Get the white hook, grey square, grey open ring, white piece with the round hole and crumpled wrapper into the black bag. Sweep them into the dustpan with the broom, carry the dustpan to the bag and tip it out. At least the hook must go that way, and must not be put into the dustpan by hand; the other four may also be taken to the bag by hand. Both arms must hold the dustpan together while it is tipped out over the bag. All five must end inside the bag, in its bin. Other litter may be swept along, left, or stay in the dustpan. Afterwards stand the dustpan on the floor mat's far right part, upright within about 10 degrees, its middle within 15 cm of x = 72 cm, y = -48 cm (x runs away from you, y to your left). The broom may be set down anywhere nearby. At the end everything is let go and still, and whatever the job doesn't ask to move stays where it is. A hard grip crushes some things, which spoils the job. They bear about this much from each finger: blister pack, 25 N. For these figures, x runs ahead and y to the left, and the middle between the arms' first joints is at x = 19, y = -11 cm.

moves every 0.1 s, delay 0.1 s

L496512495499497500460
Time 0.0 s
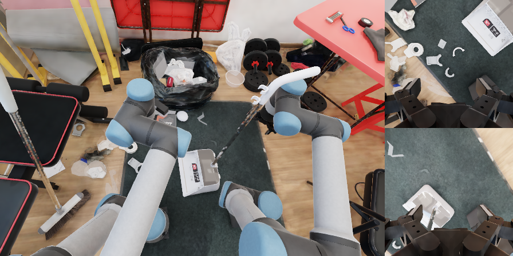C561 R591682351502600501582499443085 L467685336499600500581501441085

L492524490498494500460
L486546480497489501460
L482559474496486501464
L479569470496484501479
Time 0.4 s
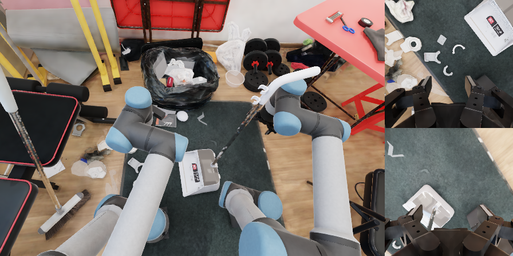C561 R591682351502600501582499443085 L464695332498600498586500448047

L479568470495484501490
L479568470495484501500
L479568470495483501500
L479569470495483501500
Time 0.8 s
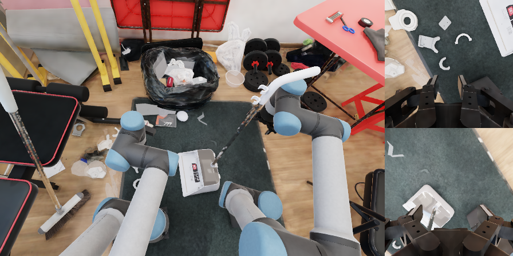C561 R591682351502600501582499443085 L456719322498600492594499466031

L479569469495484501500
L479569469495484501500
L479569468495484501500
L482568472496486501500
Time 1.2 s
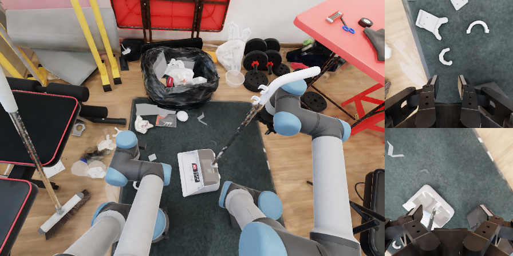C561 R591682351502600501582499443085 L448744312499599487599499486031

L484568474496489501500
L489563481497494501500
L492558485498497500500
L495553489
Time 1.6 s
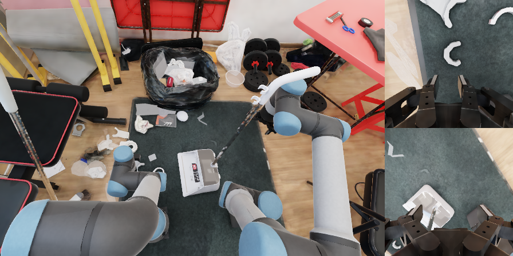C561 R591682351502600501582499443085 L443767305500599484600500498031

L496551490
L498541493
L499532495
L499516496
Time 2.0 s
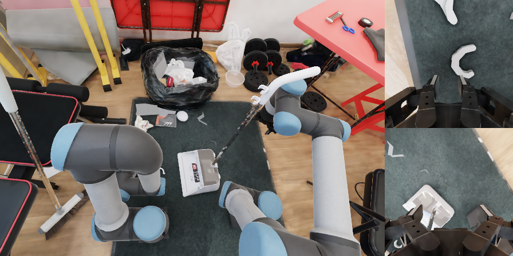C561 R591682351502600501582499443085 L442785304500599484600500499031

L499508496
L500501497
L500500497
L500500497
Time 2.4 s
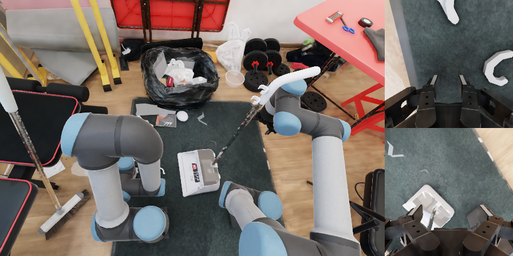C561 R591682351502600501582499443085 L442787303500599484600500499031

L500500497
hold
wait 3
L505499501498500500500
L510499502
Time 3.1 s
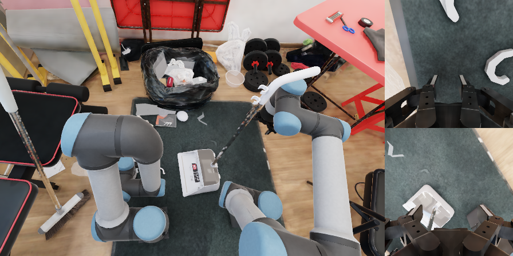C561 R591682351502600501582499443085 L442787302500598482600500499031

L519498505496499500500
L525497506495499500500
L529496508494499500500
L529496508494500500500
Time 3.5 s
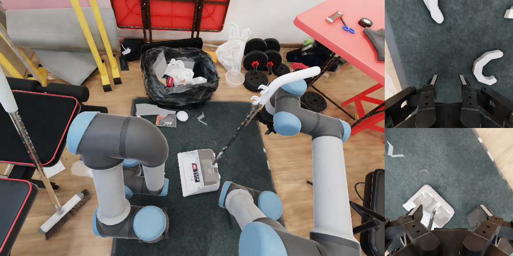C561 R591682351502600501582499443085 L449786303500597477600500500031

L529497508494500500500
L529498508494500500500
L520503505497499500500
L511509502
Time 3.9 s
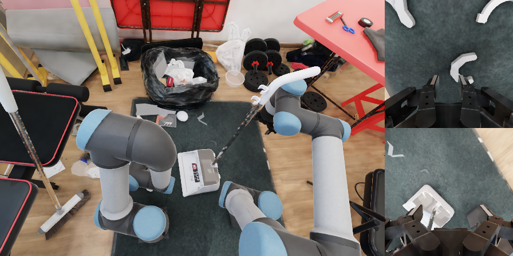C561 R591682351502600501582499443085 L460785306500595469600500500031

L503514498
L502515496
L501510497
L501504498
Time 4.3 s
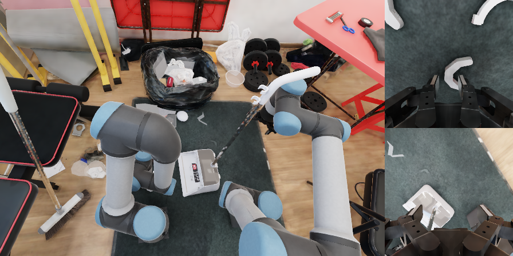C561 R591682351502600501582499443085 L460790305500595469600500501031

hold
hold
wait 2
L501500501500500499469
L500500501500500500469
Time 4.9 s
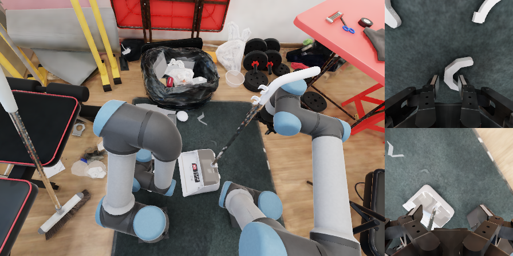C561 R591682351502600501582499443085 L460790304500595469600500501030

L500500501500500500472
L499497501500500500480
L499500500500500500484
L500500500500500500483
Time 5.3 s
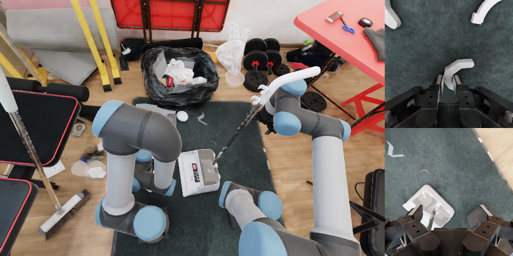C561 R591682351502600501582499443085 L461789305501595470600500501016

L500500500500500500484
L501500500500500500484
L500498500500500500484
hold
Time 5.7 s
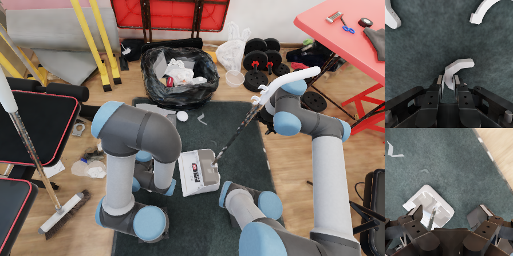C561 R591682351502600501582499443085 L461789305501595469600500501016

hold
hold
hold
L500490500
L500480500
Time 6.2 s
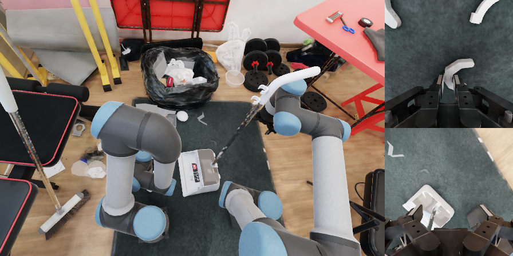C561 R591682351502600501582499443085 L461789304501595469600500501016

L500462502
L500453503501502500490
L503443512503508500490
L505441520506515500490
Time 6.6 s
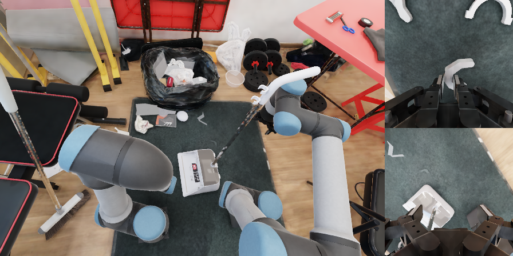C561 R591682351502600501582499443085 L461776305500595469600500499016

L508438531508522499490
L509437536509526499490
L510436539509528499490
L510436539510528499490
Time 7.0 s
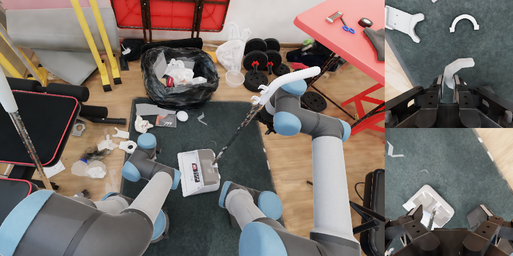C561 R591682351502600501582499443085 L464751317493598481595501468016

L510438540510528499490
L510439543510528499490
L510443548509527500490
L509446552508526500490
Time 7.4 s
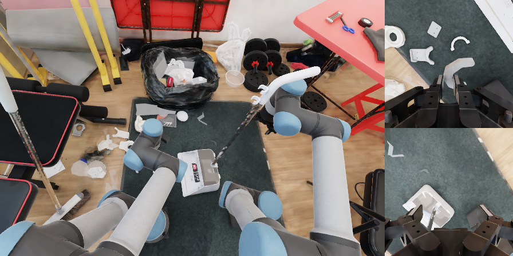C561 R591682351502600501582499443085 L468729332490599496578505438016

L509454558507524500490
L508460561507523500490
L506469566506521500490
L505473569506520500490
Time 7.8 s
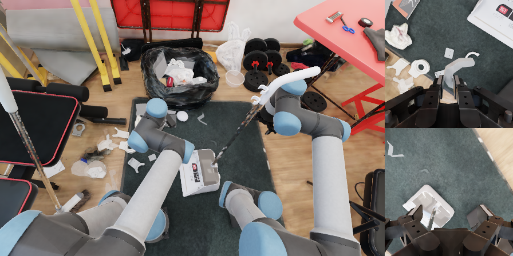C561 R591682351502600501582499443085 L471715350490599506560511420016

L504481572505517500490
L504486573505515500490
L503493573504513501490
L502495574503512501490
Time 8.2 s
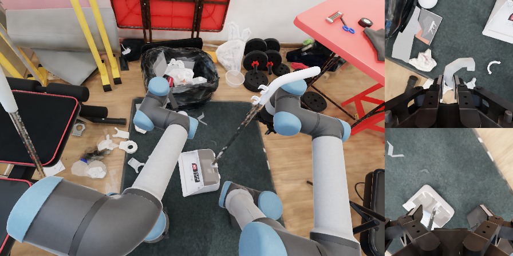C561 R591682351502600501582499443085 L473708379493599515539517410016

L502498574502512501490
L502499575502511500490
L502500574503511500490
L502500575503511500490
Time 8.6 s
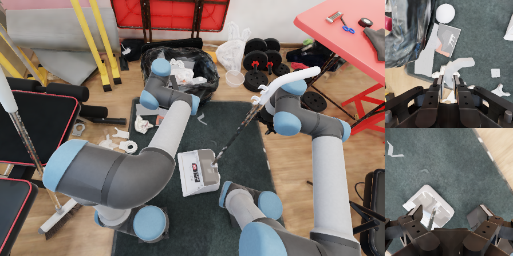C561 R591682351502600501582499443085 L474707403494598518527519406016

L501500574503511501490
L502500575503511501490
L501500574503511501490
L502501574502511500490
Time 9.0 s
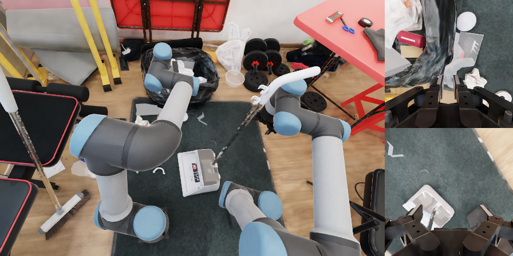C561 R591682351502600501582499443085 L476706433497597524512524404016

L501501574502511500490
L502502573502511500490
L500508571502510501490
L499515569502510501490
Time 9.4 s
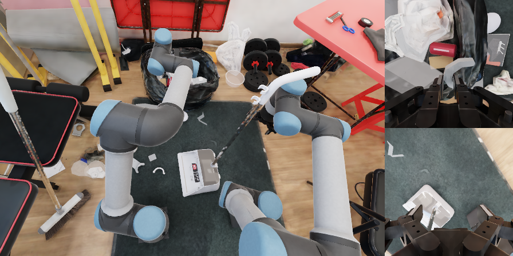C561 R591682351502600501582499443085 L477706456500596526500526404016

L496531558501507500490
L495542548501506500490
L493555531
L492558523500502500490
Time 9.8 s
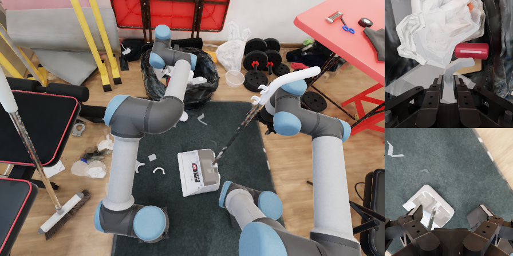C561 R591682351502600501582499443085 L477717476502596528491528404016

L491560516
L491561516499501499490
L494543510499500499518
L497526505499500499518
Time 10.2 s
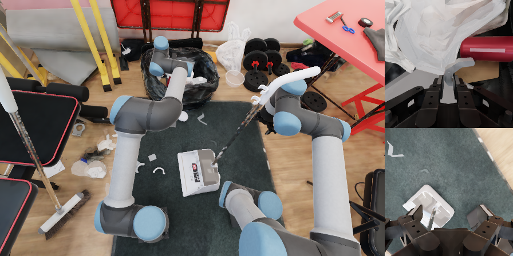C561 R591682351502600501582499443085 L474737483503596528490528404016

L499508500500500500518
L499505500500500500509
L498503500
hold
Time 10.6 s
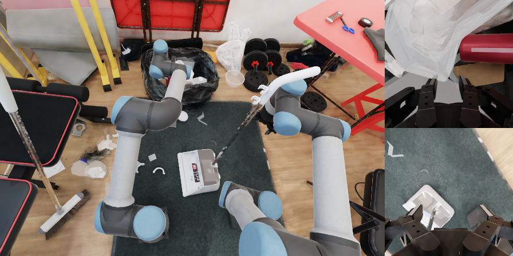C561 R591682351502600501582499443085 L474741483503596527490528404033

L499502501
L499502501
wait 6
L500487495
L500474491
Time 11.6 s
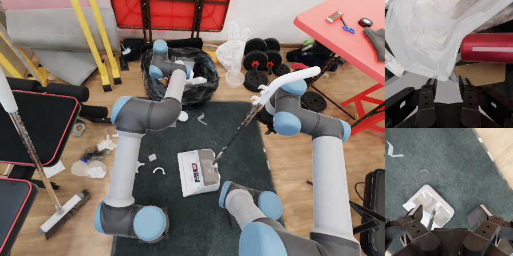C561 R591682351502600501582499443085 L474741483503596527491527404034

L500451483
L501436478
L497431466500497500500
L493435459500494500500
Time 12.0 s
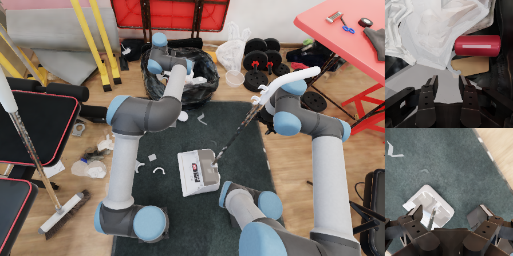C561 R591682351502600501582499443085 L473725477503596527491527404034

L484453446499488499500
L477466439498485498500
L471483432497481497500
L469489432497480497500
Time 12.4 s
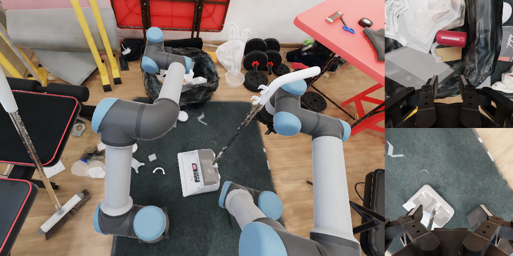C561 R591682351502600501582499443085 L465710455500597524508524403034

L468497432497478497500
L467499432497478498500
L467506433497477498500
L468510433497477498500
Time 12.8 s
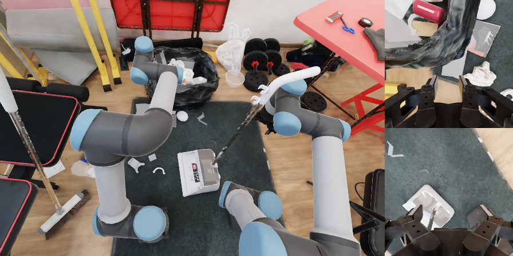C561 R591682351502600501582499443085 L453711431497598519535519408034

L469519436497476497500
L470524437497475497500
L472532440497474497500
L473536442497474497500
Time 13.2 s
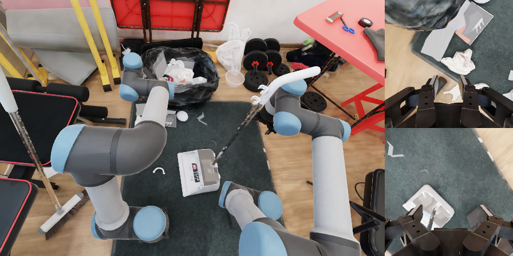C561 R591682351502600501582499443085 L442721408496599513562513423034

L474541446496474497500
L475544448496475497500
L476546449496475497500
L477547449497475497500
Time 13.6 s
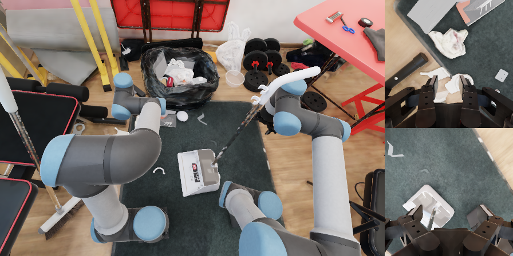C561 R591682351502600501582499443085 L434735391496600507582507443034

L477548449497474497500
L477549449496474497500
L479555454496479497500
L482560460497484498500
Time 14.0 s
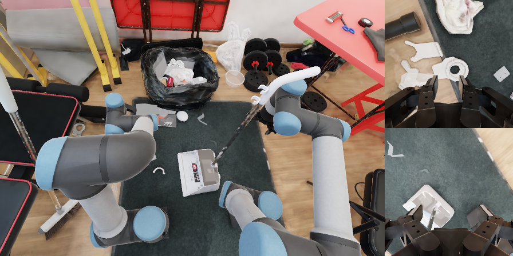C561 R591682351502600501582499443085 L425753374498600502596502471034

L488566471499492499500
L491568479500496500500
L496556489
L498541494
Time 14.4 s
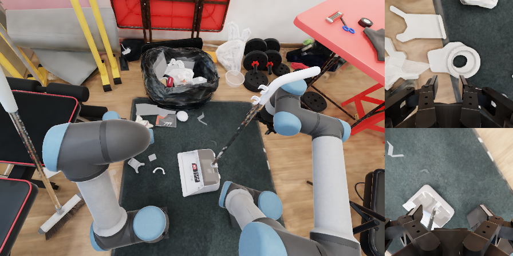C561 R591682351502600501582499443085 L420779364500600500598500482034

L500519498
L500508498
hold
hold
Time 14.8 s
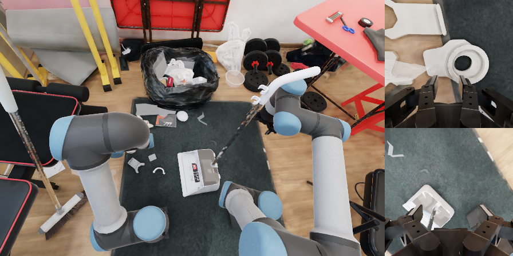C561 R591682351502600501582499443085 L420784363500600500598500482034

L502503504
L503506510500501500500
L504509515
L504508515
L504511510
L502512505
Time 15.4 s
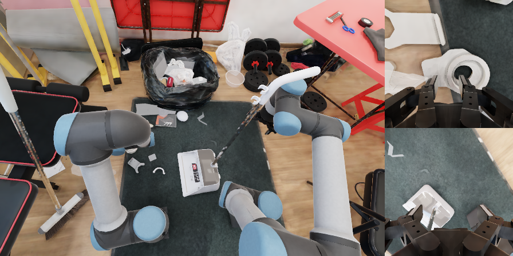C561 R591682351502600501582499443085 L421787368500600500598500481034

L501509501
L501503501
hold
hold
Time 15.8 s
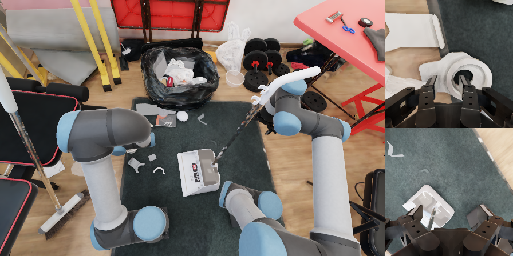C561 R591682351502600501582499443085 L422790368500600500598500481034

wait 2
L500500500500501500467
L500500500500501500467
L500500500500501500469
L500500500500500500484
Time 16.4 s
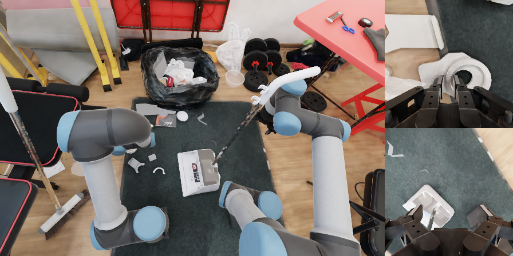C561 R591682351502600501582499443085 L422790368500600500598500480013

L500500500500500500489
L500500500500500500489
L500490500500500500489
L500480500
L501460502
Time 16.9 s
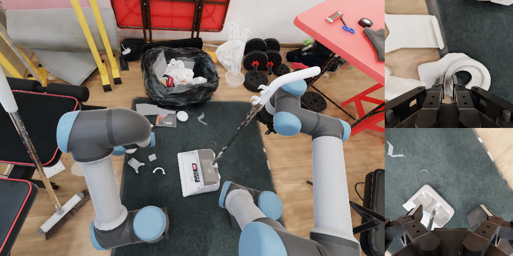C561 R591682351502600501582499443085 L422788368500600500598500480011

L502448503500502500490
L509438514501508500490
L514437523502513501490
L520437534503518501490
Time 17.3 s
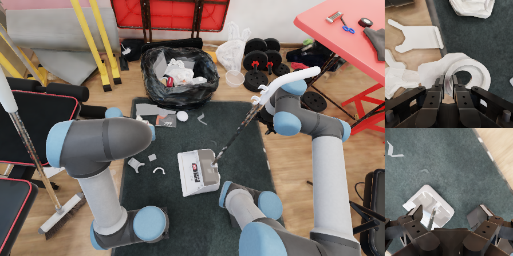C561 R591682351502600501582499443085 L423770371500600500597500475011

L522438536504519501490
L524438539504521501490
L524438538504521501490
L524438539504521501490
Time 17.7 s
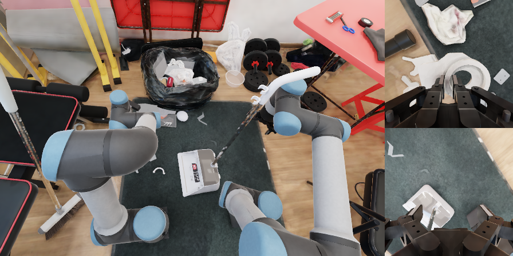C561 R591682351502600501582499443085 L432749384499600504588503453011

L524439538504521501490
L525440540504521502490
L526441542504522502490
L528447547505522502490
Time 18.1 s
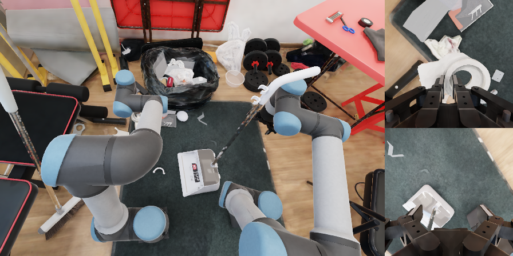C561 R591682351502600501582499443085 L441728398499600509572507431011

L530451549505522502490
L532460554506521503490
L533465557506521504490
L534475560507520505490
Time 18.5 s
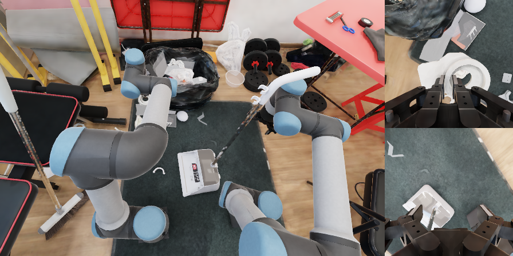C561 R591682351502600501582499443085 L452711416500599516551514415011

L534480562506520505490
L535489563507519505490
L535494565507519505490
L535499565507518505490
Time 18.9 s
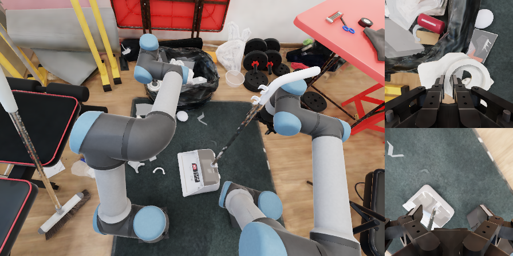C561 R591682351502600501582499443085 L465704438499597525527524407011

L534499566507517506490
L532506565507517505490
L529511563506516505490
L518527555503514503490
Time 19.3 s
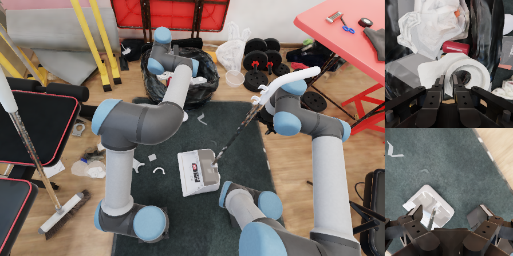C561 R591682351502600501582499443085 L477705462499594534505534406011

L508539547500511502490
L495552532497507501490
L489555524495504500490
L484557516494503499490
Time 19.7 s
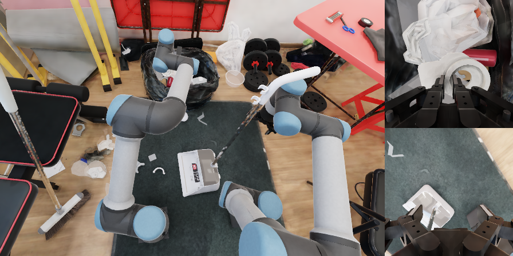C561 R591682351502600501582499443085 L480721478501594533492533406011

L483557516494503499490
L487540509496502499518
L493524504498500500518
L498508500499500500518
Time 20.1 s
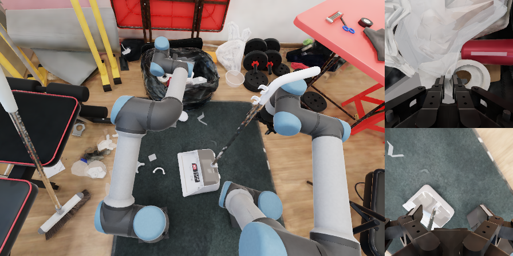C561 R591682351502600501582499443085 L476736483503596528489528405016

L498505500499500500508
L498502500
L498502499
L498502499
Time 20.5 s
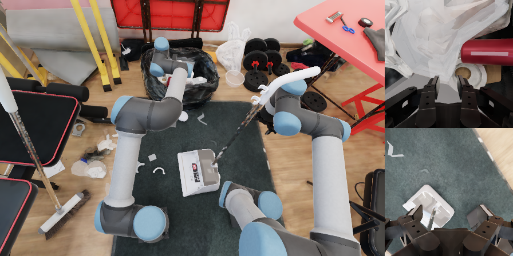C561 R591682351502600501582499443085 L476737483503596527489528404029

L498502499
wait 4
L500488495
L500475490
L501452480
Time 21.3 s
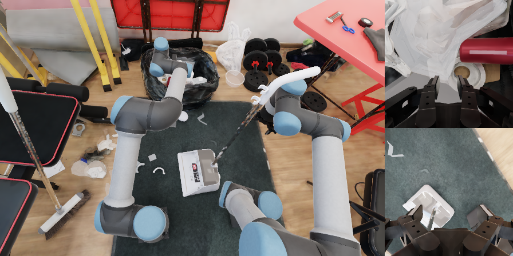C561 R591682351502600501582499443085 L475736482503596527489527404029

L501437474
L500434460500498500500
L498441451499496500500
L496461437498493500523
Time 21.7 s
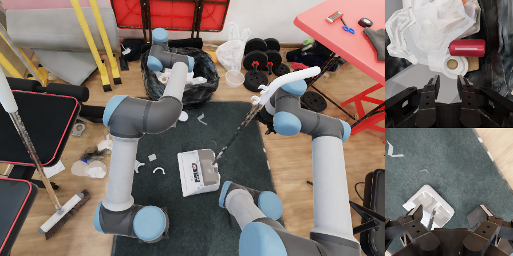C561 R591682351502600501582499443085 L474717471503597526491526404029

L494474430497492499523
L493489425497491499521
L493493425496491499509
L493501426496491499500
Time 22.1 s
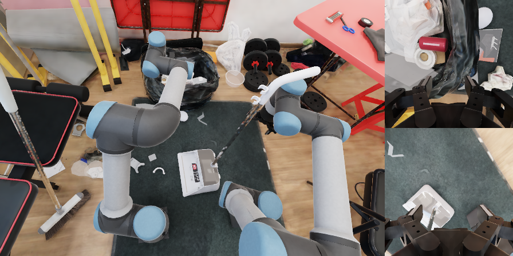C561 R591682351502600501582499443085 L471711445501598521501521402052

L492505427496491499500
L492513429497491499500
L493518430497490499500
L494527433497490499500
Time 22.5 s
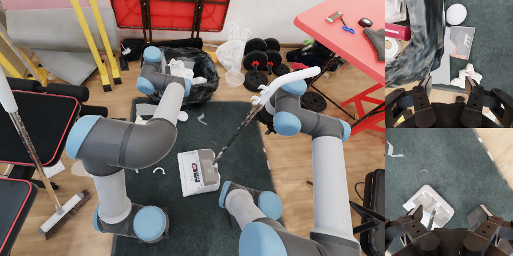C561 R591682351502600501582499443085 L467716416500599515514515402052

L494531436497491499500
L494537439497491500500
L494539440496491499500
L494541441496491499500
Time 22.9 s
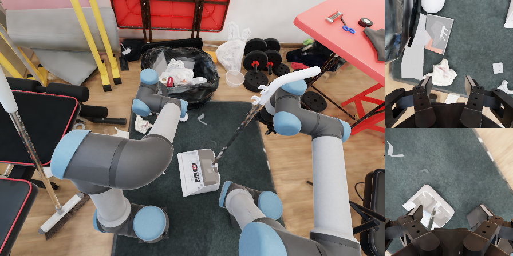C561 R591682351502600501582499443085 L464728395499599510524510404052

L494541442496492499500
L494542441497492499500
L494542441497491499500
L494544443497491499500
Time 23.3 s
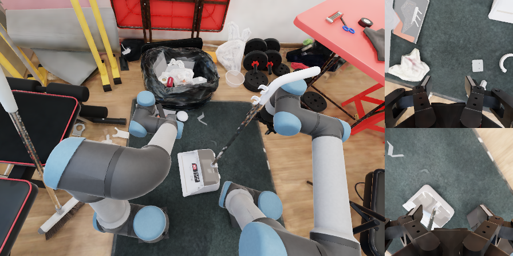C561 R591682351502600501582499443085 L461747371500600503536503407052

L493546446497492500500
L495555456498494500500
L496561464499496500500
L498568476
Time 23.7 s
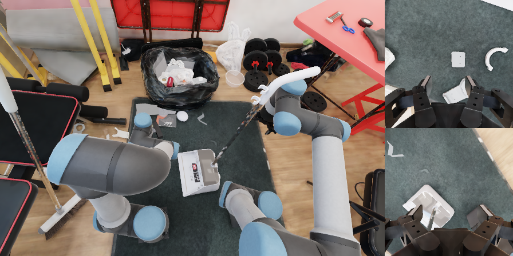C561 R591682351502600501582499443085 L459766354500600500544500410052

L498568482
L500556491
L500541496
L501519500
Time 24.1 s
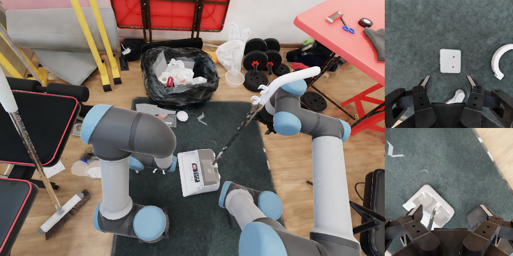C561 R591682351502600501582499443085 L458786349500600500544500410052

L501508501
L501499501
L501499501
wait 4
L506501503
L512502505
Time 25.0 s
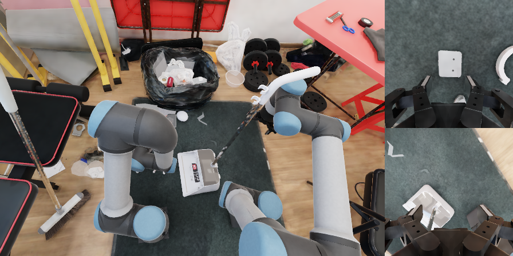C561 R591682351502600501582499443085 L458789349500600500544500410052

L517504507
L516505506
L510506504
L504507501
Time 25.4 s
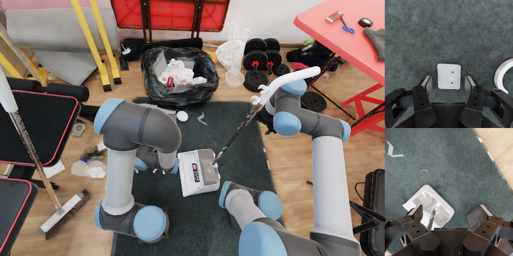C561 R591682351502600501582499443085 L464791351500600500544500410052

L500505500
L500504500
hold
hold
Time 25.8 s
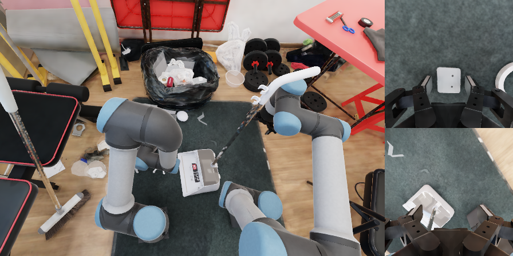C561 R591682351502600501582499443085 L464792351500600500544500410052

hold
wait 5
L500500500500501500478
L500500500500501500478
L500500500500500500481
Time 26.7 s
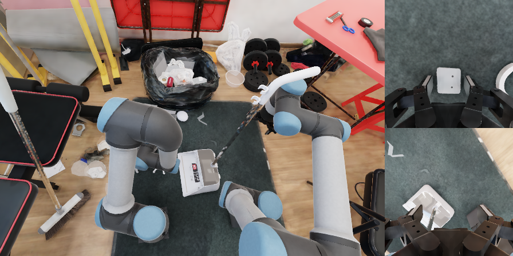C561 R591682351502600501582499443085 L464792351500600500543500410036

L500500500500500500494
L500498499500500500495
L500499499500500500495
L500497499
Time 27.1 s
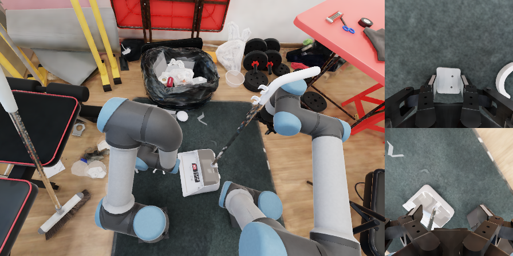C561 R591682351502600501582499443085 L464792351500600500543500410035

hold
hold
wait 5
L500490500500500500465
L500480500
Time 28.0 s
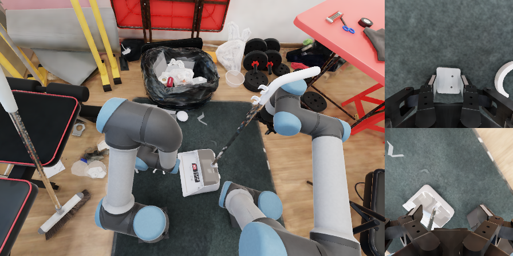C561 R591682351502600501582499443085 L464791351500600500543500410035

L500462502
L500451503
L503441512502500499490
L504439521503500499490
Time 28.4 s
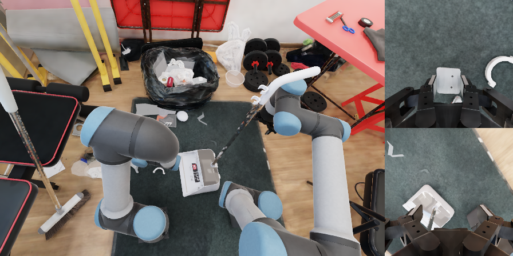C561 R591682351502600501582499443085 L465775352500600500543500410035

L506438532504500499490
L506439536504500500490
L507440538505500500490
L507439538505501500490
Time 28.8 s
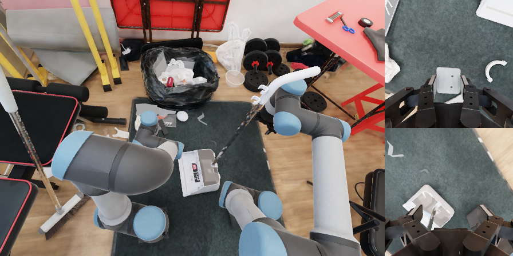C561 R591682351502600501582499443085 L467753364500600505543504410035

L508440540505501500490
L508441542505501500490
L508445546505500500490
L507447549505500499490
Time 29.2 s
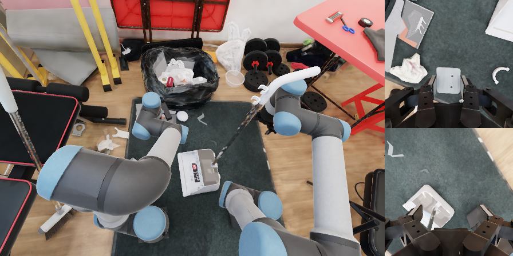C561 R591682351502600501582499443085 L470734377501599510542509410035

L506454555505500499490
L505459558505501500490
L504469563504501500490
L504474565504501500490
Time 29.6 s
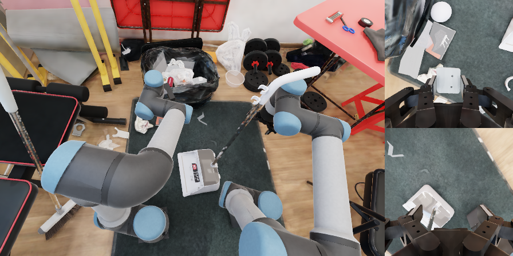C561 R591682351502600501582499443085 L473717396502599517542514410035

L503483569503500500490
L503488570503500500490
L501495571502500500490
L500499571503500500490
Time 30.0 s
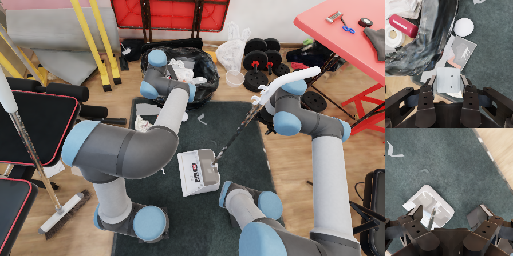C561 R591682351502600501582499443085 L475710421502598521542518411035

L500502571
L500503572503500500490
L500504571
L500505571503500500490
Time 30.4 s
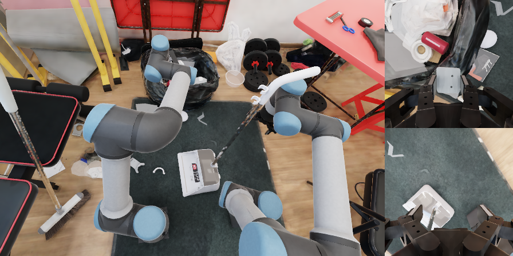C561 R591682351502600501582499443085 L476709447502597525541521412035

L499517565
L499527560502500500490
L497544545
L496551534
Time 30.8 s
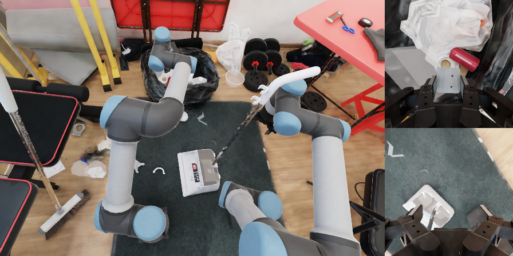C561 R591682351502600501582499443085 L477716472502596528541524412035

L495558524
L495559521
L496543513500500500518
L496526506500500500518
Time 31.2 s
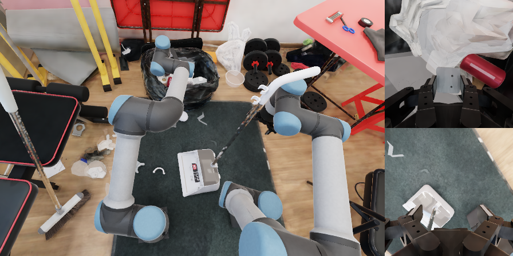C561 R591682351502600501582499443085 L477733478502596527541524412035

L497510501500500500518
L497507500500500500511
L498506500
L498505500
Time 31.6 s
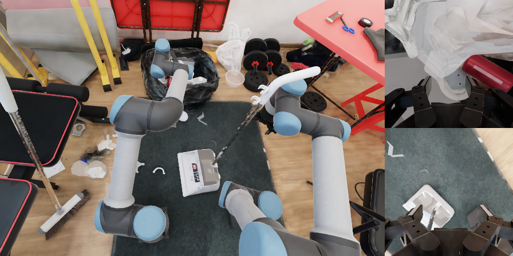C561 R591682351502600501582499443085 L476736479502596528541525412053

L498504500
L498504500
L498503500
L499502500
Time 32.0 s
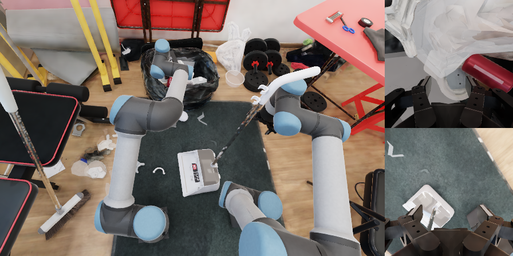C561 R591682351502600501582499443085 L476737479502596528541524412053

hold
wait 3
L500488495
L500475490
L500452481
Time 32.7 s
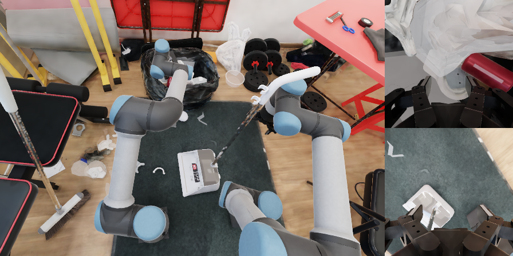C561 R591682351502600501582499443085 L476735478502596527541524412053

L501437475
L496434461499496499500
L491440452498492499500
L482460440498485498517
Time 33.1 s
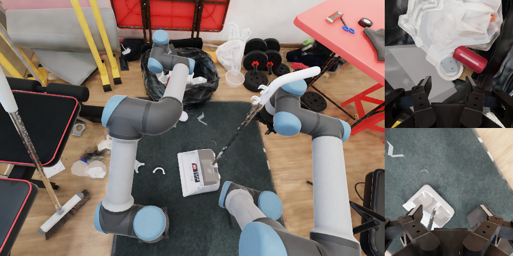C561 R591682351502600501582499443085 L474715466502597526545522414053

L477475434497482498517
L472490429497478497515
L471493430497478497500
L469503432497475497500
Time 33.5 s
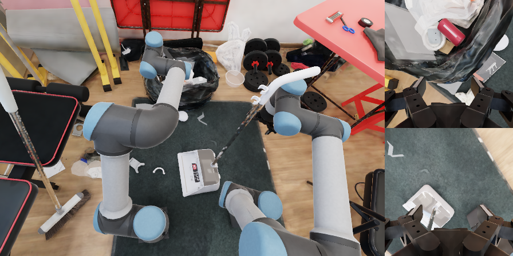C561 R591682351502600501582499443085 L465710442499598522566517427070

L468510434496473497500
L467527444495468496500
L466539453494465496500
L469554471494464496500
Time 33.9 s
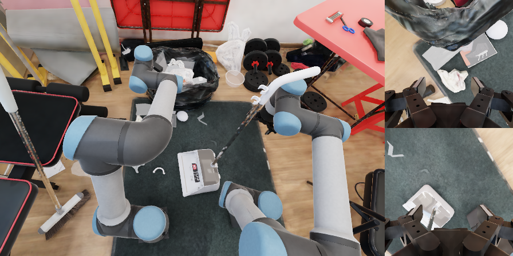C561 R591682351502600501582499443085 L453719421497599514589509456070

L472561483494465496500
L476568492494466496500
L476570493494467496500
L478571494494469496500
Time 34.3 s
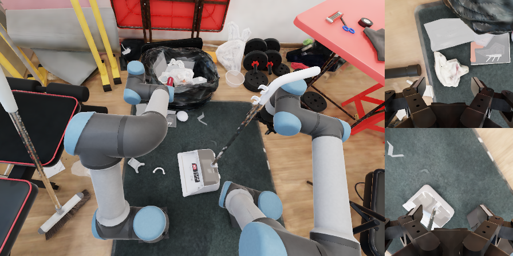C561 R591682351502600501582499443085 L443743416497600505600503497070

L479572495495472496500
L485571496497482498500
L489571498499492499500
L495556499
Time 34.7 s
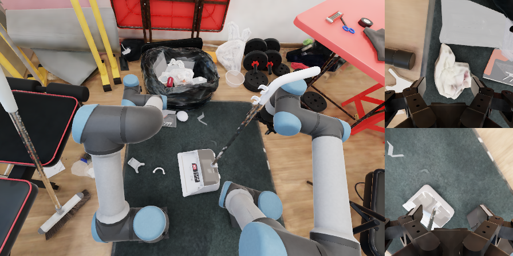C561 R591682351502600501582499443085 L437766415500600500598500522070

L497542499
L500519499
L500509499
hold
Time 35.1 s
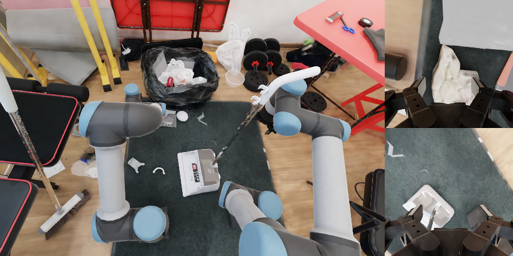C561 R591682351502600501582499443085 L436779415500600500598500522070

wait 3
L498501505
L497503511
L495504516
L495505516
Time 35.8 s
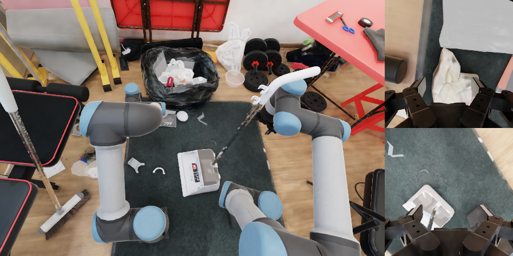C561 R591682351502600501582499443085 L436780417500600500598500522070

L496510510
L498516505
L499520501
L499521501
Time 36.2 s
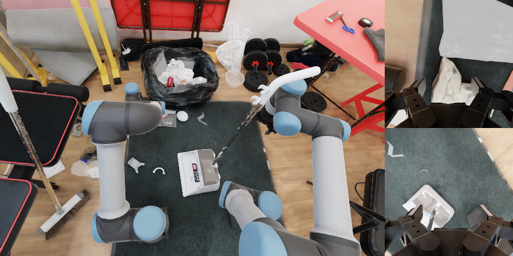C561 R591682351502600501582499443085 L435784420500600500598500522070

L500517501
L500513501
L499506501
L499502502
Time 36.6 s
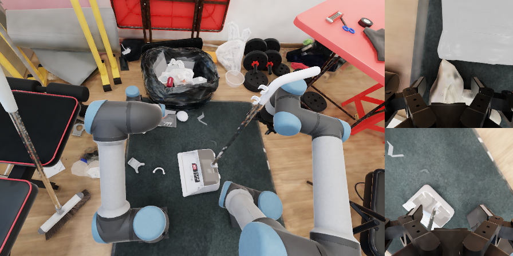C561 R591682351502600501582499443085 L435790420500600500597500522070

hold
hold
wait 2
L500500501500501500460
L500500501500501500460
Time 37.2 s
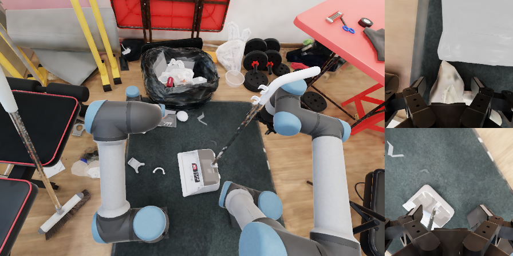C561 R591682351502600501582499443085 L435790420500600500598500522069

L500500500500501500460
L500500500500500500460
L500500500500500500460
L500500499500500500462
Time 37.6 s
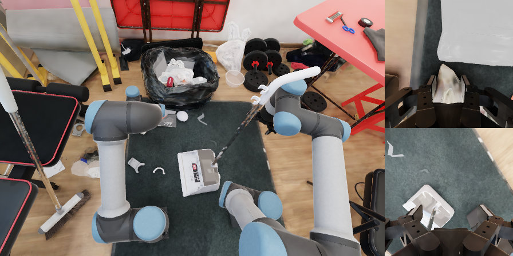C561 R591682351502600501582499443085 L435790421500600500598500521038

L500500499500500500462
L500500499500500500463
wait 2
L500490500
L500480500
L502461500
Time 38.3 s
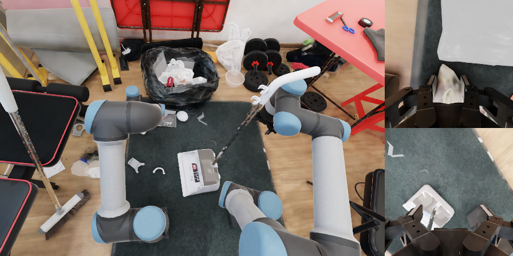C561 R591682351502600501582499443085 L435788420500600500598500521038

L503448500500499500490
L514438501502494499490
L524436502503491497490
L536436502505487496490
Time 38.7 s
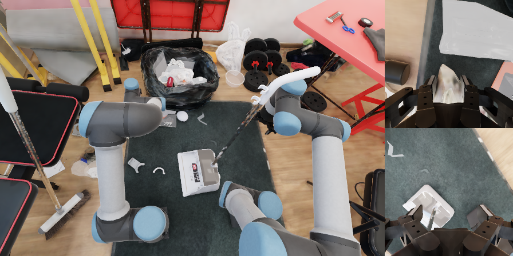C561 R591682351502600501582499443085 L437772420501600500597499525038

L540436502505486495490
L543437502505484495490
L543437502505484495490
L544438503505484495490
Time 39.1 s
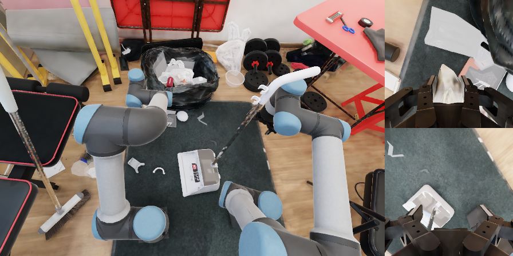C561 R591682351502600501582499443085 L453748421507600507589491545038

L544438503506484495490
L546440509506484494490
L547442514506483494490
L548447524505483494490
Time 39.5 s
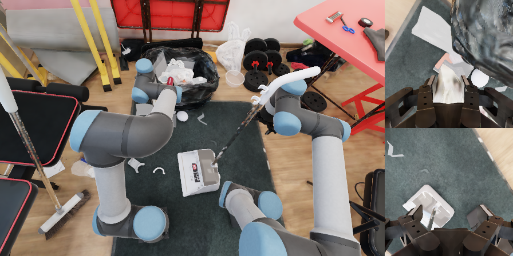C561 R591682351502600501582499443085 L469728423511598515577482561038

L549451530505483495490
L548459540505484495490
L548466545505484495490
L545477553505486495490
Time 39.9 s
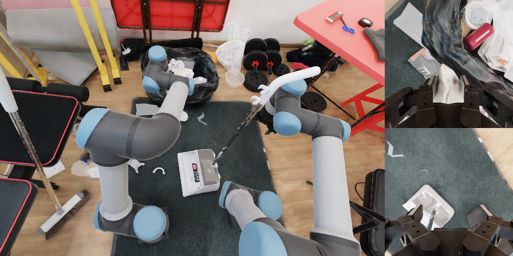C561 R591682351502600501582499443085 L484714434513597523563474573038

L542485556505487496490
L539493561504488496490
L538496562503488496490
L537498563503489496490
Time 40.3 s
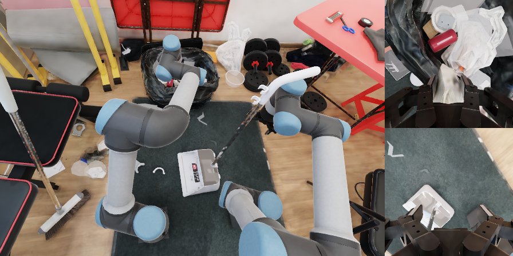C561 R591682351502600501582499443085 L498709455514594530549467581038

L537499562503489496490
L534507560503490497490
L532514559503490497490
L524531549502493498490
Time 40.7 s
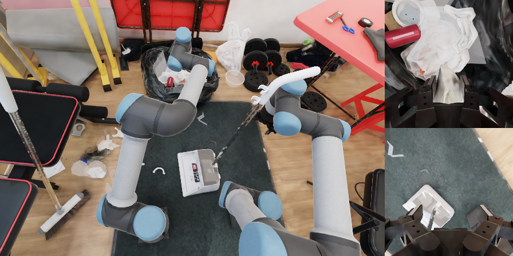C561 R591682351502600501582499443085 L511710477514592536535462585038

L518540542502494498490
L508551528
L504554522
L501556516
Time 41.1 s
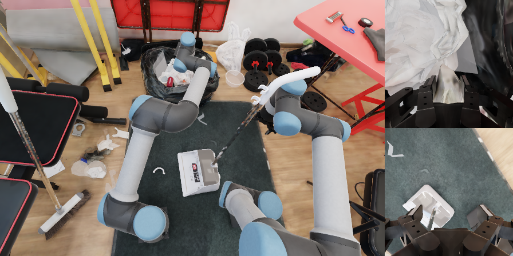C561 R591682351502600501582499443085 L516727492513592538529460587038

L500556516
L499539510500500500530
L500522504500500500530
L500505500500500500530
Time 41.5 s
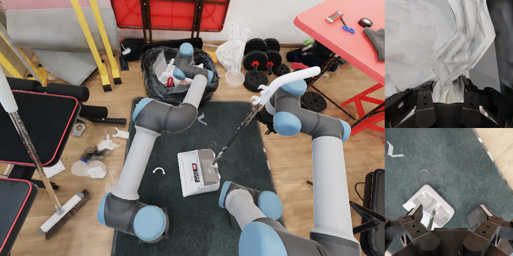C561 R591682351502600501582499443085 L516742495513592538529460587042

L500503500500500500521
L500501500500500500509
hold
hold
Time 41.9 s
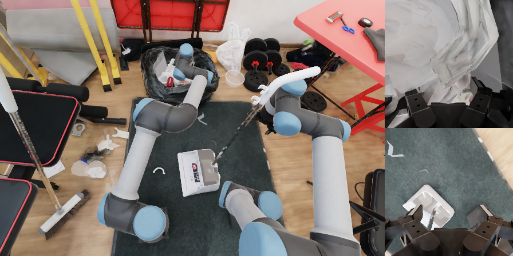C561 R591682351502600501582499443085 L516743495513592538529460587067

hold
L499488496
L497475493501499501500
L494450486502497501500
L493434482503496502500
L491424473504499502500
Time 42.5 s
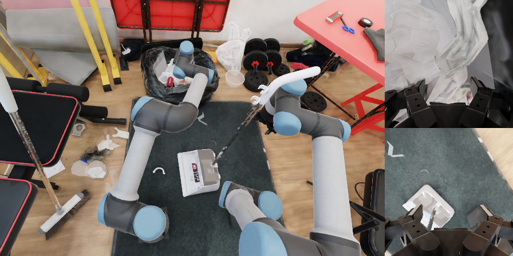C561 R591682351502600501582499443085 L515733492511591539528459587067

L490426468504504504500
L486442455504516505500
L484455446504526506500
L483473438503534507500
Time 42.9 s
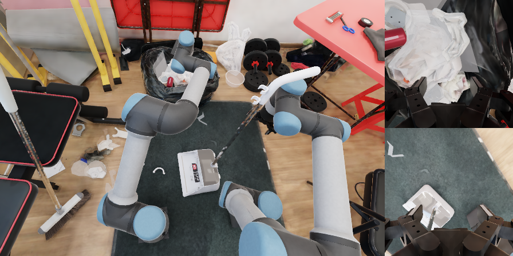C561 R591682351502600501582499443085 L510712479510590542538458582067

L482477438504536507500
L481484437503538508500
L480484436504538508500
L478486434503536508500
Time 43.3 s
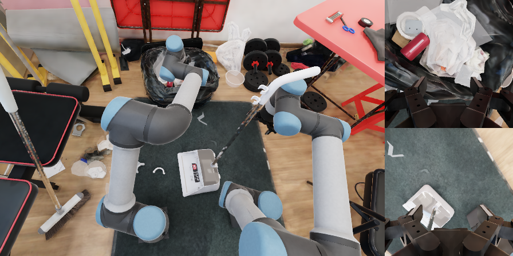C561 R591682351502600501582499443085 L503707457520590538574461555067

L475489432503533508500
L470491431503528507500
L468494430503524507500
R501503500502495500500 L466496431503518507500
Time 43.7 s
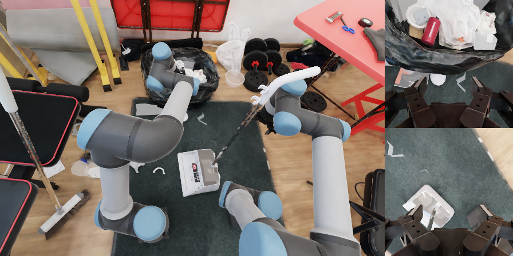C561 R591682351502600501582499443085 L493705433525592531593468520067

R502506501503490501500 L465497433504515507500
R503511502506481501500 L463499434504511507500
R504513502507476502500 L462502435504509506500
R504515502509472501500 L461503435503506506500
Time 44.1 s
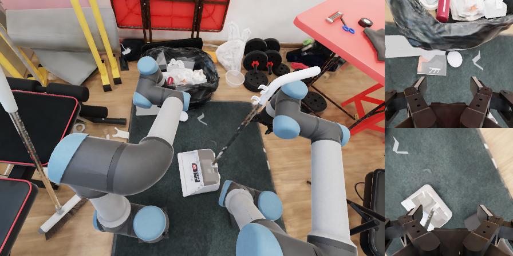C561 R591684352500600506590502456085 L480706408522593530597476501067

R504515502508471502500 L460504436503504506500
R504516502508472501500 L459505437503501506500
R504516502508472502500 L458507438504500506500
R504516502509472502500 L458508438504498505500
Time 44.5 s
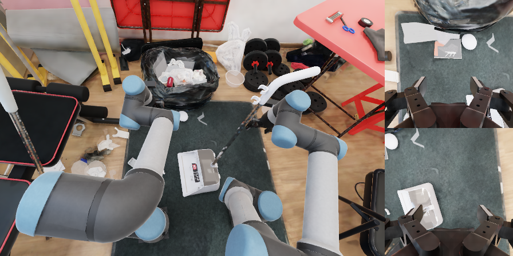C561 R593689352495599515599507491085 L465709386517593532599484496067

R504515502509471502500 L458509438504497505500
R504515502509472501500 L457509438504496505500
R504515502509472501500 L457509439504497506500
R504516501508472502500 L457508439504497506500
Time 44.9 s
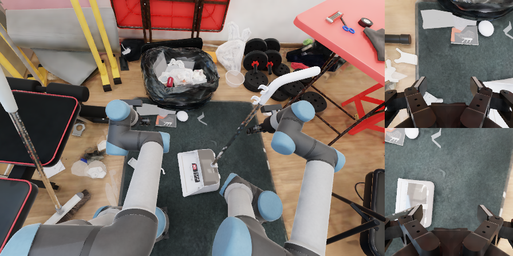C561 R594695353486596523596508527085 L450713363510593536600490499067

R503516501508472503500 L458509438504497506500
R501517499508473504500 L458511438504497505500
R499518498509473505500 L459513438504497505500
R497519496508473507500 L461516438504498504500
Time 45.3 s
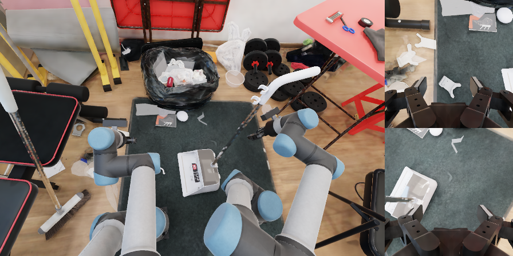C561 R595700353474593526580506559085 L434717341502591540600497502067

R496519496508474509500 L463519438505498504500
R493521494507475511500 L466523439505499503500
R491522492507475512500 L468526439506499503500
R488523489506475514500 L471531439506500502500
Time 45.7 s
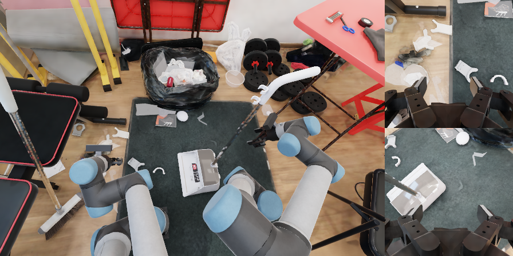C561 R593707352456587523556506583085 L420725319497589545600501505067

R486523488506475516500 L473534439506501501500
R484524487505477518500 L475538440505501500500
R483524486504477518500 L476538441505501500500
R482524485504478519483 L474538443505502501500
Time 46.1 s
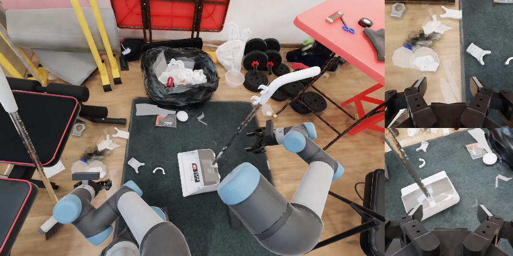C561 R588715347434574512526508596085 L410738297496586551600502504067

R482523485504478519483 L471534446506502502500
R482523485504478519483 L462528453506503504500
R482523484503477519500 L456521459506503505500
R475521483503479517500 L449513469505504507500
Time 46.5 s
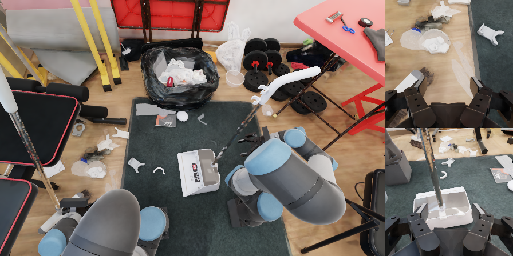C561 R582724342417556495497505600068 L398750279495582557600504501067

R468519483503481516500 L447508474505504508500
R464511486502489509500 L445505479505504508500
R466505489501495504500 L445504479505504508500
R479500494 L455502484504504507500
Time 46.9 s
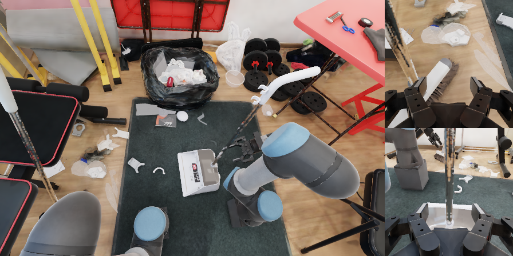C561 R571730337412542479477500597068 L379753270491577563599514497067

R491500497 L465501488503503506500
L483500494501502503500
L492499497
hold
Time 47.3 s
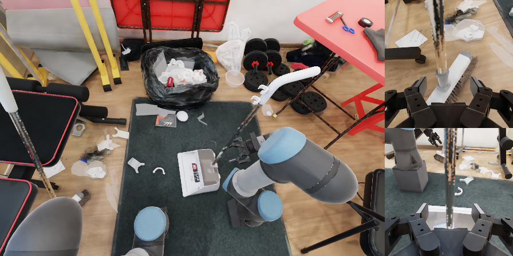C561 R567730336412542479477500597068 L368754266489575566598520494067

L499498500
L499498501
L499498501
L499498500
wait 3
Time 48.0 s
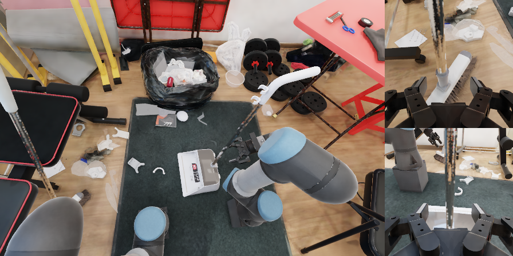C561 R567730336412542479477500597068 L368754266489575565598520494067

hold
L497499509
L495500518500499500500
L494500525
L495502525
L497502520
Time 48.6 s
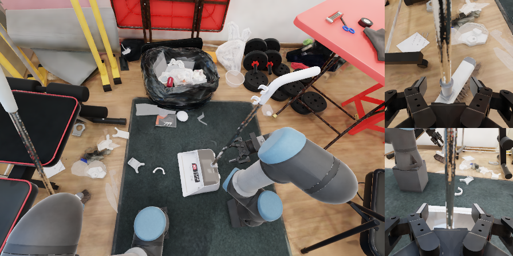C561 R567730336412542479477500597068 L366753272488575565598520495067

L498503516
L500503509500500499460
L500503506500500499460
L501503502500500499460
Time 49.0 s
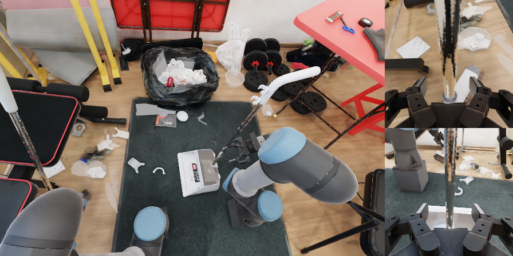C561 R567730336412542479477500597068 L365753277488575566598520495057

L501502501500500500460
L501503500500500500466
L501503500500500499477
L501503500500500499484
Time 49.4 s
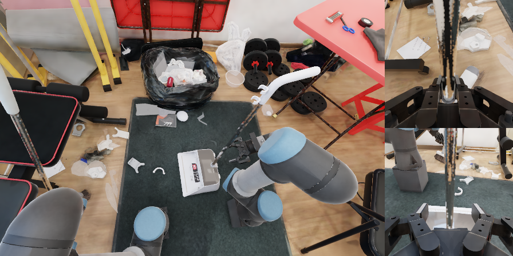C561 R567730336412542479477500597068 L365753277488574566598520495017

L501502500499500499484
L502502499499500500484
L502503499
L502503499
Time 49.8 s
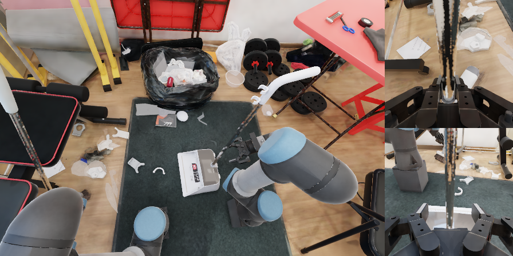C561 R567730335412542479477500597068 L365753278488575566598520495017

L502503499
L502502499
L502502499
L502502499
L506497496
L511491494
L529489494500494500490
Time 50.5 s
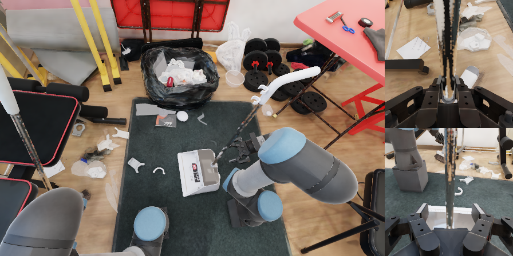C561 R567730335412542479477500597068 L366752277488575565598520495017

L543490496500489501490
L555493499500483501490
L554493502500483500490
L544485517500490500490
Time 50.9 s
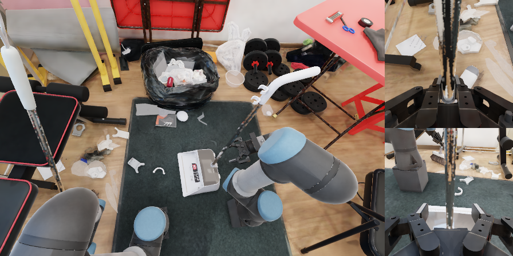C561 R567730335412542479477500597068 L381749276478575563597521509016

L534476531500499500490
L517472548500505501490
L508477554501505501490
L500485560501501501490
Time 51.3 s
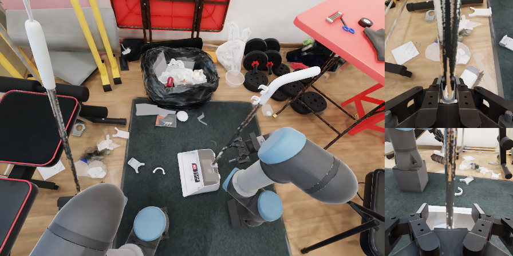C561 R567730335412542479477500597068 L392742287477575562597520511016

L499491561500497500490
L500494563500493500490
L502495562500492500490
L509495561501488501490
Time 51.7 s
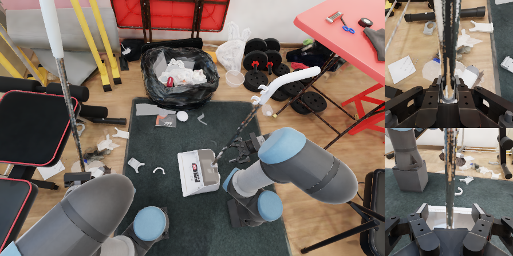C561 R567730335412542479477500597068 L393739312474575561596520517016

L514496559500486500490
L523497552500483500490
L526497544500483500490
L531498535501482501490
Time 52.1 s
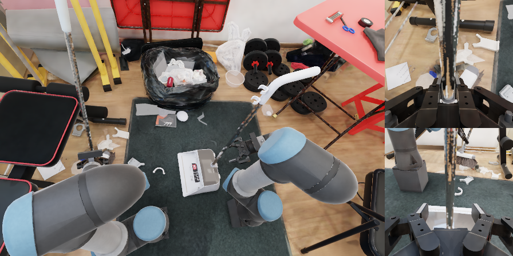C561 R567730335412542479477500597068 L400738331462575554591521535016

L531498529501482501490
L532499523501482500490
L532498520501483500490
L531498515501484500490
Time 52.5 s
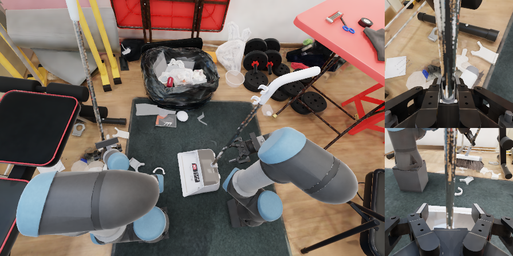C561 R567730335412542479477500597068 L412738340451575544581521555016

L531498512501484500490
L530498506501485500490
L530498503501485500490
L530498499501486500490
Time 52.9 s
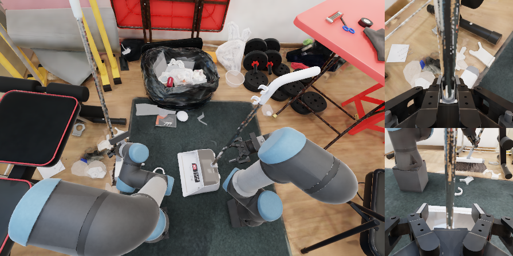C561 R567730335412542479477500597068 L421739343444575535571521568016

L530498497501486500490
L531498491501486500490
L531498487501486500490
L533498481501486500490
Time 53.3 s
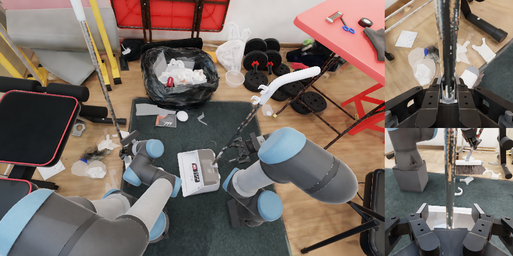C561 R567730335412542479477500597068 L432739340438575524557522579016

L534499478501486500490
L537499472501485500490
L538499468501484500490
L542499463501483500490
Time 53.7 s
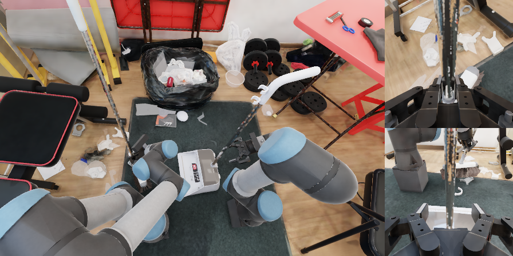C561 R567730335412542479477500597068 L446739329434574511539522589016

L544500461501482499490
L543507462501483499490
L541513464501484499490
L529517475500489500490
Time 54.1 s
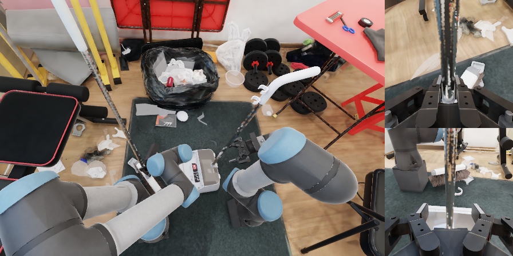C561 R567730335412542479477500597068 L461741315434575497519521596016

L519518483500493500490
L507512494
L503506497
hold
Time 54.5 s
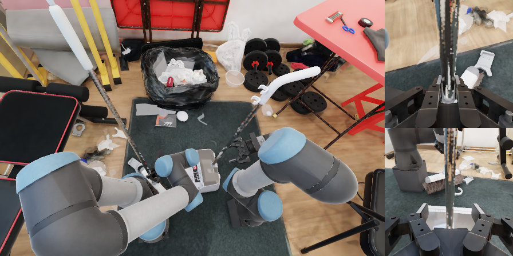C561 R567730335412542479477500597068 L466745311434575493513521597016

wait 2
L499502500
L499505500
L499509500500499500490
L499512499
L499512499500498501490
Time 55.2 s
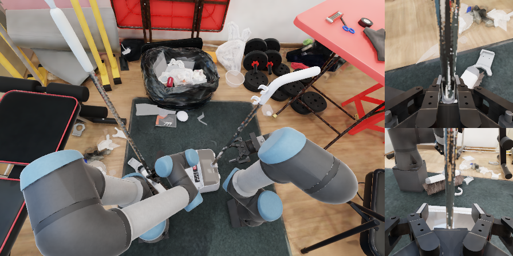C561 R567730335412542479477500597068 L466748311434575493513521597016

L499510499
L513505509500507500490
L526502519500517500490
L542500530500527500490
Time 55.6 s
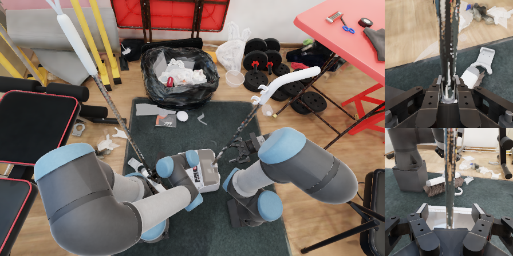C561 R567730335412542479477500597068 L468750312433575496517521596016

L548500534500531500490
L554500536500533500490
L555500536500533500490
L556500530500527500490
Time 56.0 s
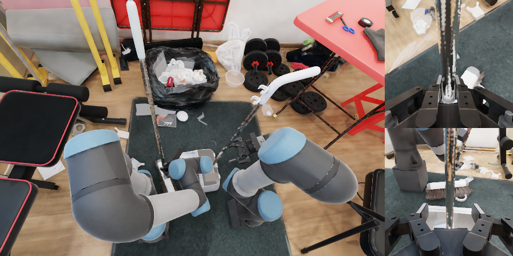C561 R567730335412542479477500597068 L486750324437574521551521583016

L556499525500521500490
L553496516500510500490
L550494512500504500490
L532495506
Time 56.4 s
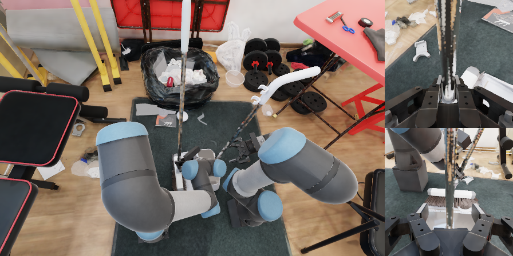C561 R567730335412542479477500597068 L507749332443574534569521569016

L514498503
L493498499
L484495497
L469491496
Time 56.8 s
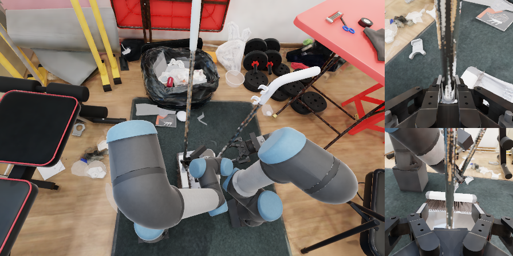C561 R567730335412542479477500597068 L509749333443574534569521569016

L460488495
R490500498 L452487499
R480500495 L449487503
R473500492 L446488509
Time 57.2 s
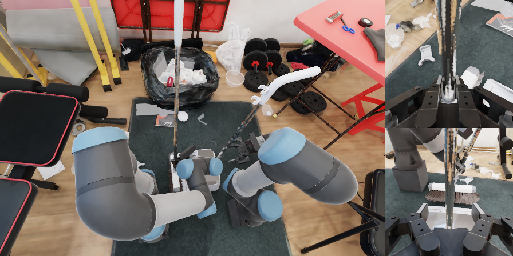C561 R564730335412542479477500597068 L493744332443575534569521569016

R473500492 L445489512
R478500493 L444492514500502500490
R482500495 L443496516
R490500497500500500460 L455506513500503500490
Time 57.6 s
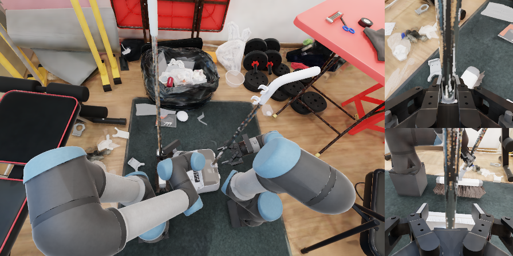C561 R556730333412543479477500597068 L476741336443575535570521568016

R493500499500500500460 L467515510
R497500500500500500460 L485521504
R498500500499500500460 L493522501
R499500499499500500462 L499518500
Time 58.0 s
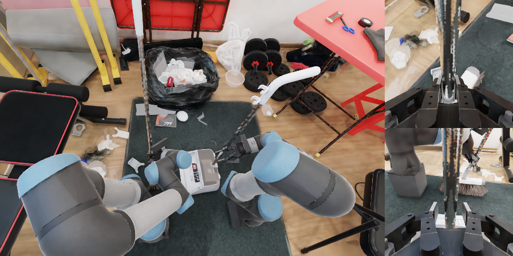C561 R554730332412543479476500597027 L465748340444575536571521567016

R499500499500500500473 L499514500
R500500500500500500481 L499507500
R500500500500500500483 L499503500
R500500500500500500483
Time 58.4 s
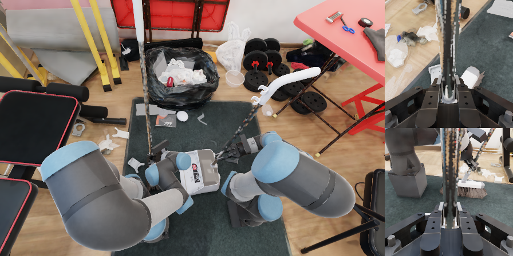C561 R554730332412543479476500597017 L465751340444575536571521567016

R500500500500500500483
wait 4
R500494500
R500488500
R495483512
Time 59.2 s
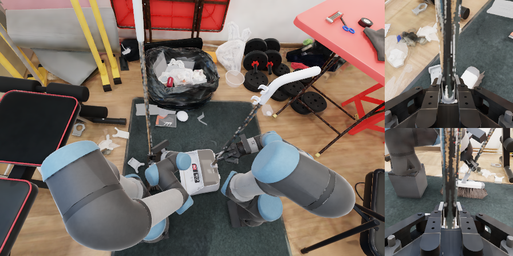C561 R554728332412542479477500597017 L465751340444575536571521567016

R489483524
R482489538
R480495543
R478499547500501500490
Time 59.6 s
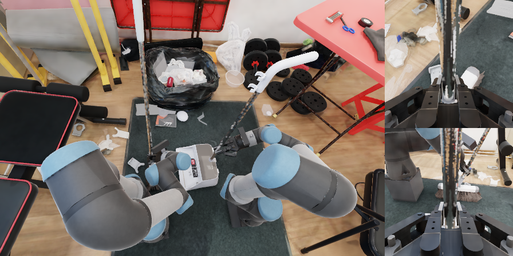C561 R550724341412542479476500597017 L465751340444575536571521567016

R478499548
R478500548500502500490
R478500547
R478500547
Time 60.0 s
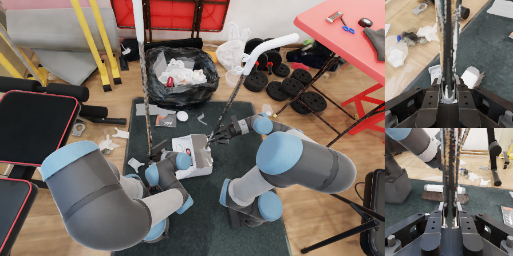C561 R542724358412543480478500598017 L465751340444575536571521567016

R478500546
R484507533500501501490
R491514519
R497515507
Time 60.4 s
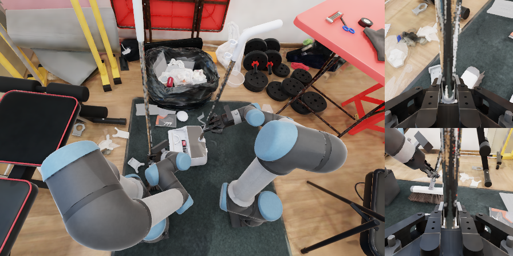C561 R536725372411542481479500598017 L465751340444575536571521567016

R499512503
R500506501 L500500499500500500540
R500504500 L500500500500500500540
R500501501500500500537 L500500500500500500540
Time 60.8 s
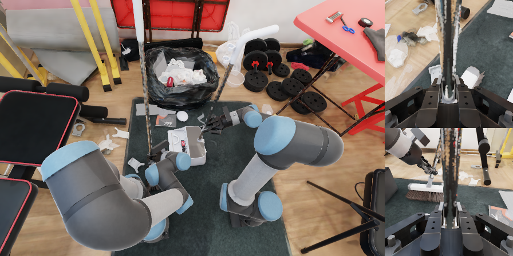C561 R535729373411542481479500598017 L465751340444575536571521567022

R500501501500500500537 L500500500500500500536
R500500500500500500537 L501500500500500500525
R500501500500500500529 L501500500500500500512
R500500500500500500517
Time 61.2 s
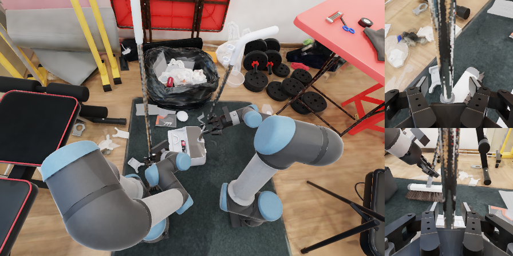C561 R535729373411542481479500598049 L465751340444574536571521567064

R500500500500500500505
hold
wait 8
R500503501500505500500 L504494497
R499507501500510501500 L508489495
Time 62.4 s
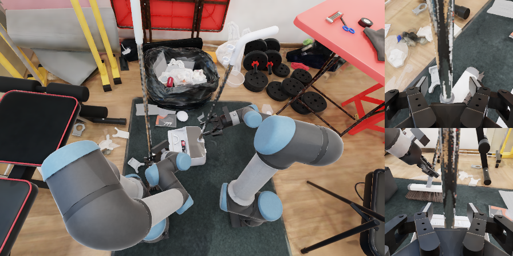C561 R535729373411542481479500598054 L465751339444574536571521567064

R499512501500517502500 L518478491
R500513501500520503500 L524472488500501499500
R501513501500520502500 L540476497500507493500
R501511502500518502500 L551487508499513488500
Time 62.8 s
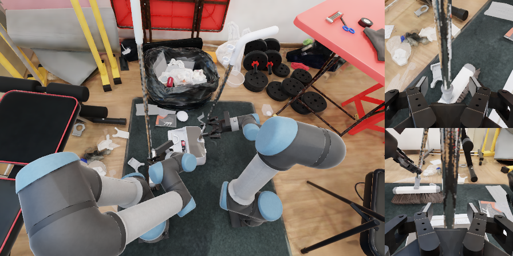C561 R535733374408540500499499600054 L472743336445575536572521566064

R500510501500515502500 L557499520498518485500
R500509501499513502500 L555502522497519485500
R500509500499512502500 L552502524499520486500
R500508500499511502500 L550499524501520486500
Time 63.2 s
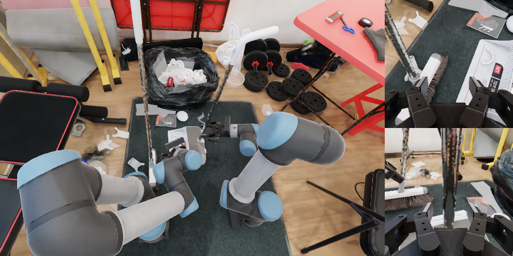C561 R535736374409538517518499598054 L491742342468584544587508549064

R500508499499510502500 L546494525504521487500
R501507500499509501500 L543491525505522488500
R501508500500509501500 L539487524508522490500
R501507500500509501500 L537485523510521491500
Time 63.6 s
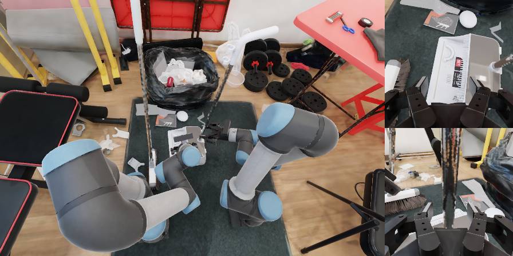C561 R535739375412537530531499595054 L511739352499584554597489520064

R500507500500509502500 L533481522512521492500
R500507500499509502500 L530478521514521492500
R500508500499509502500 L526474519517521494500
R500508499499509501500 L523471517518520495500
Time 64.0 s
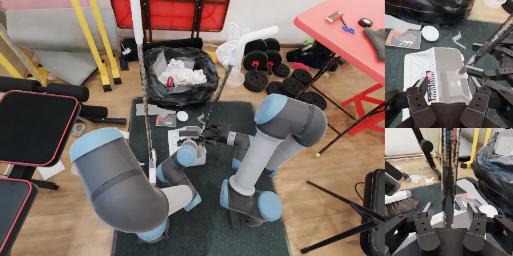C561 R535741375414535538541499591054 L522731359521574564597478494064

R500508499499509501500 L518468514520519496500
R500508499499510501500 L515467512522518496500
R500509500500511501500 L510465509524516498500
R500510500500512501500 L506464506526514499500
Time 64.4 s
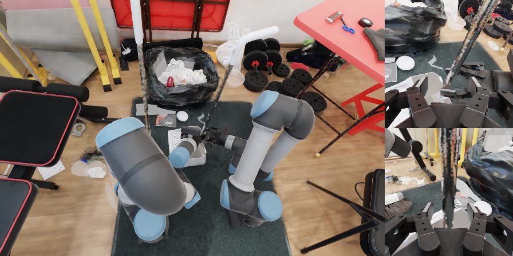C561 R536743375420533550553499585054 L530717364544551574590478462064

R500511500500513502500 L501461503527513500500
R500511500500514502500 L499460501529513500500
R500511501500513502500 L498465500525510501500
R501510501500512501500 L498472500521508501500
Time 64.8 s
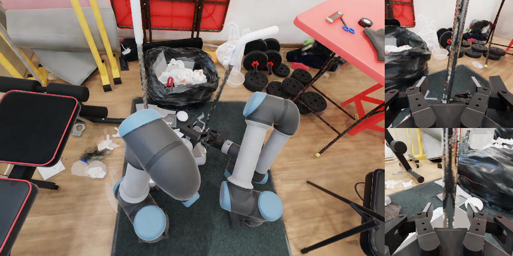C561 R536746375428532562565500576054 L531704365555527579583492445064

R501506500500507501500 L499486500511504500500
R500504500 L498495500505502500500
L499502500
R500502500 L498501501
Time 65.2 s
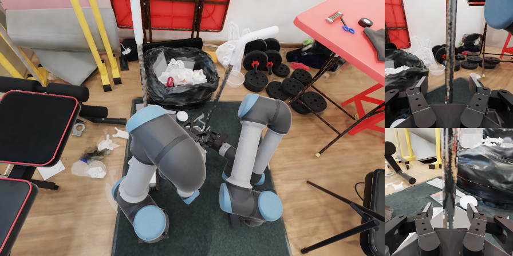C561 R536747375433530567571500571054 L531699365560515579580500440064

L499502501
hold
hold
hold
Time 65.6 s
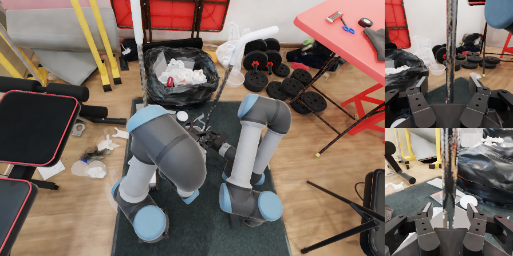C561 R536748375433531567571500571054 L531699365559515579580500440064

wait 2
L506500508
R500500499 L513500516
R501500498 L518500522
R502500497 L518500522
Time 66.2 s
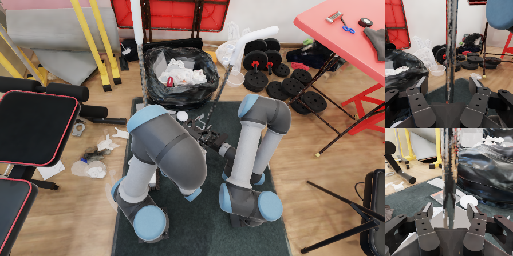C561 R536748375433531567571500571054 L534699368559515579580500440064

R502500497 L515500518
R502500498 L512500514
R500500499500500500460 L506501508500500500460
R499500500500500500460 L503501505500500500460
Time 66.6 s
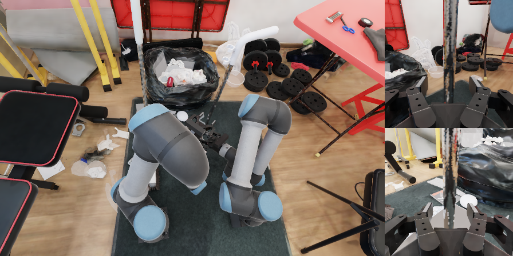C561 R537748375433531567571500571054 L539699375559515579580500440061

R498499500500500500460 L501501502500500500460
R499499501500500500461 L501500501500500500460
R500499501500500500475 L501500500499500501469
R500499500500500500483 L501500500499500501480
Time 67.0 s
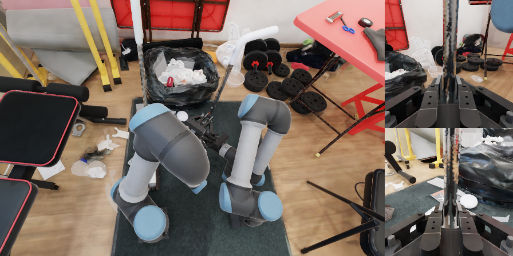C561 R536748374433531567571500571017 L539699375559515579580500440019

R500499500500500500483 L500500501500500500483
R500499500500500500483 L499500501500500500483
L500500500500500500483
hold
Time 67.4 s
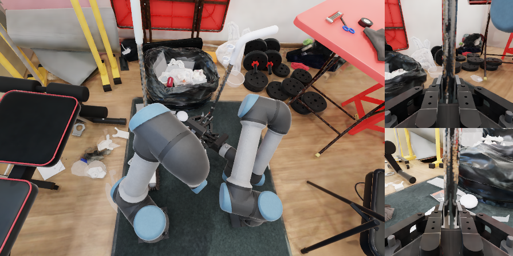C561 R536748375433531567571501570017 L539699375560516579580500440017

hold
hold
hold
R501488502 L502490503
R503478504500499501490 L505479505500499501490
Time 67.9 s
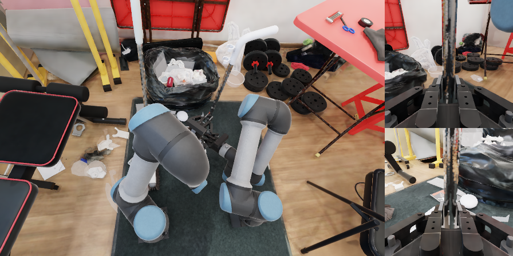C561 R536748375433531567571501570017 L540699375559516579580500440017

R505459507500499503490 L510460508499499503490
R506448509500498504490 L513450510499499504490
R506439510501498504490 L515441511499499505490
R506439510501498504490 L515441511500499504490
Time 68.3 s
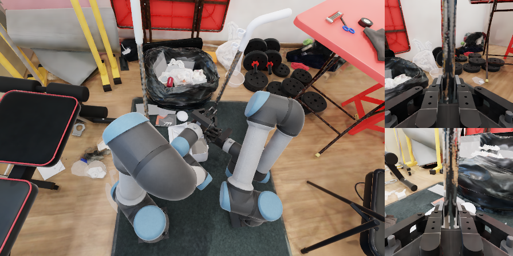C561 R539732378431529566570504572017 L543683379557519580581503441017

R506438512501498504490 L514441513500499504490
R506439514500498504490 L514441515500499503490
R505439520500498503490 L512441521500499503490
R503439524501498503490 L510441525500498503490
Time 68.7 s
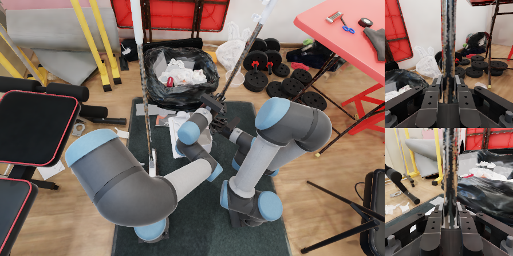C561 R541713382428526565568508573017 L548665384555522581582506443017

R502439531501497501490 L506442532
R501440535501497501490 L504442536500497501490
R501441541501496499490 L501443542500497499490
R500443544502496499490 L500445545500497499490
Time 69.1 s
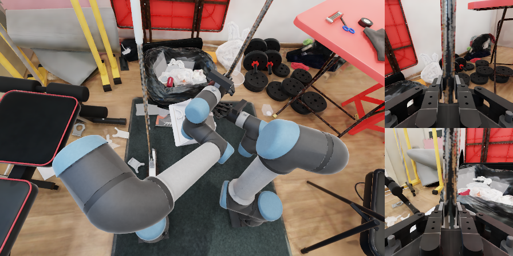C561 R542690396426525562566510575017 L550642398551523583584508446017

R500446548502496498490 L498448549500497498490
R499449551502496499490 L499450551501497498490
R500454555501496498490 L499455556501497498490
R500457558501496498490 L499459558501497498490
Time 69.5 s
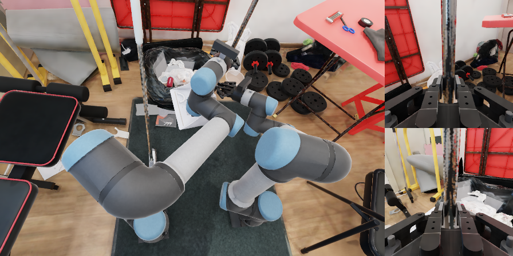C561 R543674412424526559563508577017 L550626414549522585586507449017

R500464560501497498490 L499465561500497498490
R500469563502497498490 L499470563500497498490
R501476565502497498490 L500477565500498498490
R502479566502497497490 L500480565501498497490
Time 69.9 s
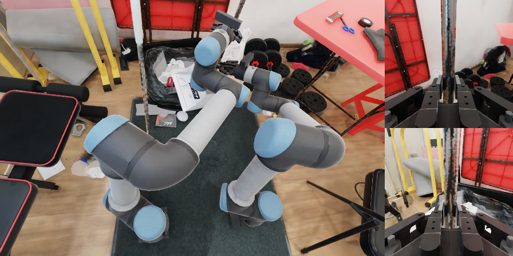C561 R544662435422527557560506580017 L549613436546520587588505452017

R502482565501497497490 L500483565501498497490
R502483566501497497490 L499483565501498497490
R502487564501497496490 L499487563501499496490
R504490562502498495490 L499491560502499495490
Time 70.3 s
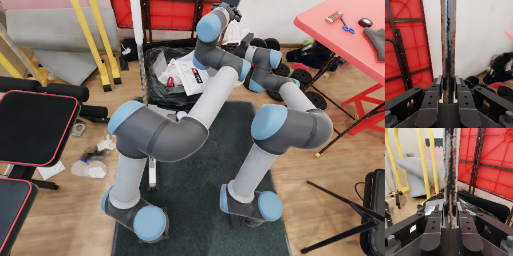C561 R546656459421529554558503582017 L549607460544518588589502455017

R506496558503500494490 L499496555502500494490
R507500555503501493490 L499500551502501493490
R505503551503501491490 L492504546503502491490
R502503549504501489490 L487503543504502489490
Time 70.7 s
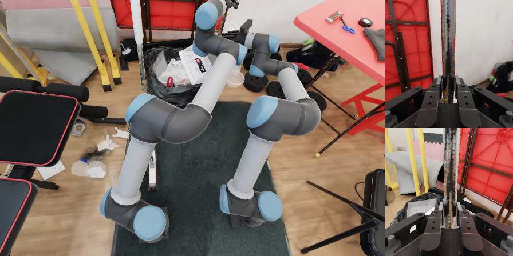C561 R549655483425535556558495581017 L548607483545511588589495455017

R490497538506500485490 L468499529505501485490
R481491528507499482490 L454495519506500482490
R469485513507498480490 L439492501507499480490
R465484505507498480490 L436492494507499480490
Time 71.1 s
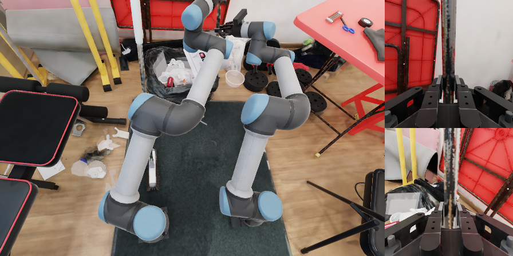C561 R546654493432545558556480581017 L536606491547498588587482454017

R460485498507498480490 L431497486507498480490
R459485497507497480490 L431497485507498480490
R457487495507497480490 L431502482507498480490
R457489495508497480490 L432506483507499480490
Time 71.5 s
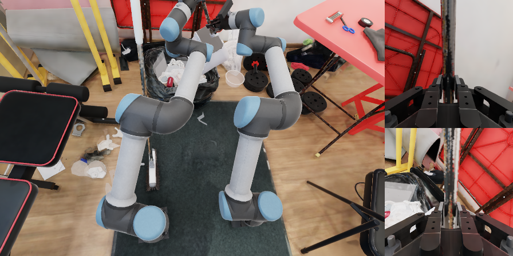C561 R533650494443556560546461580017 L512607488541479589581464454017

R456494495508498480490 L433513482507499480490
R456497495508498480490 L434517482508499480490
R464501496505498484490 L447518486506498484490
R472503496504498488490 L460516489505499488490
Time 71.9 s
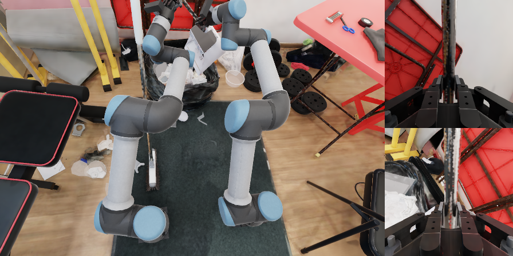C561 R518648493457563565532444576017 L487612482532463587571449452017

R484503498502499494490 L481508494502500494490
R492502498501499497490 L492503497
R498500499
R498500499 L501498499
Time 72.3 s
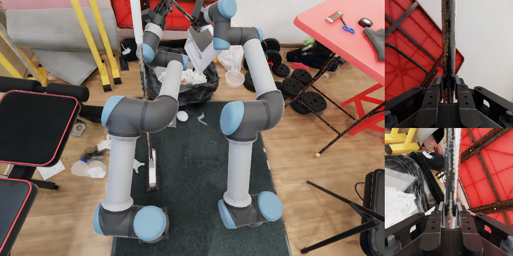C561 R513649492461565566527440575017 L479616481528458586567445451017

R498500500 L501498499
R498500500 L501498499
L501498499
L502498499
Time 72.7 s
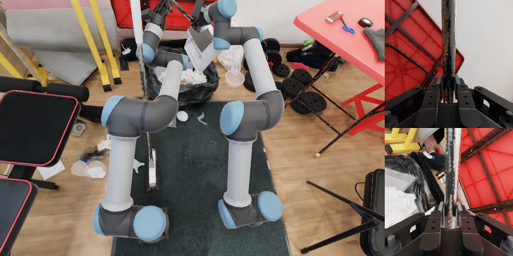C561 R513649492461565566527440575017 L479616481528458586567445451017

L502498499
L501498499
L501498499
L502498499
L502498499
R506497499499500504490 L514490501499500504490
R514493498497501508490 L526481502497500508490
R527489497495501515490 L549470505495501515490
R535486497494501519490 L562464506494502519490
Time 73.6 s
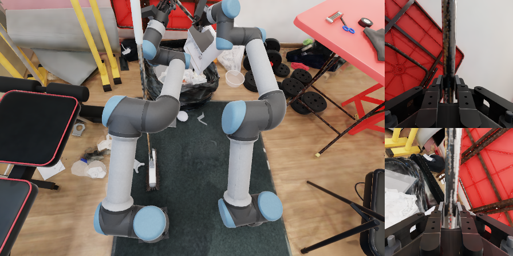C561 R516648492458564564531443577017 L485612481531462587571448452017

R542487496493501522490 L573465507493502521490
R542488495493502522490 L574468507493502521490
R541493493493502521490 L575476505493502521490
R540495491493502521490 L575480504494502522490
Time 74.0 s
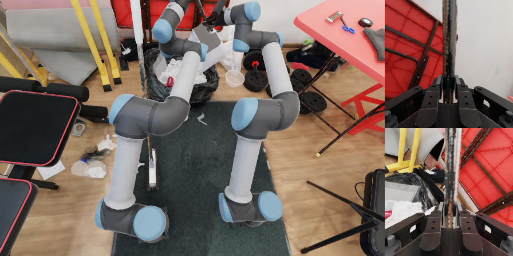C561 R530646491443556560545460580017 L509602484540479589581464455017

R539501481493502521490 L574489493493503522490
R538504472493503522490 L573494484494503521490
R533509455494504519490 L564503465494504519490
R528510444495505517490 L556507454495504517490
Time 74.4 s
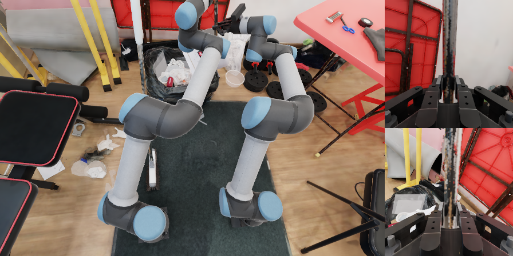C561 R544648484431544557555481581017 L535599481547499589587483454017

R520511432497505512490 L540510439496505512490
R515508430498505509490 L530509435498505509490
R509507427499505506490 L517509430499505505540
R507506426500505504490 L513508428500505504540
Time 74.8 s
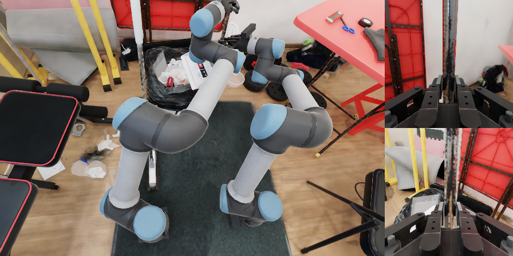C561 R550653461428536559562494578017 L549603461551510585586494449017

R507508426500505503490 L512510427500505503540
R510510426500505503490 L514512427500505504540
R517516430500505504490 L517519427499504504530
R523521433500505503490 L518524424499504503518
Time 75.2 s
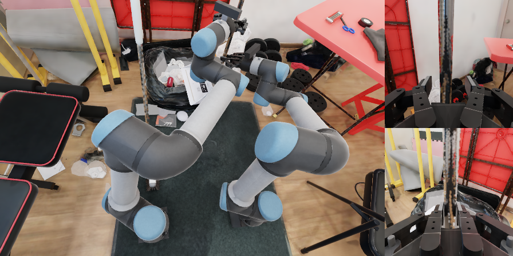C561 R553658431430533564567498574017 L555608431556513581582498443065

R534530443500505502490 L520531424500503502506
R541535452500504502490 L521535427500503502500
R549541468500503502490 L518534440
R552542479 L514530451
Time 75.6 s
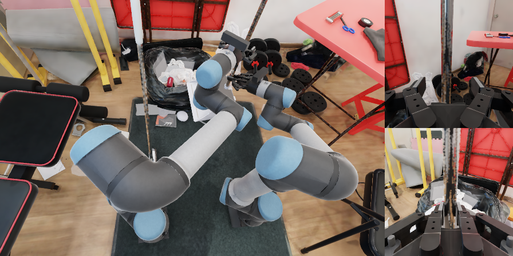C561 R563669415432532566570500572017 L561618407559515579580499440070

R554545491 L507521466
R554545496 L504516472
R554546500 L500508486
R555545500 L500505494
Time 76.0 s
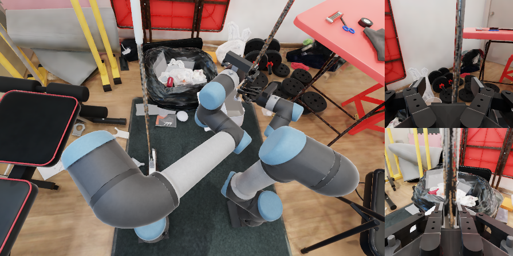C561 R582685411432531567570500571017 L564625394560515579580499440070

R554546500 L499502501
R554546500 L499502501
R554546500 L499502501
R555545501 L499502501
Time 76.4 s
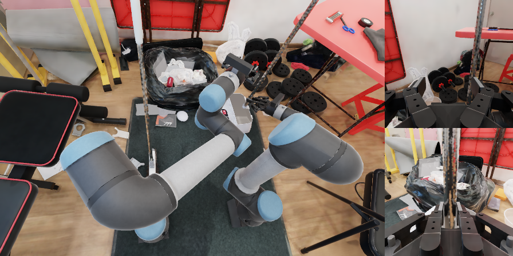C561 R601702411432531567570501571017 L564625393559515579580499440070

R550546500 L499502501
R544548499
R534551496
R527553495
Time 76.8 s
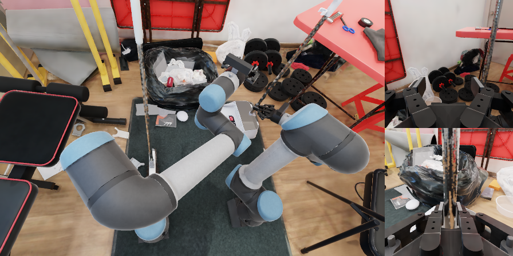C561 R619722410432531567570501571017 L564625393559515579580500440070

R519553494
R516553493
R511543495
R508534496
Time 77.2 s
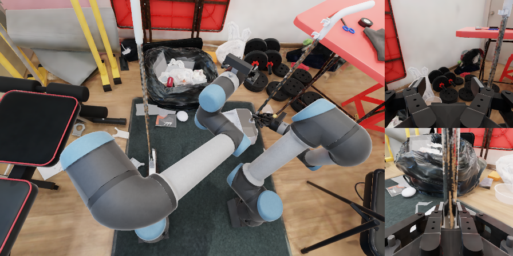C561 R624739408432531567570500571017 L564625394559515579580500440070

R504520498
R504514499
R503506500500501499540
R503504500500501500540
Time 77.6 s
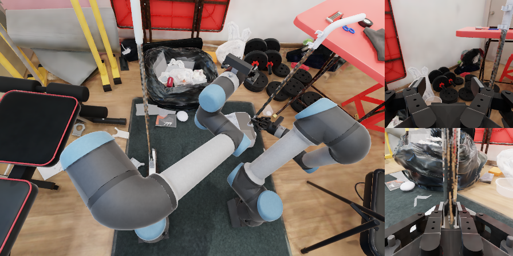C561 R624747408432531567570500571017 L564625394559515579580500440070

R502501499500501500540
R502501499500500500540
R502500499500500500529
R502500499500500500517
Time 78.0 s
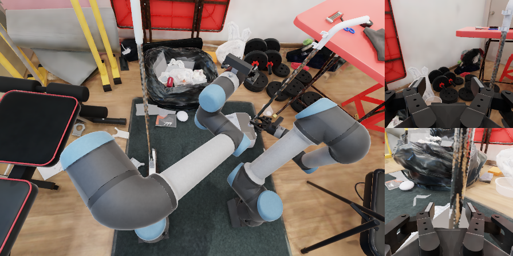C561 R625748408432531567570500571061 L564626394559515579580500440070

R502499499500501500505
hold
hold
hold
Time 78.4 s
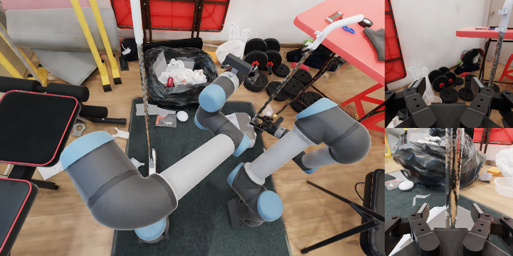C561 R625748408433531567571500571066 L564626394559515579580500440070

hold
hold
R505498495
R510497490
R519494481
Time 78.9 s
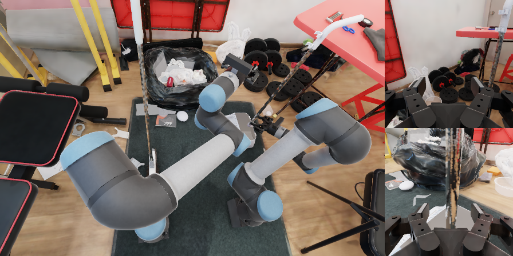C561 R626747407433531567571500570066 L564626394559515579580500440070

R524492476
R529490473
R529490474
R524492479
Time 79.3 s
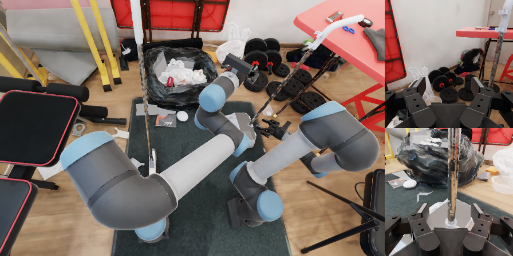C561 R634745398433530567571501570066 L564626394559515579580500440070

R519493484
R510497492
R505498497
hold
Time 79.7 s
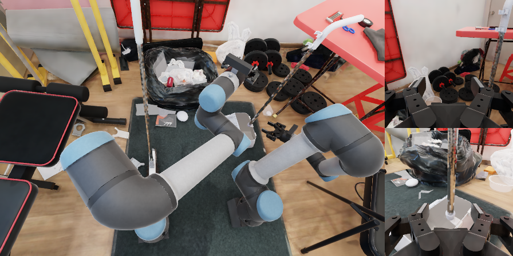C561 R640743393433530568571500570066 L564626394559515579580500440070

hold
hold
hold
hold
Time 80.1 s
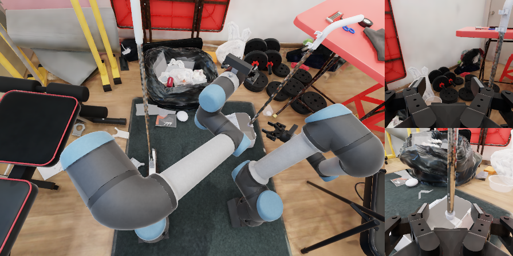C561 R640742393433530568571500570066 L564626394559515579580500440070

hold
hold
hold
hold
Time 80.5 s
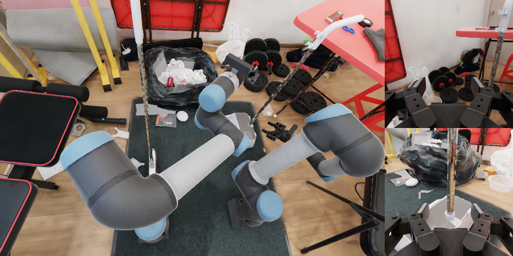C561 R640742393433531568571500570066 L564626394559515579580500440070

hold
hold
hold
hold
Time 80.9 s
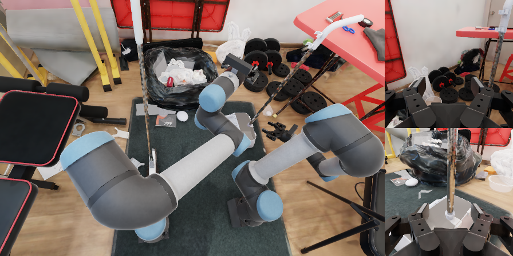C561 R640742393433531568571500570066 L564626394559515579580500440070

done
